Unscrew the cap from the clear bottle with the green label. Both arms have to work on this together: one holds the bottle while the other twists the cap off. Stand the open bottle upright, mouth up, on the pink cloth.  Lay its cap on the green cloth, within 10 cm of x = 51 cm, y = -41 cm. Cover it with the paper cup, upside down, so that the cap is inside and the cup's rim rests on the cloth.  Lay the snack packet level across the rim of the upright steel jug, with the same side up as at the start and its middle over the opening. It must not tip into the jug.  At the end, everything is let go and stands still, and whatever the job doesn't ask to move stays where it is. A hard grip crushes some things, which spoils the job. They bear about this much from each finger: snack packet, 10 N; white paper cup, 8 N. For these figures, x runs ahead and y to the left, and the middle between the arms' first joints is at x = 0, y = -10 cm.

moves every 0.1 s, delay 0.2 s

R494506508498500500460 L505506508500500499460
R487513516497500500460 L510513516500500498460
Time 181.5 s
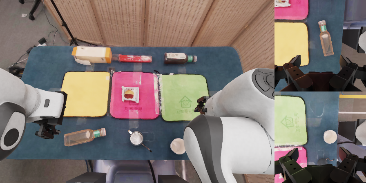C568 R559639271501600497499497400085e555552155 L432639274502600497501497400085e430553157

R480520526495501500460 L517521525500501497460
R473526534493501501460 L523528531499501496460
R469529538491502501460 L526531534498501495460
R474525533492502501460 L522526529497501496460
R474525534492502501460 L522526530497501496460
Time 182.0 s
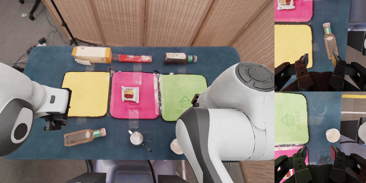C568 R555644276502600494500494400047e555550163 L435643280504600500500500400048e430551163

R473525535493503501469 L523525533498501496466
R470526537492503502478 L526527536499501496475
R474522532493502501488 L522524530499501496485
R473524533493502501500 L523526530498501496494
R472525535493503501500 L523527532498501496500
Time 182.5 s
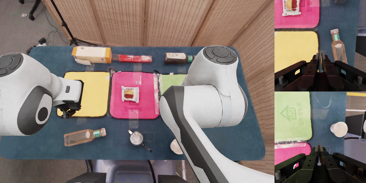C568 R547652286501599486499486401002e555545183 L442652290507600500499500400003e430546178

R470527537493503501500 L525529535498502495500
R474524532494503501499 L522525530498502496500
R473525533493502502499 L522526531499502496499
R472526534493503502499 L523527533499502496499
R470528537492503501499 L525529535499501495499
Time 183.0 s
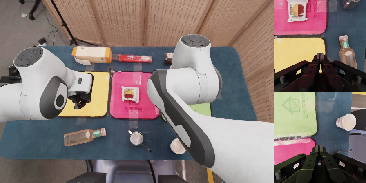C568 R540659296501598480498480402002e553546200 L448659299511599499498499400001e431545192

R474524530493503501499 L522526529499501496499
R473525530492502501499 L522528531499501496499
R473525530491502501499 L523529532499502496499
R470526533490502501499 L525531535499502495499
R474522528491503500499 L522527530499502496499
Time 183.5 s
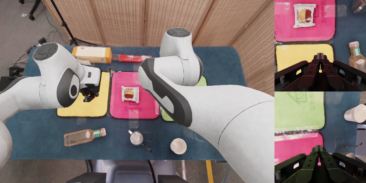C568 R531668307500597475498475403002e552551219 L454667309515599499497500400001e433546207

R473525528491503500499 L522530529499501496499
R473528528491503500499 L523533529499501496499
R471531529491502500499 L525536530500501495499
R476525523492502500499 L521530524500501496499
R476530519492502500499 L521534520499501497499
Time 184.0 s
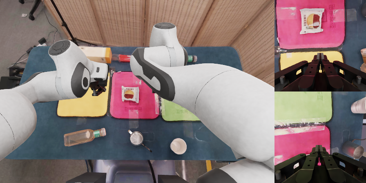C568 R523676317499595468497468405002e549559234 L461676319519598499496500400001e436550220

R476532516493502500499 L522536517499501497499
R476534514493502500499 L522537516500501497499
R480528511494502500499 L519532513
R482526507494502500499 L517530510
R485522505495502500499 L514526507
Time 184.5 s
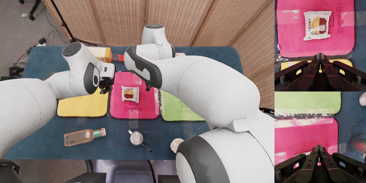C568 R516687323498593463496463407002e546569246 L467686324522598498495499400001e438555231

R486519503496502500499 L513523506
R487517502496502500499 L512521505
R488514501497502500499 L511519504
R489513501497502500499 L510517504500500498499
R489512501497502500499 L510516504
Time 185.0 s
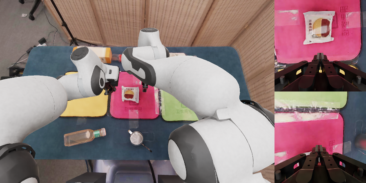C568 R512695325498592460496460408002e545575251 L470693325522598498495499400001e440559237

R489512501498502500499 L509516504
R489513501 L509516504
R490511501 L509514503
R491509502 L508512503
R492507502 L507509503
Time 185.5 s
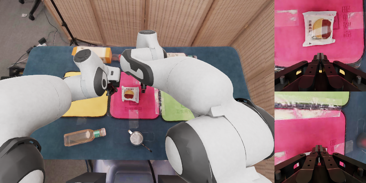C568 R511698324499591459496459409002e544577253 L472697326523597498495499400001e440560239

R493506503 L506507503
R493505503 L505507503
R493505502 L505507503
R494505502 L505507502
R496504501 L504505502
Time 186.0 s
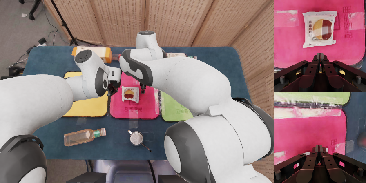C568 R510698324499591459496459409002e544578253 L472698326523597498495499400001e441561240

R498502501 L502503501
hold
hold
R501498499 L499498500
R501498499 L499498499
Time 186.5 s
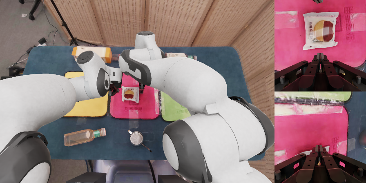C568 R508700325498591458495458409002e543579254 L474700326524597498495499400001e441562242

R501499498 L499498499
R501499498 L499499499
R501499498 L499499499
R501499498 L499499499
R501499498 L499499499
R501499498 L499499499
R501499498 L499499499
R501499498 L499499499
R501499498 L499499499
R501499498 L499499499
R501499498 L499499499
R501499498 L499499499
R501499498 L499499499
R500502499 L499502499
R500506499 L499506498
R500513499499499500499 L500513498
R499519500 L501519497
R499519501 L501519499
R498520503 L502521500500499499499
R497520505 L503521500
R497518507 L504519501
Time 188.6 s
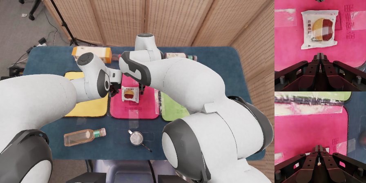C568 R509703323498590456494456410002e543581255 L473702326524597498495499400001e441563243

R497517509503498500499 L503517501
R497516509503498500499 L503515502
R497515509503498500499 L503514503
R498516510503498500499 L503513503
R498516510503498500499 L503514503
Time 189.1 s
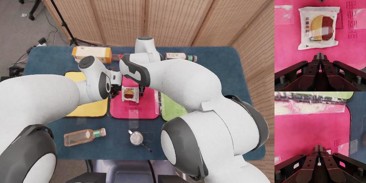C568 R509706322498589455494455411002e543582256 L473706325524597498496499400001e442565245

R499516510503498500499 L503514503
R499514510503498500499 L503512504
R499512510503498500499 L504510504
R499510510503498500499 L504508504
R499509511503498500499 L504507505
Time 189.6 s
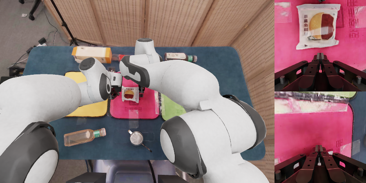C568 R508709322498589455494455411002e542583257 L473709325524597498496499400001e442566246

R499507509502498500499 L504507505
R500505507 L504507505
R501503505 L503506504
R502502504 L502505504
R502502503 L501503503
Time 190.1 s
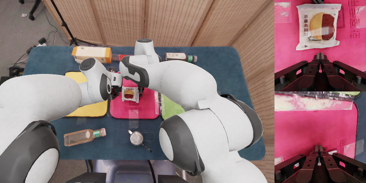C568 R507711324497590457495457410002e542585258 L473710325524597498496499400001e442567247

R502502503 L501501502
R502502502 L501501501
R502502502
R502502502
R502502502
R502501502 L501500501
R502500502
R502500502 L502500501
R502500501 L503500500
R502500501 L505500499
L507500498
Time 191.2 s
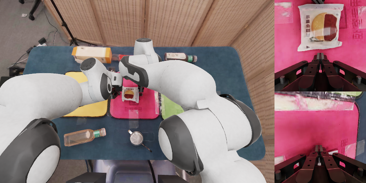C568 R507711325498590457496457410002e542585258 L474711326525597498496499400001e442568248

L509500498
L510500497
L510500497
L510500497
L511500496
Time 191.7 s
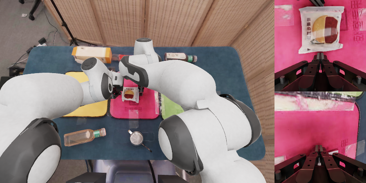C568 R508711325498591458496458410002e542585258 L475711326525597499495500400001e442568248

L511500496
L512500496
L512500496
L512500495
L511500495
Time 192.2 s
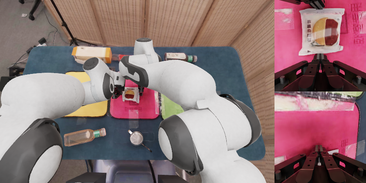C568 R508711325498591458496458410002e542585258 L477711327525597499494500400001e443568248

L511500495
L510500495
L509500495
L508500495
L508500495
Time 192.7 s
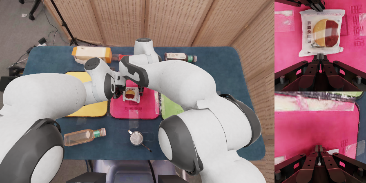C568 R508711325498591458496458410002e542585258 L478711327525597499495500400001e443568248

L507500495
R499500498 L505500496
R497500497 L503500496
R500500500 L500500500500500500499
hold
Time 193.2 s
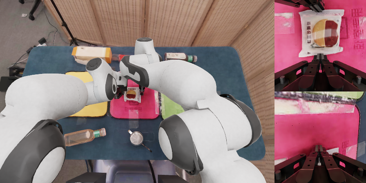C568 R509711326499591458496458409002e542585258 L480711326525597499496500400001e444569248

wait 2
L500499500
L500498500
L500497500
L501496500500500501499
R499500500 L501496500
R498500500 L501496500
R497500500 L500496500
R495500499 L500496500
R495500499 L500496500
R495500499 L500496500
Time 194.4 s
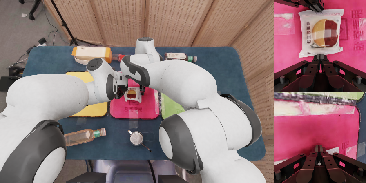C568 R510711326499591458496458410002e542585258 L481710326525597499497500400001e444569248

R495500499 L500497499
R495500499 L500497499
R495500499 L499497499
R495500499 L499497499
R495500499 L499497499
R495500499 L499497498
R495500499 L499497498
R495500499 L499497498
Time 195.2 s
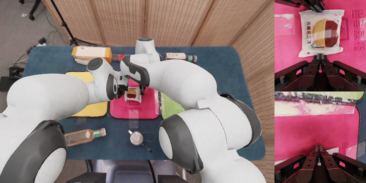C568 R510711326499591458496458410002e542586258 L481710327524597499496500400001e445569248

R495496498 L500497497
R494492497 L500498496
R494484491 L501494491499502500499
R495477486500502500499 L502491486
R495468476500503500499 L502485477499503500499
R495460466500504500499 L502479470499504500499
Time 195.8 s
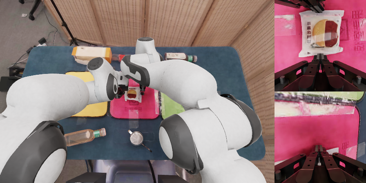C568 R510710326499590457496457410002e542585258 L481710327524597499496500400001e445568247

R494455457500505501499 L502475464499505500499
R493454451500507501499 L502472461499506500499
R493455448501508501499 L502470460500506500499
R493457447501508501499 L502470460500506500499
R492459447502508501499 L502470460500506500499
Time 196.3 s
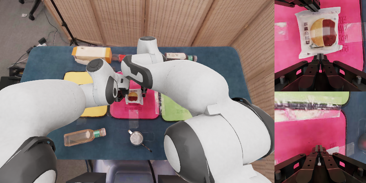C568 R512703320499590457494457410002e543578253 L483704320524597498492500400001e444563241

R492460448502508501499 L502471460500506500499
R492462448502509502499 L502471461500506499499
R492462448503509502499 L502471461500507499499
R492464449503509501499 L502472462500507499499
R492465450503508501499 L503472462500507499499
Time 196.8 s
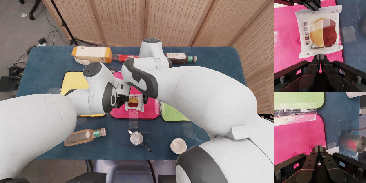C568 R513690306496589455488455411002e546564240 L484692307523597496486499401001e442554227

R492469455503508501499 L502476466501506499499
R492473459503507501499 L502479470501505499499
R492480468503506501499 L502486477501504499499
R492485474503506501499 L502491483500503499499
R491490480502505501499 L501496488
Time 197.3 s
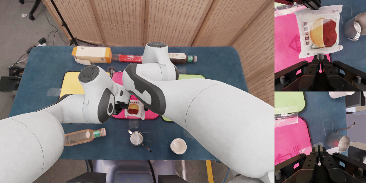C568 R514681294494590456484456412002e548555228 L485683297523597495481500402001e440549215

R491494484502505501499 L501499491
R491495487502504500499 L501500493
R491496487502504500499 L501501494
R491496488502504500499 L501500495
R491496488502504501499 L501500495
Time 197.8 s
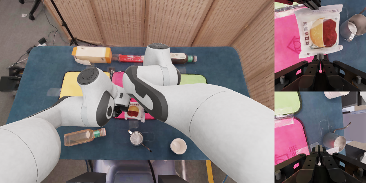C568 R514679291493590456483456412002e548553224 L485681295523597495480500402001e440548212

R492495489502503501499 L502499497
R492496491502503501499 L502499498
R493496492502503501499 L502499499
R493497493 L502499499
R493498494 L502499499
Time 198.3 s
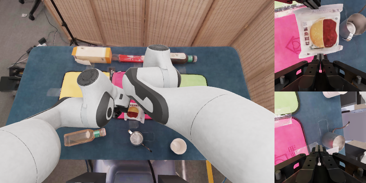C568 R513678290492590457482456412002e548553223 L485682294523597494479499402001e440548211

R494499495 L502499499
R494499495 L502499499
R494499496 L502499500
R494499496 L502499500
R494504494 L503500498
R494510492 L503501496
R495515483 L504503486
R496518474 L505504478
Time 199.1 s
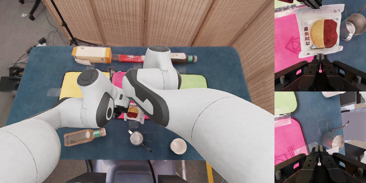C568 R513678289492590458481457412002e548552222 L485682293523597494479499402001e440548211

R497516466 L506503470
R497511461 L506502466
R497504459 L507501463
R498499458 L507500462
R498496458503500501499 L507500461
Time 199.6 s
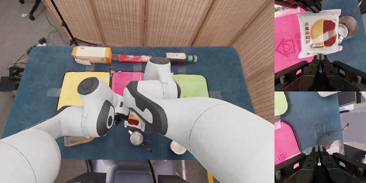C568 R514685280492590456480456413002e548551220 L486684284523597492479497402001e439547207

R498496458503499501499 L507500461
R497496460503499502499 L506500463
R497496462503499502499 L506500465
R496496473503499502499 L505499477
R495495482503499502499 L504499485
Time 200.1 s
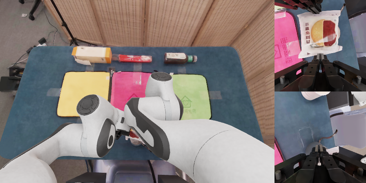C568 R516686267492590456479455413002e549548211 L487684272523597492479497402001e438545198

R495495489503499502499 L504499492
R495498493503499502499 L504502496
R495501495502499502499 L504504499
R494507496502498502499 L504510500
R494511496502498502499 L504514501
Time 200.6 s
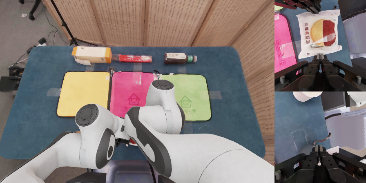C568 R516686261492590457478457413002e549547205 L488684265523597493478498402001e437545192

R494512496 L504516502
R494513496 L504517502
R494513497 L504517503
R494513497 L504517504
R494513498 L504516504
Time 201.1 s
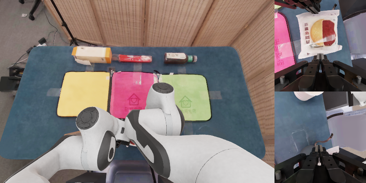C568 R516688260492591459479458412002e549547205 L488687264524597494479499402001e438545193

R494510497 L504514504
R494509497 L504513504
R494508497 L504512505
R494507498 L505510505
R494505497 L505508505
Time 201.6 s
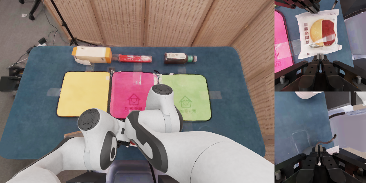C568 R516692260492591459479458412002e549548209 L487691263524597494479499402001e439546197

R494504497 L505506505
R495504497 L505506505
R495504497 L505506505
R495504497 L505506505
R495504497 L505505505
R495504497 L505504504
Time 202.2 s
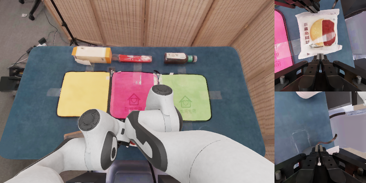C568 R516693260492591459479458412002e548548209 L487691264524597494479499402001e440546198

R495504497 L505504504
R495504497 L505504504
R495504497 L505504504
R495504498 L505503504
R495504498 L505502503
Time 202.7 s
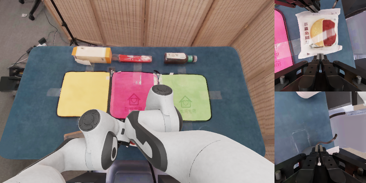C568 R516693260492591459479458412002e548548209 L487692264524597495479500402001e440546199

R495504498 L505502503
R495504498 L505502503
R497504497 L503502503
R499504497 L502502504
R502503496 L498502505
R506503495 L494502505
R510503494 L490501506
R514503493 L487501507
R515502493 L485501507
R515501493 L485501507
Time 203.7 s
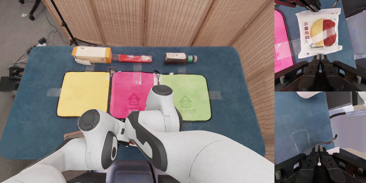C568 R516693260492591459480458411002e548548209 L487692264524597495478500402001e440546200

R514495496 L485496506
R512489498 L485492505
R512479502 L483482505
R512470504 L481473505
R512463505 L480465506
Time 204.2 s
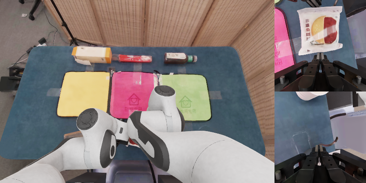C568 R518693260491591460480459411002e549548208 L486692265524597495478500402001e440546199

R512459507 L479462506
R513469504 L481470504
R513480500 L482481502
R513489496497498498499 L483490500
R513494494497498498499 L483497499499498503499
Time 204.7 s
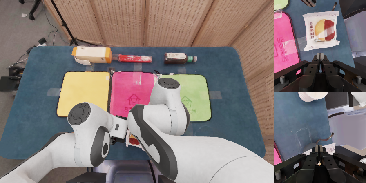C568 R518683264489592461480460411002e550546202 L484682267526597494477501403001e436545190

R513495494497498498499 L483499499499498503499
R512496497498499498499 L483499499499498503499
R509496499 L486498500
R504497500 L491498500
L496498499
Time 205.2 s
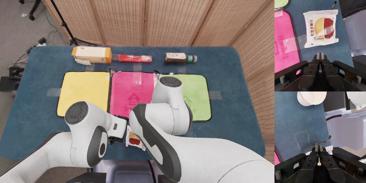C568 R520681263491591459480458412002e551546201 L482681267524597494478500402001e435545187

hold
hold
hold
hold
L502501500
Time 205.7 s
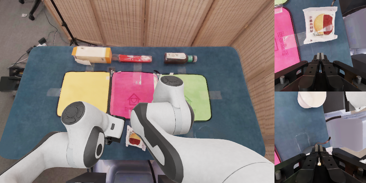C568 R521681263491591459480458412002e551546200 L480680267523597494479500402001e434545185

L502501500
L502501500
L502501500
L502501500
L502501500
L502501500
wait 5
R505490503503501499540 L494500501500498503540
R509480506506503498540 L487500501500496506540
R515467512510505497540 L480499502500494509540
R521458515513508495540 L473498501500492512540
R525453516515509495540 L469497501501491513540
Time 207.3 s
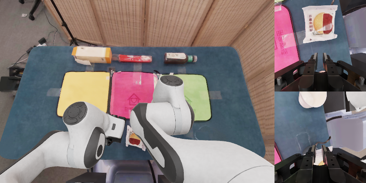C568 R521679264492592461480460411019e551546198 L479681266520598494480499402018e434545185

R521464509511507496540 L475495500501493510540
R522468511512508495540 L472494499501493511540
R523473515513509494533 L468494498501492512536
R524475518514510494524 L466494498501492513527
R524475525516510494515 L464494497501491514518
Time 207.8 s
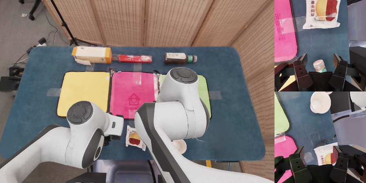C568 R527665272494597477471476407066e553545184 L471681267507600495489496401062e436546183

R524475530518511494506 L462494497501490516510
R522478528517510495500 L465494497501491515500
R515486518512507496500 L461495498501489517500
R510493509507505497500 L456496498501488518500
R506499503504503498500 L452500498501487520500
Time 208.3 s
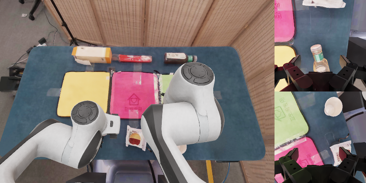C568 R533656281498600493462493408085e553546176 L461681267492600495500495400085e439546180

R504501501503503499500 L453503498501487520500
R504502501503503499500 L463503499500490516500
R504502501503502499500 L472508498500493511500
R504502499502502499500 L480513498499494508500
R503501498 L483515497499495506500
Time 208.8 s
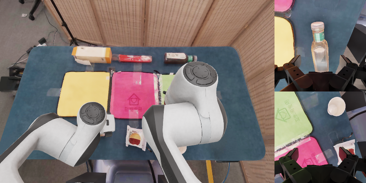C568 R535654284500600498459498409085e553546175 L446681266469595494515498401085e444547181

R502500498 L486515498499496505500
L489514499500497504500
L490513501500497503500
L491511501500498502500
L492511501500498502500
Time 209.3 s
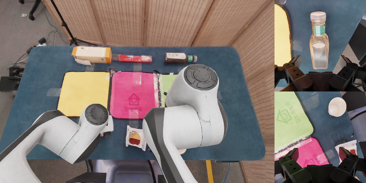C568 R535654283500600499457500410085e552547174 L441685265462592491520499402085e445546186

L492510502
L494509502500498501500
L495506502
L497504502
L498502503
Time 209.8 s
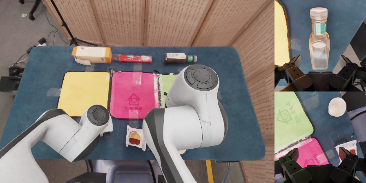C568 R536654283500600500457500410085e552547173 L438689264459591490522500403085e445546191

L498501504
L498501504
L498501503
L498502501
L499501500
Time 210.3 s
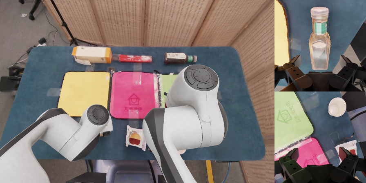C568 R536654283500600500457500410085e552547173 L438689265459591490523500403085e445546192

hold
hold
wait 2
L495510499
L490520498
L485531495
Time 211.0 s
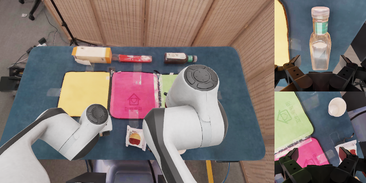C568 R536654283500600500457500410085e552547173 L438690265459591490523500403085e444546194

L485537491
L487537490
L491533491498499498500
L496522493
L497518496
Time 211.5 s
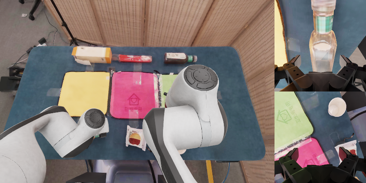C568 R536654283500600499457500410085e552547173 L432699265458590492522501402085e440546205

L497514499
L495512500
L495512499
L494512499
L494512499
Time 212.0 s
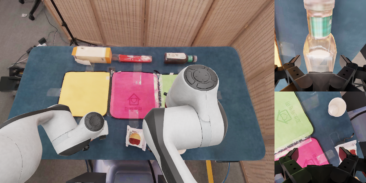C568 R536654283500600499457500410085e552547173 L431705263458590491522501402085e434548214

L493511499
L494510499
L495507499
L496505499
L496503500
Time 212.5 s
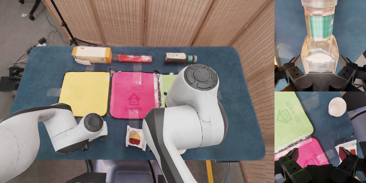C568 R535654283500600500457500410085e552547173 L429708263459591491522501402085e430550219

L496501500
L496501500
L496501499
L496501499
L498501499
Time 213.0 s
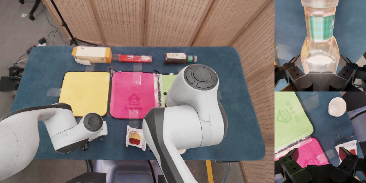C568 R535654284500600500457500410085e552547174 L429709263459591491523500403085e429550220

hold
hold
hold
hold
hold
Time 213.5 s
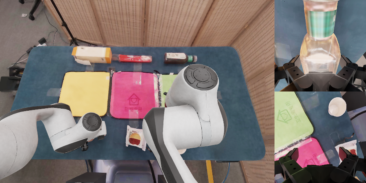C568 R535654284500600500457500410085e552547174 L428709262459591490523500403085e428550221

hold
hold
hold
L499499500500499500460
L499499500500500500460
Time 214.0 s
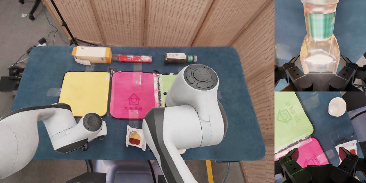C568 R535654284500600500457500410085e552547174 L429709263459591490523500403085e428550221

L500499500500500500460
L500499500500500500460
L500499500500500500460
L500499499500500500460
L500500499500500500460
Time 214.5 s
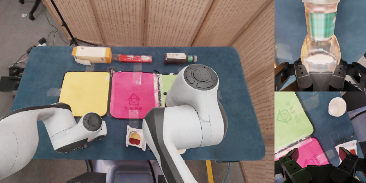C568 R535654284500600500457500410085e552547174 L428709263459591490523500403054e428550221

L500500499500500500460
L500500499500499500460
hold
hold
hold
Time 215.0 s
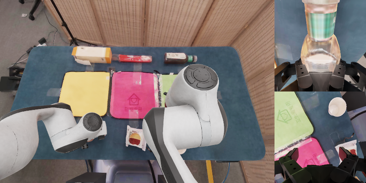C568 R535654284500600500457500410085e552547174 L428709263459591490523500403052e429550221

hold
L500489504501499496490
L500478509501499493490
L501466515503500489490
L497455520505501488490
L493447521507501489490
L490454515507502494490
L499458517508502492490
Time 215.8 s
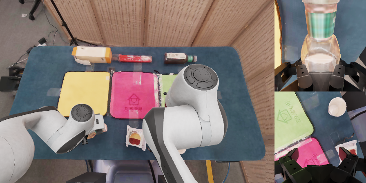C568 R535654284500600500457500410085e552547174 L432703268474596488525495403052e433548212

L509463520508502488490
L513468520506501487490
L520474524506501485490
L527479528506501483490
L529483528505501484490
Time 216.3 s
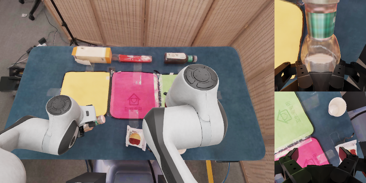C568 R535654284500600500457500410085e552547174 L434691276489599496524499403052e439545198

L533487531505501483490
L536491533505500482490
L536494533505500482490
L536495535505500482490
L537495537505500481490
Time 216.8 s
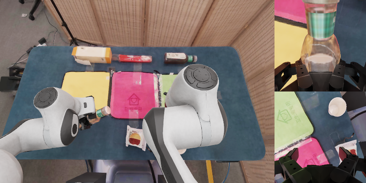C568 R535654284500600500457500410085e552547174 L445686285510599502524499403052e437545198

L535495536505500482490
L537495538506500481490
L538494539506500481490
L537494537505500482490
R499499505500503500500 L539492538505501481490
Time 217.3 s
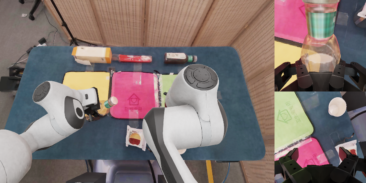C568 R535654284500600500457500410085e552547174 L457685296532594508525500403052e435547207

R498497511500506500500 L541491539505501479490
R497497514500508500500 L539491537505501480490
R495496523500513500500 L540490538506500479490
R493495530500517500500 L541490539506500479490
R493495532499518499500 L540489538506500480490
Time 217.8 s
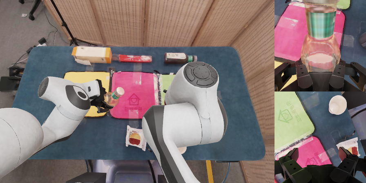C568 R535653286500600500453500411085e552546175 L470684307552584513525500403052e435549218

R492495535499519499500 L541489540506500479490
R491495537498520499500 L542488541506500478490
R491496536498519500500 L540487539506500479490
R491496537499520500500 L540489541506500478490
R491495539499521500500 L541489542507499477490
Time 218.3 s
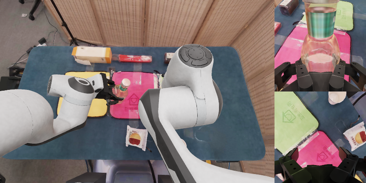C568 R532650296500600501436501423085e551545185 L483683317570570517525499403052e434554229

R491495535499520500500 L538490539506499478490
R489494539498522500500 L532502533506499480490
R487493543498524500500 L525513527505499482490
R489496535499519500500 L518511521505499486490
R484497537499519500500 L513508517504499489490
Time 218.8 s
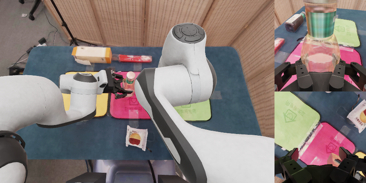C568 R529647309500600501419501442085e551546196 L494685327583553520524499403052e433561241

R479499538499521500500 L510501515504499491490
R479499533499518500500 L510492514503499492490
R471502531499517501500 L509489512503499493490
R464504529499516501500 L509491510503499494490
R461505526499515501500 L509493509503499495490
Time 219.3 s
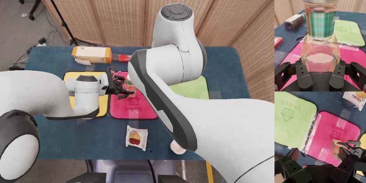C568 R525645320501600501408501461085e551547207 L495693329586547521524498403052e432568249

R456508522499513500500 L509495509503499495490
R455510518499511500500 L508497509502499495490
R457510515499509501500 L508499508502499495490
R468508511499506501500 L508499508502499496490
R474506510499505501500 L508500508502499496490
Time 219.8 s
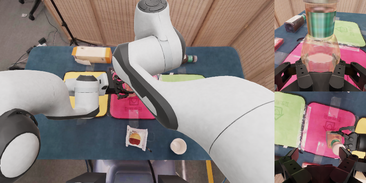C568 R510647327501600500403501478085e549551218 L496693330586546521524499403052e431569250

R478504509499505501500 L508501508502499496490
R478504508500505501500 L508502508502499496490
R479503507500504500500 L508502507502499497490
R481503505500503500500 L508503507502499497490
R483503505500503500500 L508503507502499497490
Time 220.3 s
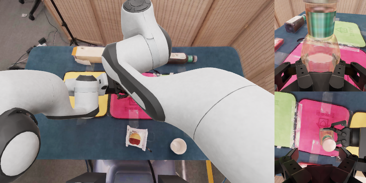C568 R502650330501600500402501483085e548553224 L496693330587545521524499403052e431569250

R484503505500503501500 L508504507502499497490
R485502505499503501500 L508504507502499497490
R485502505499503501500 L508505507502499497490
R487502504 L508505507502499497490
R489501504e494503504 L508505507502499497490
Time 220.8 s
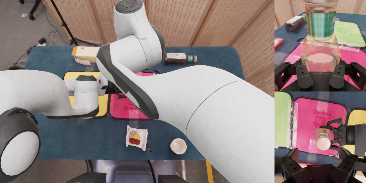C568 R498651331501600500401501485085e546554226 L496693330587545521524499403052e431569250

R492501503e494502503 L509505507502499497490
R494500502 L509505507502499497490
R494499501 L509505507502499497490
R494499501 L508505507502499498490
R495499501 L508505507502499498490
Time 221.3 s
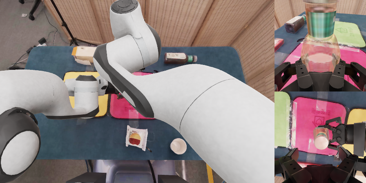C568 R496651331502600500401502485085e545555227 L496693330587544521524499403052e431569250

R495500501 L508505506502499498490
R497501500 L508505506502499498490
R498501500 L508505506502499498490
L508505506502499498490
L508505506502499498490
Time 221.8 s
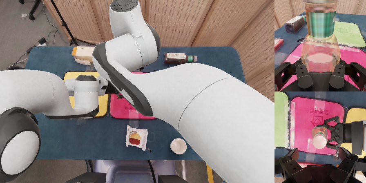C568 R495651332501600499401500487085e545555227 L496693330587544521524499403052e431569250

L508505506502499498490
L508505506502499498490
R500506498 L508505506502499498490
R500512497 L508505506502499498490
R500519496 L508505506502499498490
R500523496 L508505506502499498490
R500523496 L508505506502499498490
R500520497 L508505506502499498490
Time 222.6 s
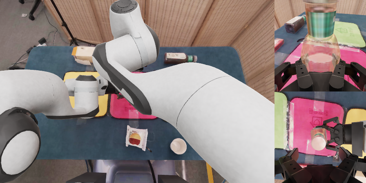C568 R494654331500600498401500487085e544556229 L496693330587544521524499403052e431569250

R501517498503500500500 L508505506502499498490
R502514499504500500500 L508505506502499498490
R502513500504500500500 L508505506502499498490
R503513500503500500500e494498496 L508505506502499498490
R503513500503500499500e493499496 L508505506502498498490
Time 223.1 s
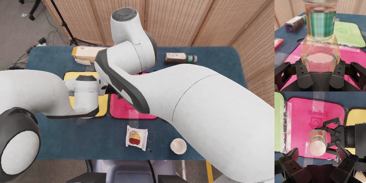C568 R494660330500600497401499487085e544557230 L496693330587544521524499403052e431569250

R501511499503499500500 L508505506502498498490
R500508499503499501500 L508505506
R501505499503499501500 L507505505
R502504499503499501500 L506505505
R502503499503499501500 L506505505
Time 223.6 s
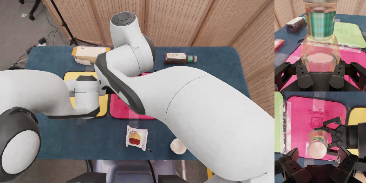C568 R494663330501600497401501488085e542558230 L496693331587543522525499403052e431569251

R502503499 L505505504
R502502498 L504505503
R502500497 L504505503
R502498497 L503505503
R502496497 L503505503
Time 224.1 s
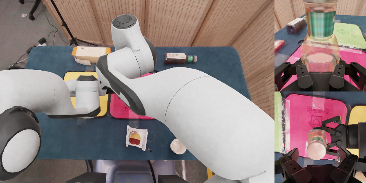C568 R494664331500600499401500488085e542558230 L497693331588542522525500403052e431570251

R502497498 L503505502
R501498499 L503505502
L503505502
L503505502
R500502501 L503505502
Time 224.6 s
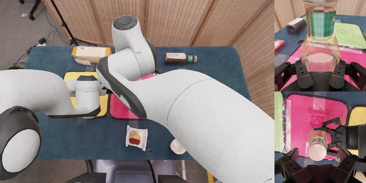C568 R494663330500600500401500487085e542557229 L497693331588542522525500403052e431570251

L503505502
R499501502 L503505502
R499501502 L503505502
R499501502 L503505502
R499501502 L503505502
R499501502 L503505502
R499501502 L503505502
R499501502 L503505502
R499501502 L503505502
L503505502
L503505502
L503505502
R499499501499500500460 L503505502
R499499501500500500460 L503505502
R499499501499500500460 L503505502
R500499500499500500460 L503505502
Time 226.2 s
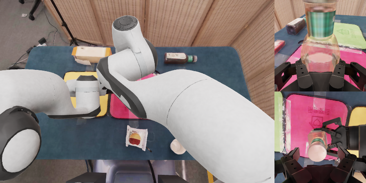C568 R494664330500600500401500487076e542557229 L497693331588542523525500403051e431570251

R500500500499500500460 L503505502
R500500499499500500460 L503505502
R499500498499500500460 L503505502
R498501497499500500462 L503505502
R498501497499500500462 L503505502
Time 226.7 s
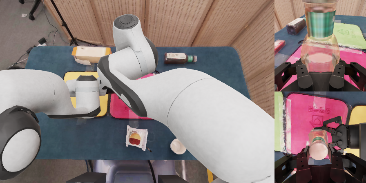C568 R495663331500600500401500487039e542557229 L497693331588542523525499403051e431570251

R498501497499500500462 L503505502
R498501497 L503505502
R498501497 L503505502
R498501497 L503505502
R498501497 L503505502
R498501497499476500490 L503505502
R498501497500452500490 L503505502
R499501497500434500490 L503505502
R499501497500428500490 L504505502
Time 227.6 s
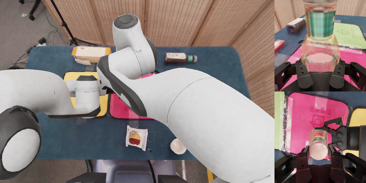C568 R495663331500600500403500476039e542557230 L497693331588542523525500403051e431570251

R499501498500446499490 L504505502
R499501498501443499490 L504505502
R499501498501436498490 L504505502
R500501498501427498490 L504504502
R500501498501423498490 L504504502
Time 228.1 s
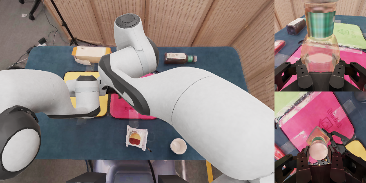C568 R494663331499600499448499415039e544557230 L497693331588542523525500403051e430570251

R500501498501424498490 L504504502
R500500498501444499490 L504504502
R500503498501442499490 L504504502
R501505497501436498490 L504504502
R501506497501427498490 L504504502
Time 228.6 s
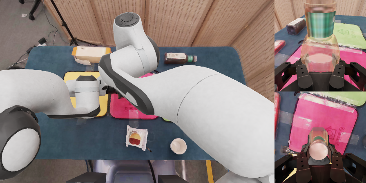C568 R494662331499600499532500405039e546557231 L497693331588542523525500403051e430570251

R501506498501423498490 L504504502
R501506498501421498490 L504504502
R501506498501423498490 L505504502
R502507498501443498490 L505504502
R502507498500443498490 L505504502
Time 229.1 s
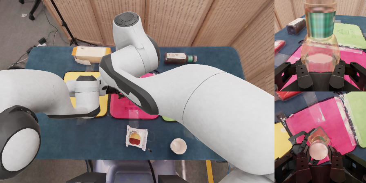C568 R494662331499600500592501460039e548557232 L496693331588542523525500403051e430570251

R502507498501436498490 L505504502
R502507498501427498490 L505504502
R502507498501423498490 L505504502
R502505498501422498490e505502503 L505504502
R502503498501421498490e505501502 L504504502
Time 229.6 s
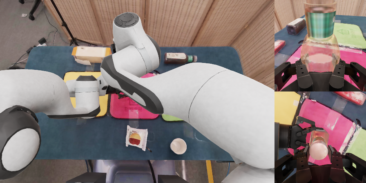C568 R494663330498600499586502550039e551558233 L496693331588542523525500403051e430570251

R502505498501420498490 L505504502
R502506498501419499490 L505504502
R502506499501418499490 L505504502
R502502499501442499490 L505504502
R502499499501465498490 L505504502
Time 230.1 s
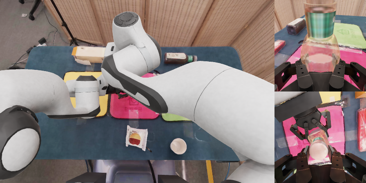C568 R494662330499600499515501599039e553559234 L496693331588542523525500403051e430570251

R502495499501483498490 L505504502
R502491499501491498490 L505504502
R502492499501495498490 L505504502
R502494499501497498490 L505504502
R502497499502498498490 L505504502
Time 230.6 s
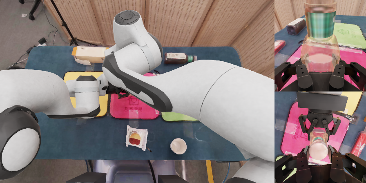C568 R494661330498600498467501594039e555559235 L496693331588542523525500403051e430570251

R502498499502498498490 L505504502
R502498499502498498490 L505504502
R502499499502498498490 L505504502
R503499499502499498490 L505504502
R503500499 L505504502
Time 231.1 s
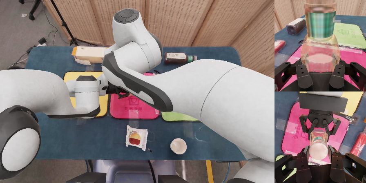C568 R494660330498600498465501594039e555559235 L496693331588542523525500403051e430570251

R504501500 L505504502
R505501500 L505504502
R506502500 L505504502
R505501500 L505504502
R503500500 L505504502
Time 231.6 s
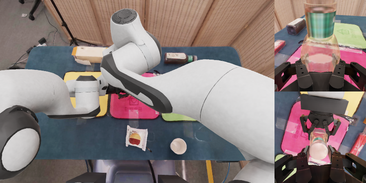C568 R493659330499600499464501593039e555559234 L496693331588542523525500403051e430570251

L505504502
L505504502
L505504502
L504504502
L505504502
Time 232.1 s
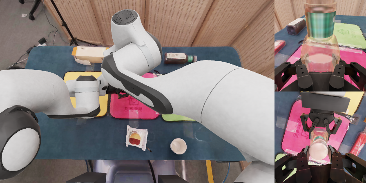C568 R494659330500600499464501593039e555558234 L496693331588542523525500403051e430570251

L505504502
L504504502
L504504502499500500534
L504504502499500500534
L504504502499500500534
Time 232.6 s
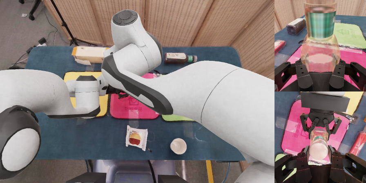C568 R494659330500600500464500593039e555558234 L497693331588542523525500403051e430570251

L504502502500500500526
L502498502500500500517
L500495502500500500508
L499494501
L499495499
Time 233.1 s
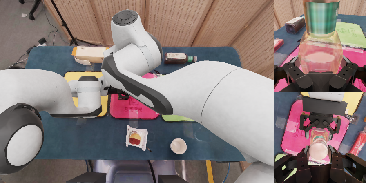C568 R494659330500600500464500593039e555558234 L498696332588542522525499403085e430572253

L499496498
L499497498
L499497498
L499497497
L499497497
R500493501500504500490 L490494495
R501485500500508500490 L482491492
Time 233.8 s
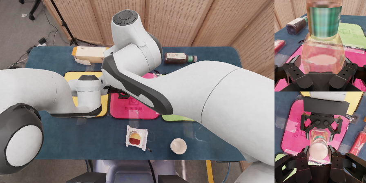C568 R494659330500600500465500594039e555558234 L498695333588542523525500403085e430572253

R506481499500513500490 L470486489
R509479497499517500490 L460482487
R510480494498517501490 L461481486
R517490490497518501490 L462478481500502501500
R524499487497519501490 L463476477499503504500
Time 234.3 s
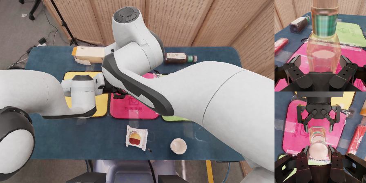C568 R496656331500600502477498597039e555557232 L490692332587543524526500403085e428568249

R525505486497518501490 L469477476499503504500
R530512484498520501490 L478476470498504510500
R533515484499522502490 L486477464497505515500
R525512486499517502490 L493483469498504513500
R528513485500518502490 L499484468498504516500
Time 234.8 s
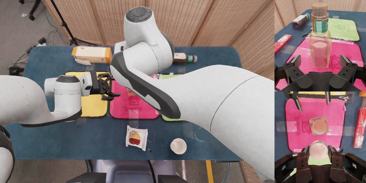C568 R505656329501600500497500600039e555555228 L479685327585548522525501403085e426561241

R529514485500521502490 L502487466497505519500
R523510487500517502490 L502491472497504516500
R526512486500518501490 L503489471498504518500
R529514486500521501490 L502489468498505520500
R522511488500517502490 L502492473498504516500
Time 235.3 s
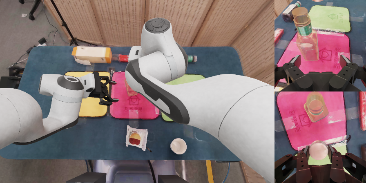C568 R518663326501600500523500597039e557553224 L477679317573567516519503402085e432552226

R525513487500518502490 L503490470498504517500
R528514487500521502490 L502491468497504519500
R522511488500517502490 L501494473497504516500
R525513487501519502490 L502491471498504517500
R528514487501521502490 L501491468497504519500
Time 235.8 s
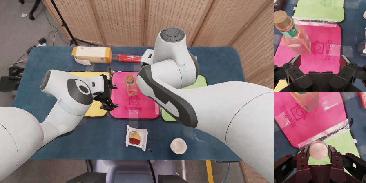C568 R530669323501600499545500589039e558552221 L479676308556582511513504401085e436548214

R522511489500517502490 L500493473498503516500
R525512488500518502490 L501492471498503517500
R528514488500521502490 L501491469498504519500
R521511490501517502490 L500494473498503516500
R524514489501518502490 L501493471497503517500
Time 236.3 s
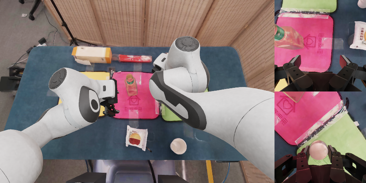C568 R541675320501600500564500577039e559551220 L480672300537593506508504400085e438546203

R526517489500521502490 L499492467496504519500
R520513490500517502490 L498494471496503516500
R522518491500518502490 L497492470496503517500
R523522491500520502490 L495491468495504520500
R517520493500517502490 L493494473495503517500
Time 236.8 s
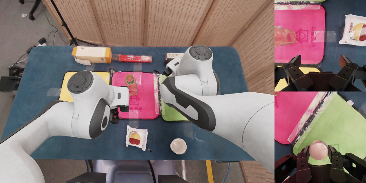C568 R553681317501600500580499560039e562551220 L482668291517599504503504400085e440545193

R517528494500517502490 L494495482496502511500
R517535496500518501490 L493498491497501506500
R514535497500516501490 L491500496497500504500
R511540499500515501490 L492502497497500503500
R506540500500513501490 L493502496497500503500
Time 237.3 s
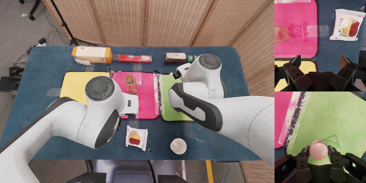C568 R562688313501600500592499539039e565553222 L483666285502600503499503400085e442546187

R503538502500512501490 L494502496497500502500
R500533502500509501490 L496501497497500502500
R498528503500507501490 L498500498
R498523504500505501490 L500500500
R498519505500504501490 L502499501
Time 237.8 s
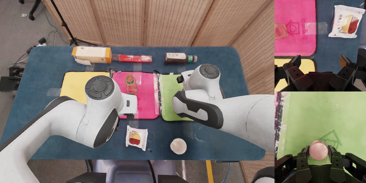C568 R566701312501600500597499524039e569557229 L480666284500600501500501400085e442546187

R498516505500503501490 L502500501
R498515506500503500490
R498514506
R497514507
R497514507
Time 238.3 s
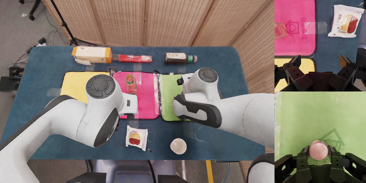C568 R567706311500600500598500519039e571559233 L481666284500600500500500400085e442546187

R497512508
R497509508
R497507509
R497505509
R497505509
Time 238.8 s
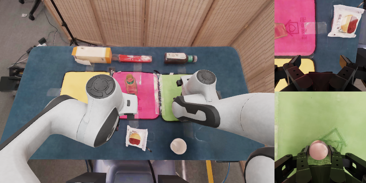C568 R566709311500600500598500518039e571561235 L481666283500600500500500400085e442546187

R497505508
R498505507
R499504504
R500503502
hold
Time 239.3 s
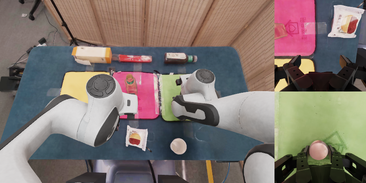C568 R566710312500600500598500519039e571561236 L481666284500600499500499400085e442546187

hold
hold
R500498499
R500498499
R500498499
R500498499
R500498499
R500498499
R500498499
R500498499
R500498499
R500498499
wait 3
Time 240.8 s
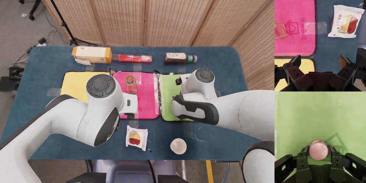C568 R566710313500600500598500518039e572562237 L481666284500600500500500400085e442546187

R500500498
R499500498
R500500498499500500540
R500500498499500500540
R500500498499500500540
R500500498500500500538
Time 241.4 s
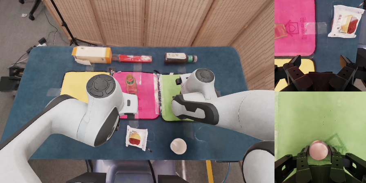C568 R566710313500600500598500519039e572562237 L481666284500600500500500400085e442546187

R500500499500500501528
R500500499500500501519
R500500499500500501510
hold
hold
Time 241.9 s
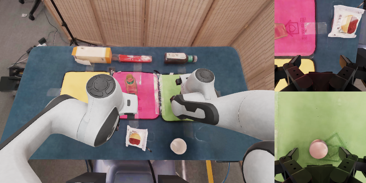C568 R566710313500600500598500519084e572562237 L481666284500600500500500400085e442546187

hold
hold
hold
hold
hold
R499490500498502502500 L510501495
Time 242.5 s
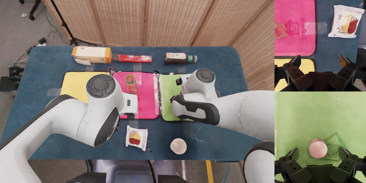C568 R566710313500600500598500518085e572562236 L481666284500600500500500400085e442546187

R499480500495505504500 L521501491
R500468500492507506500 L535502485
R502460502491509507500 L545502480
R502457505490509508500 L551502479
R502467505493507506500 L541502484
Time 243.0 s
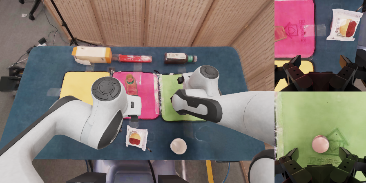C568 R565705311495600494599506512085e572560233 L485666281499600500500500400085e442546187

R504473504493507506500 L540503485
R505477502491508507500 L541504485
R507477501490509509500 L547504482
R507482504492507507500 L539504485
R510483503492508507500 L541504484
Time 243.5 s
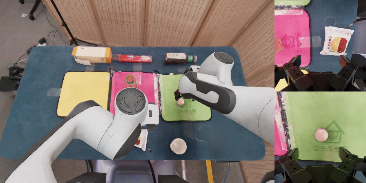C568 R566693310486598486599514502085e571556228 L498667276499600501500501400085e444546187

R511485501491509508500 L542504484
R512485500490510509500 L547504482
R511489503493508507500 L539504485
R514491502492508507500 L541505484
R516493501491509508500 L543507483
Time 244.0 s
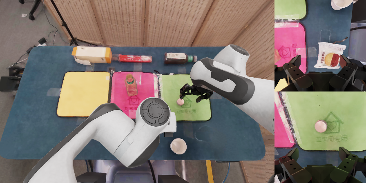C568 R569685308474594476596524487085e574556227 L513667269499600502500502400085e445546191

R519494499489511510500 L547509481
R523495500488513510500 L551512479
R525496500487514511500 L552515478497500498500
R524497501488513510500 L550516480497500498500
R524497501487514510500 L549519480496500498500
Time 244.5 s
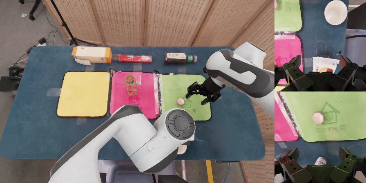C568 R574680304461587469591531474085e577557226 L527669264499600503500503400085e447547199

R524497500486514510500 L549521480496500499500
R522497501486513509500 L545520481496500499500
R524497500486514509500 L545522481496500499500
R525497500485514509500 L545524482496500499500
R524498500486513508500 L541523485496500499500
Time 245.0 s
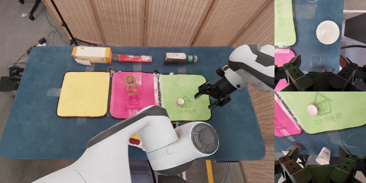C568 R580676301447577465583538458085e584560228 L541674258499600503499503400085e450550212

R527497499485515510500 L530518489497500499500
R530495497483517511500 L519512495
R533494495481518513500 L510506499
R536494494480518513500 L506503501
R537494495479518514500 L505501500
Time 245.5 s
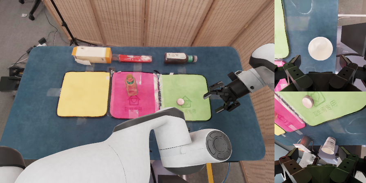C568 R587671297432563464569540440085e591565229 L552681252500600501499501400085e456555223

R537495495479518514500 L505501499
R537495495479518514500 L505501498
R537496494479518513500 L503502499
R537496494479517513500 L501502500
R537496493478517513500 L500501500
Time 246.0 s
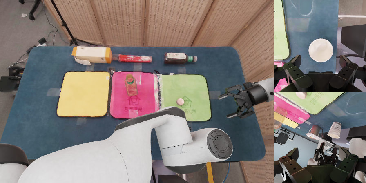C568 R598665292414541470546536419085e602572229 L554681253501600501499501400085e457556224

R528500497483511509500
R526502497484510509500
R524502497484509508500
R523502497484509508500
R520505498487507505500
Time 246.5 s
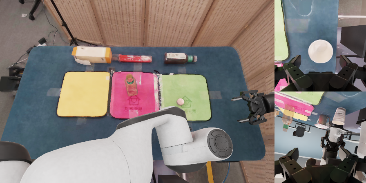C568 R608659288404520483522524406085e611579227 L554682253501600500499500400085e457556225

R519506498489506504500
R517506498489505504500
R516505499489504504500
R516506498489504504500
R516507498489504504500
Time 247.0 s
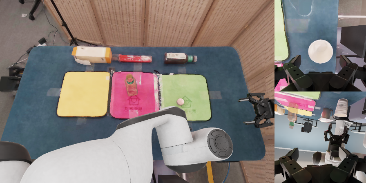C568 R613657286401511490512517402085e614581225 L554682253501600500499500400085e457556225

R516508498489504504500
R515508498490504504500
R513509499492503502500
R511510500493501501500
R509511501493500500500
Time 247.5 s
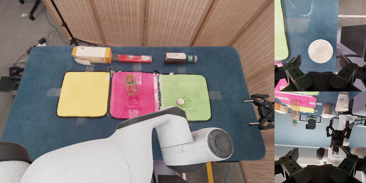C568 R615655285400506495505511401085e616583223 L554682253500600500499500400085e457556224

R507511501493499500500
R507511501494499500500
R507511501494499500500
R507511501495499500500
R505509501497499500500
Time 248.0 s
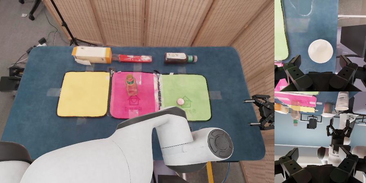C568 R616655285400505496504509400085e616583223 L554682253500600500499500400085e457556224

R503506500
R501502500
hold
R499498499
R499498498
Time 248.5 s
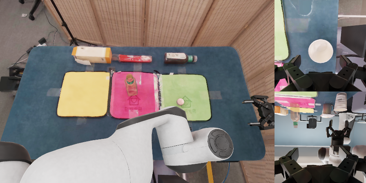C568 R618658286400504496505505400085e618587225 L554681253500600500499500400085e457556224

R499499498
R499499498
R499499498
R499499498
R499499498
R499499498
R499499498
R499499498
R498500497
R498501498
R498501498
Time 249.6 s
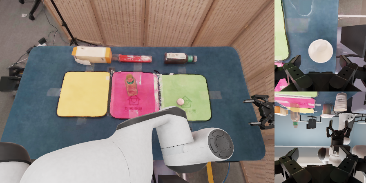C568 R618657286400505495505506400085e618587225 L554681253500600500499500400085e457556224

R498501499
hold
hold
hold
hold
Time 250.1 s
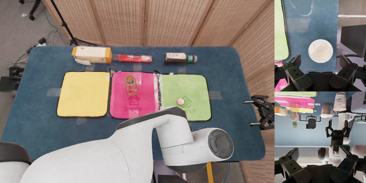C568 R618657285400504495505505400085e617586225 L554681253500600500499500400085e457556224

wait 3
L500508500
L500516500
L500529500
L502538500
L505538500
L507537500
L508533501
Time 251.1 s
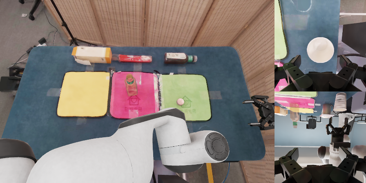C568 R618658285400505495505506400085e617586225 L552687252499600501499501400085e458558226

L508529502
L509522502
L509519502
L509517503
L509516504
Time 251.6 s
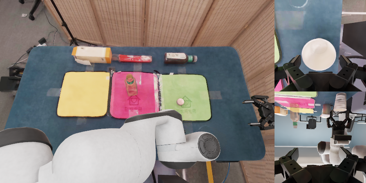C568 R618658285400505495505506400085e617586225 L551696251498600500499500400085e462561231

L509517504
L509517503
L510518503
L510515503
L510512503
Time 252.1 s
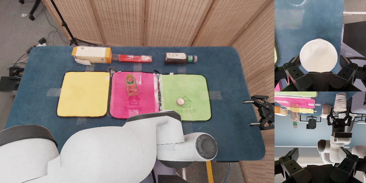C568 R618658285400505495505506400085e617586225 L551699251499600501499500400085e463563232

L510510504
L510508505
L509507504
L506505502
L504503501
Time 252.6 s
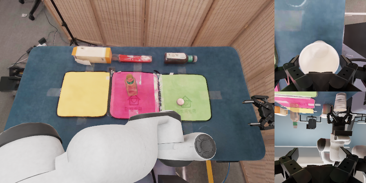C568 R618658285400505495505506400085e617586225 L553702252500600500499500400085e464564233

hold
hold
L499498500
L498498500
L498498500
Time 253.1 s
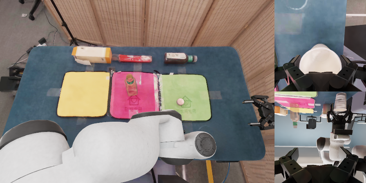C568 R618658285400505495505506400085e617586225 L554703252500600500499500400085e466566235

L498498500
L498498500
L498498500
L498498500
L498498500
L498498500
L498498500
L498499499
L498499499
L498500499
L498500499
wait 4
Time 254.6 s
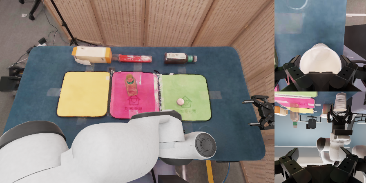C568 R618658285400505495505506400085e617586225 L554703252500600500499500400085e465566234

hold
L500500500499499500482
L500500500499499500482
L500500500499500500486
L500500500499500500495
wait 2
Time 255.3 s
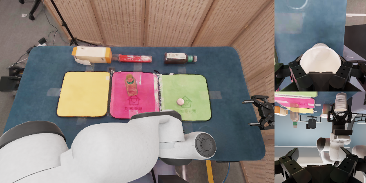C568 R618658285400505495505506400085e617586225 L554703252500600500499500400067e465566234

hold
hold
hold
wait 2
L501489499500501498500
L501477499500500495500
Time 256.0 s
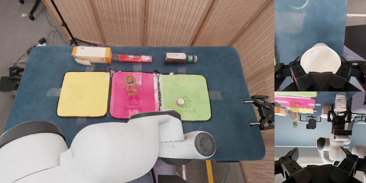C568 R618658285400505495505506400085e617586225 L554703253500600500500500400067e465566234

L500464501500500490500
L497453503501500486500
L492451505502501485500
L486453509503500482500
L483457512503500479500
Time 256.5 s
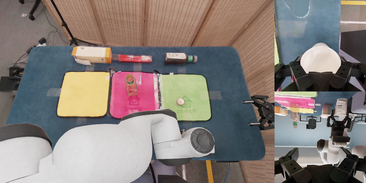C568 R618658285400505495505506400085e617586225 L556693252511599497500497400067e459561232

L479464515504500477500
L476471518504500476500
L476479519504500476500
L478483519503500475500
L483484517501500474500
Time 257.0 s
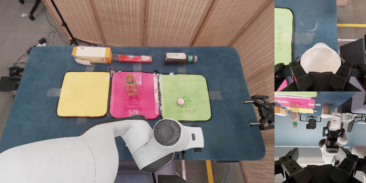C568 R618658285400505495505506400085e617586225 L552677258540592498500498400067e444553225

L489483514498501471500
R489500499499501500500 L493481513497502469500
R477500499 L495479511497503467500
R463499498499501501500 L497479508496503469500
R453497498499502501500 L499480506496503471500
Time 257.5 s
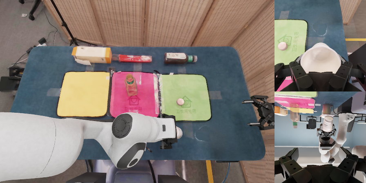C568 R618658285400505495505506400085e617586225 L543674267560580503501503400067e427557235

R448495498 L500482506497502474500
R459494499 L503487502497502480500
R459493499500503500500 L502488502498502481500
R457493499500504501500 L501488504498501481500
R452494499500504501500 L498487507499501479500
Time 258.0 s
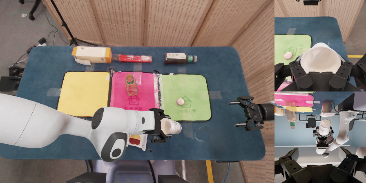C568 R604659285400503495505503400085e613579224 L539668272580559501500501400067e402577250

R462495499501503501500 L498490505499501483500
R460496499501503500500 L498490505499501482500
R458496500501504500500 L498489505499501481500
R453495500501504500500 L497489506499501479500
R463495500501504500500 L499491503498502483500
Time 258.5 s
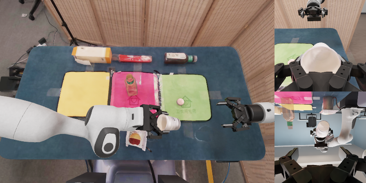C568 R588659284400501496504500400085e606572223 L536665276590543501500501400067e387596253

R462495500501504500500 L498491505498502482500
R460495501501504500500 L498490506498502481500
R454495501501504500500 L497489509499502480500
R464496502502503500500 L500492507499501483500
R462496502502503499500 L500491508499501482500
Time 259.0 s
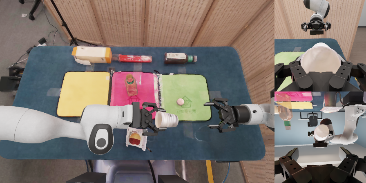C568 R573658283400500498502499400085e600566223 L533662279596526500500501400067e375617251

R460496503502503499500 L500491508499501481500
R455495503502504499500 L498490510499502480500
R464495503502503499500 L500493508499501483500
R465495502502503499500 L503495505499501488500
R467496503502503499500 L506498500499501492500
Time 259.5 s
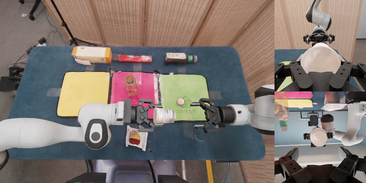C568 R558658283400499498502498400085e594562222 L530658283600509500499501400067e368638243

R468496504502503499500 L508501497499501496500
R471496504502503499500 L507503497499502498500
R480496504502503499500 L506505497
R484496505503503499500 L506506498
R486496505503503500500 L505505499
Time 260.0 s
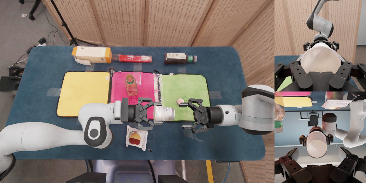C568 R546658282400500498502498400085e588559222 L529656284600501500500501400067e368646240

R487496506503503500500 L504503500
R487497506502502500500 L503500500
R488497506502502499500 L502499500
R488497506503502499500
R488496506503503499500 Le500494502
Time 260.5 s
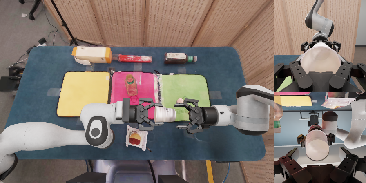C568 R542658282400500499501498400085e586558222 L531658283600500499499500400067e369647240

R490496506503503500500 L500498500e499493502
R493496505502503500500 L500497500
R495496506502502500500 L499497500
R497496506502502500500 L498498500
R498496507503502499500
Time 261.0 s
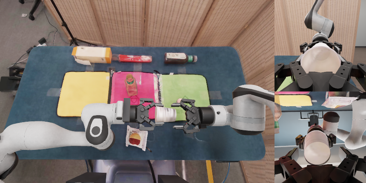C568 R538658282400500499501498400085e585558222 L531658283600499498498500400067e369647241

R498496507503503499500 L498501499
R498496507502503500500 L498502498
R498497505 L498502498
R499498502 L498502499
L498502500
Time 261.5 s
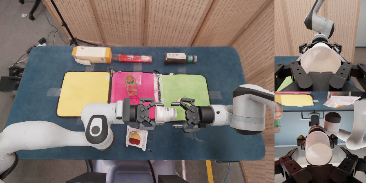C568 R538658283400500500500499400085e584557222 L531657283600499498498500400067e369647241

hold
R502501500
hold
hold
hold
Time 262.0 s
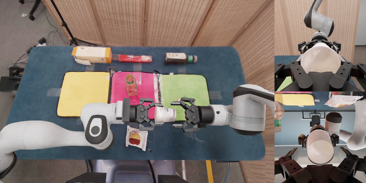C568 R538657283400500501499500400085e583557222 L531658283600500498498500400067e369646241

hold
hold
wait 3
R500500500500499500470
R500501499500499500470
R499501499500499500474
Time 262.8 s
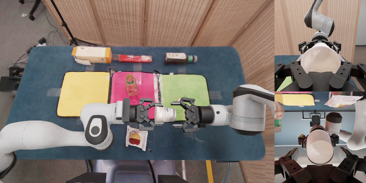C568 R538657283400500501499500400085e583557222 L531658283600501498498500400067e369645241

R499502498500500500484
R498502497500500500494
R497503497
R496503497
R495503498
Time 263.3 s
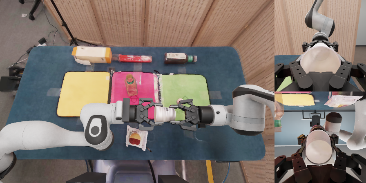C568 R538657283400500501499500400055e583557222 L530658283600501499499500400067e368645241

R495502499
R494502499
R494502499
R494502499
R495502498
R495501498
R495501498
R496500499
R497500499
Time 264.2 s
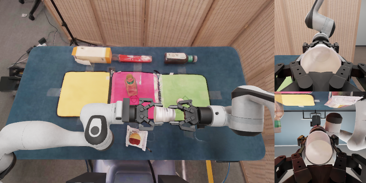C568 R537658283400500502498500400055e583557222 L530658283600500499499500400067e368645241

hold
hold
hold
hold
hold
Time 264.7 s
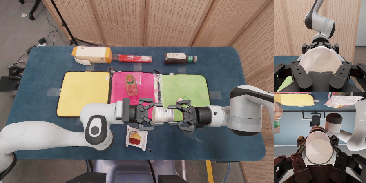C568 R535658283400500501499500400055e583557222 L531657283600500499499500400067e368646241

L501501500500500500518
L501501500500500500518
L501501500500500500515
R503499501 L500501500500500500506
R504499501
R504500501
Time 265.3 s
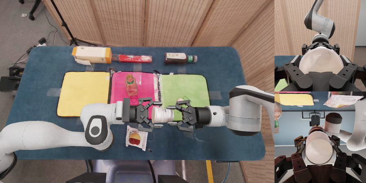C568 R535658282400500501499500400055e583557222 L531657283600500498498500400085e369646241

R503500501
hold
hold
hold
hold
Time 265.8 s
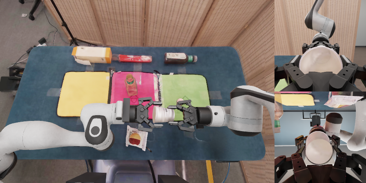C568 R536658282400500501499500400055e583557222 L531657283600500499499500400085e369646241

L492500500
L484500501
R507500500 L469500501
R514500500 L456500500
R515500500 L460499498
R521503504500499493500 L457498495e471478458
R524505508500498486500 L456497492e472471457
R520504508499498487500 L465498491502501502500
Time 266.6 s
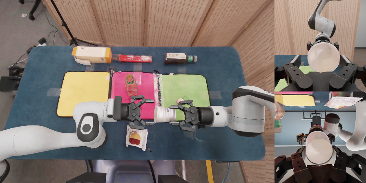C568 R538658283400501502498500400055e583556221 L521657286600498499499498400085e362646231

R514503511498498483500 L462494491502501503500
R509504512498499479500 L459490491502501503500
R504504509498498482500 L467490491501501503500
R501503510498498480500 L463488492501500503500e484458464
R500505511497498478500 L461486491500501504500e485453461
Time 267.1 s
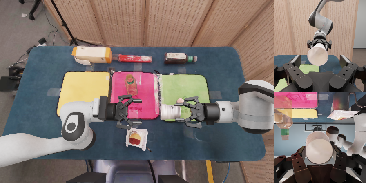C568 R544661286402517503497502400055e580554218 L509656286600497499499499400085e356642219

R500505508497499482500 L469489491501501504500
R500505508497499480500 L479496490501501505500
R501507509497499478500 L490501490501501504500
R502509511497499474500 L498502490500501503500e498472498
R501508512497499473500 L501501491e499472502
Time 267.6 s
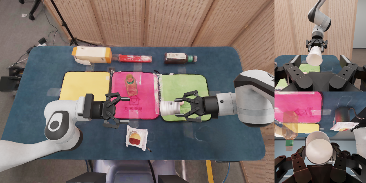C568 R545663292410543502498502400055e570550213 L496651286600497500500500400085e351634207

R500508512498500472500 L501501492501501503500
R501507512498500472500 L501503492501502504500
R502508512498500472500 L501504494501502504500
R503509511497501472500 L500503496500501503500
R503510511497501472500 L500502498e501483503
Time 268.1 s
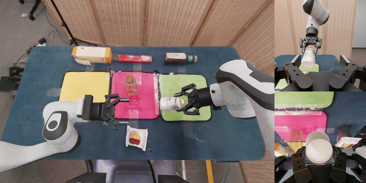C568 R546666299429571502500502400055e562548209 L496650284600498500500500400085e351629206

R503511512498501472500 Le501487503
R503512513498501472500
R504513514498501473500
R505515515498502474500
R505516516499502476500 L500498501
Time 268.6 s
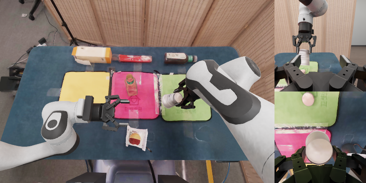C568 R548670305460592501501501400055e556547207 L496651283600501499499500400085e351623207

R503516514499502482500 L500498501e501494502
R502517512498502487500 L500498501e501493503
R502517511498502491500
R502516512498502493500
R501515512498502494500
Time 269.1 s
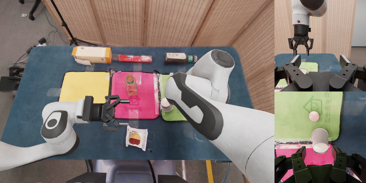C568 R550673309487599501501502400055e555547208 L496651283600499499499499400085e351622207

R500514512498502494500
R500513512499502494500
R499513511499501494500 Le502491503
R499511509499501497500 Le501491503
R499509507
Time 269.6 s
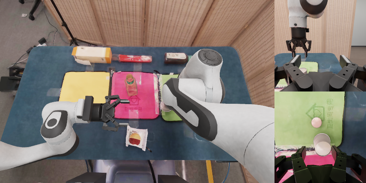C568 R552676312498600501501501400055e558548213 L496651283600500499499499400085e351621208

R499507505
R500506505
R500506504
R500506503
R500505502
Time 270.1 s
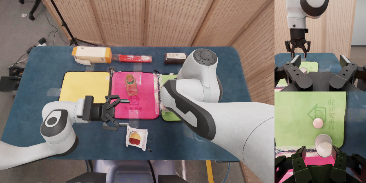C568 R552677313500600501501501400055e558549214 L496651283600500499499500400085e352618209

R500503501
hold
hold
R500498499
R500498499
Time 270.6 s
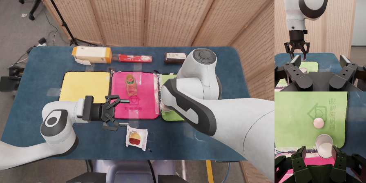C568 R552679314500600500500500400055e560550217 L496651283600500499499500400085e352618209

R501498498
R501498498
R501498498
R501498498
R501498498
R501498498
R501498498
R501499498
R501499498
R500500498
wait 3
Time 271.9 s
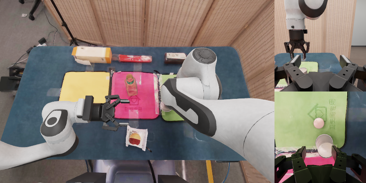C568 R552679314500600500500500400055e560550216 L496651283600500499499500400085e352618209

R496505496500500500530
R493508493500500500530
R487516489500500500526
R482522486500500500517
R481528488501500500507
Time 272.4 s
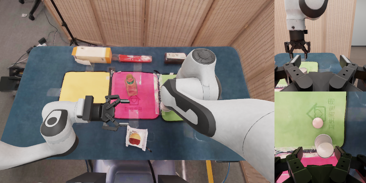C568 R552679313500600500500500400068e560550216 L496651283600500499499500400085e352618209

R483532491
R487526497
R491526501
R494525504502501502500
R496525505502501502500
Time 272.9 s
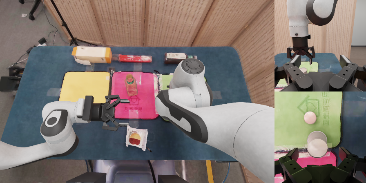C568 R547686308502600498500498400085e559550218 L496651283600500499499500400085e352618209

R496520505
R495519505
R495516505503500502500
R495516506503500501500
R495516505
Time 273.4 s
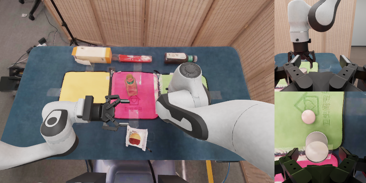C568 R547692307502600498499498400085e562552222 L496651283600500499499500400085e352618209

R495517505
R495517505
R495514505502500502500
R495511505502500502500
R495508505502500502500
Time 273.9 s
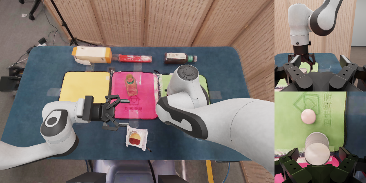C568 R547696307502600498499498400085e563554225 L496651283600500499499500400085e352619209

R495506506502500502500
R495506506502500502500
R496506506502500502500
R496506505
R498505503
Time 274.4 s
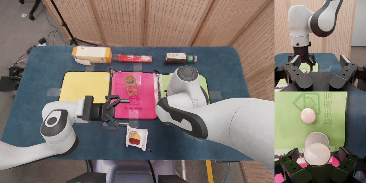C568 R546697307502600499500499400085e563554226 L496651283600500499499500400085e352619209

R499503503
R500500502
R500499502
R500498502
R500498502
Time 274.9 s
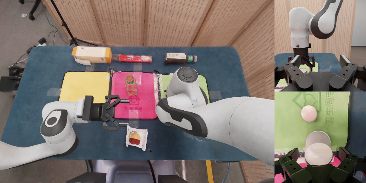C568 R545699308500600500500500400085e564555228 L496651283600500499499500400085e352619209

hold
hold
hold
hold
hold
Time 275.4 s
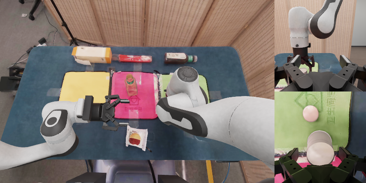C568 R545699309500600500500500400085e564555228 L496651283600500499499500400085e352619209

R500500499500500500470
R500500498500500500470
R500500499500500500474
R500500498500500500484
R500500498500500500494
hold
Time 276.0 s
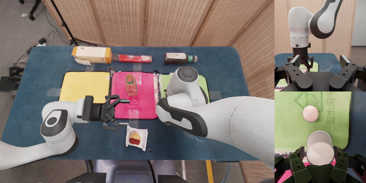C568 R545698309500600500500500400058e564555228 L496651283600500499499500400085e352619209

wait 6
R500494498
R500489499
R500478499
R501468498
R507461500
R514459502
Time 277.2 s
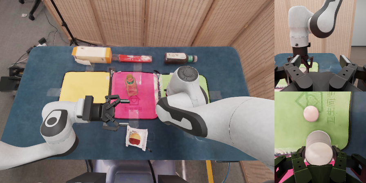C568 R545698309500600501499501400055e564555227 L496651283600500499499500400085e352619209

R518467503
R517477503
R514486503
R510491503
R508493504
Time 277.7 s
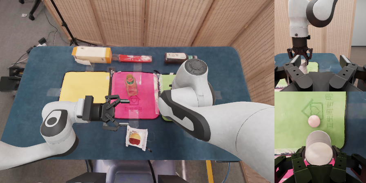C568 R550686310502600502498502400055e560551219 L496651283600500499499500400085e352619209

R508492505
R508492506
R506492506
R504493505
R502494504
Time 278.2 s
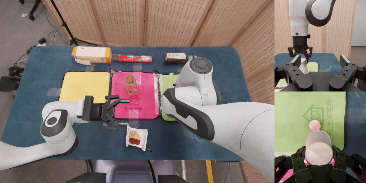C568 R554686311502600501499501400055e561550218 L496651283600500499499500400085e352619208

R501494503
R501494503
R501495503
R500496502
R499498501
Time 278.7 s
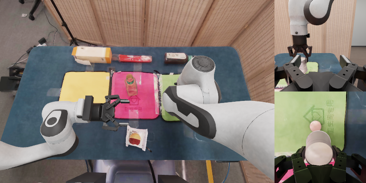C568 R554685311501600501499501400055e561550218 L496651283600500499499499400085e352619208

hold
hold
hold
hold
hold
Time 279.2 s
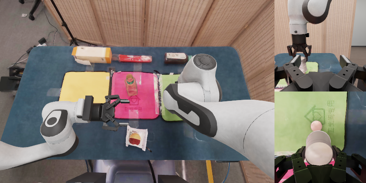C568 R554684312500600500500500400055e561550218 L496651283600500499499499400085e352619208

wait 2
R507501500
R513502501
R525504504
R534507506
R528507506
R523516506
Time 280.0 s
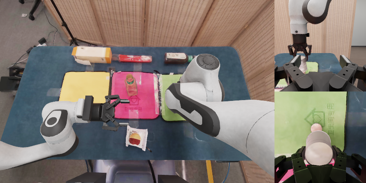C568 R557684312500600500499500400055e562550218 L496651283600500499499499400085e352619208

R515523507
R511525508
R508527509
R505526510
R503524510
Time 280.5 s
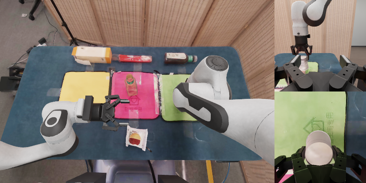C568 R565688311500600499499499400055e565552220 L496651283600500499499499400085e352619208

R502521509
R501518509
R501517509
R501517509
R501517509
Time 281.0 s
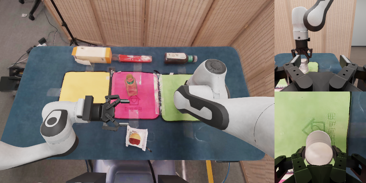C568 R566693312499600498500498400055e568554224 L496651283600500499499499400085e352619208

R501515509
R501513509
R501510509
R501508509
R501508509
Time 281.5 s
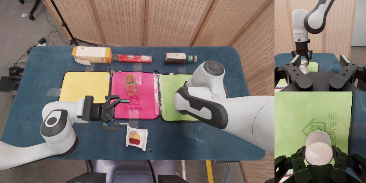C568 R566696312499600498500498400055e569555226 L496651283600500499499499400085e352619208

R501508508
R500507506
R499506504
R500503503
hold
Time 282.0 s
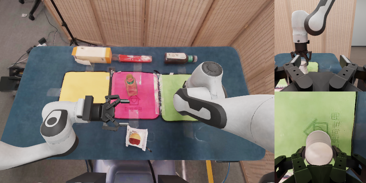C568 R566697313500600500500500400055e570556228 L496651283600500499499499400085e352619208

hold
R501498500
R500498499
R500499498
R500499498
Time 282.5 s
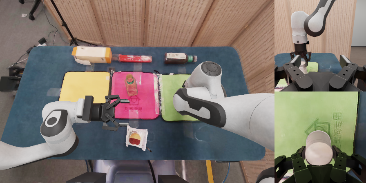C568 R566698314500600500499500400055e570557229 L496651283600500499499499400085e352619208

R500499498
R500499498
R500499498
R500499498
R500499498
R500499498
R500499498
R500499498
R500499498
R500499498
R500499498
R500499498500500500530
R500499498500500500530
R500499499500500500527
R500499500500500500517
R500500500500500500508
hold
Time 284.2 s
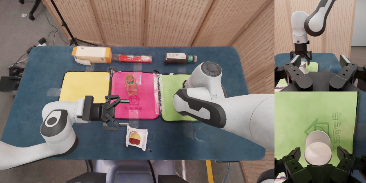C568 R566698314500600500500500400081e570556228 L496651283600500499499499400085e352619208

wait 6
R499493500
R499486500
R499472500
R500460499
R502449496
R504443495
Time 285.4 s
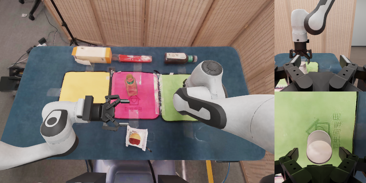C568 R566695314501600501499501400085e568555226 L496651283600500499499499400085e352619208

R507438493
R509436491
R510435491
R511435491
R506453494
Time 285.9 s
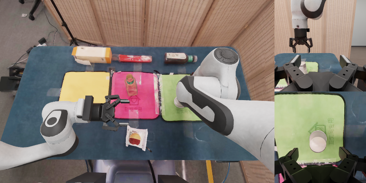C568 R569674313502600501498501400085e561549213 L496651283600500499499499400085e352619208

R502472497499499503500
R498489498498499503500
R497498500498499504500
R497500501498499504500
R497500502499499504500
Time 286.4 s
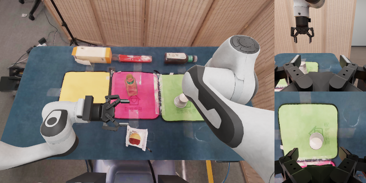C568 R572660311504600501498501400085e554546203 L496651283600500499499500400085e352619208

R498500503499499503500
R498500504
R499500504
R499500503
hold
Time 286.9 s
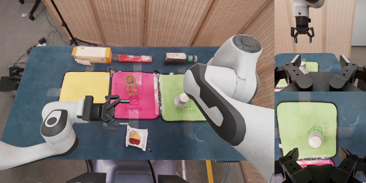C568 R571660311501600500499500400085e555546204 L496651283600500499499500400085e352619208

hold
hold
hold
hold
hold
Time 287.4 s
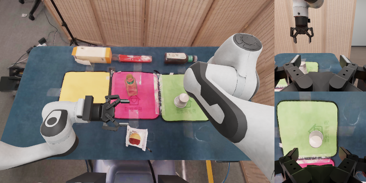C568 R571660312500600500499500400085e555546205 L496651283600500499499500400085e352619208

hold
hold
hold
hold
hold
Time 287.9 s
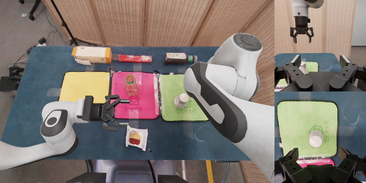C568 R571660312500600500499500400085e555546205 L496651283600500499499500400085e352619208

hold
hold
hold
hold
hold
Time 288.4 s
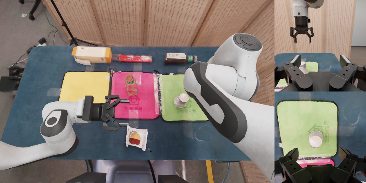C568 R571660312500600500499500400085e555546205 L496651283600500499499500400085e352619208

done
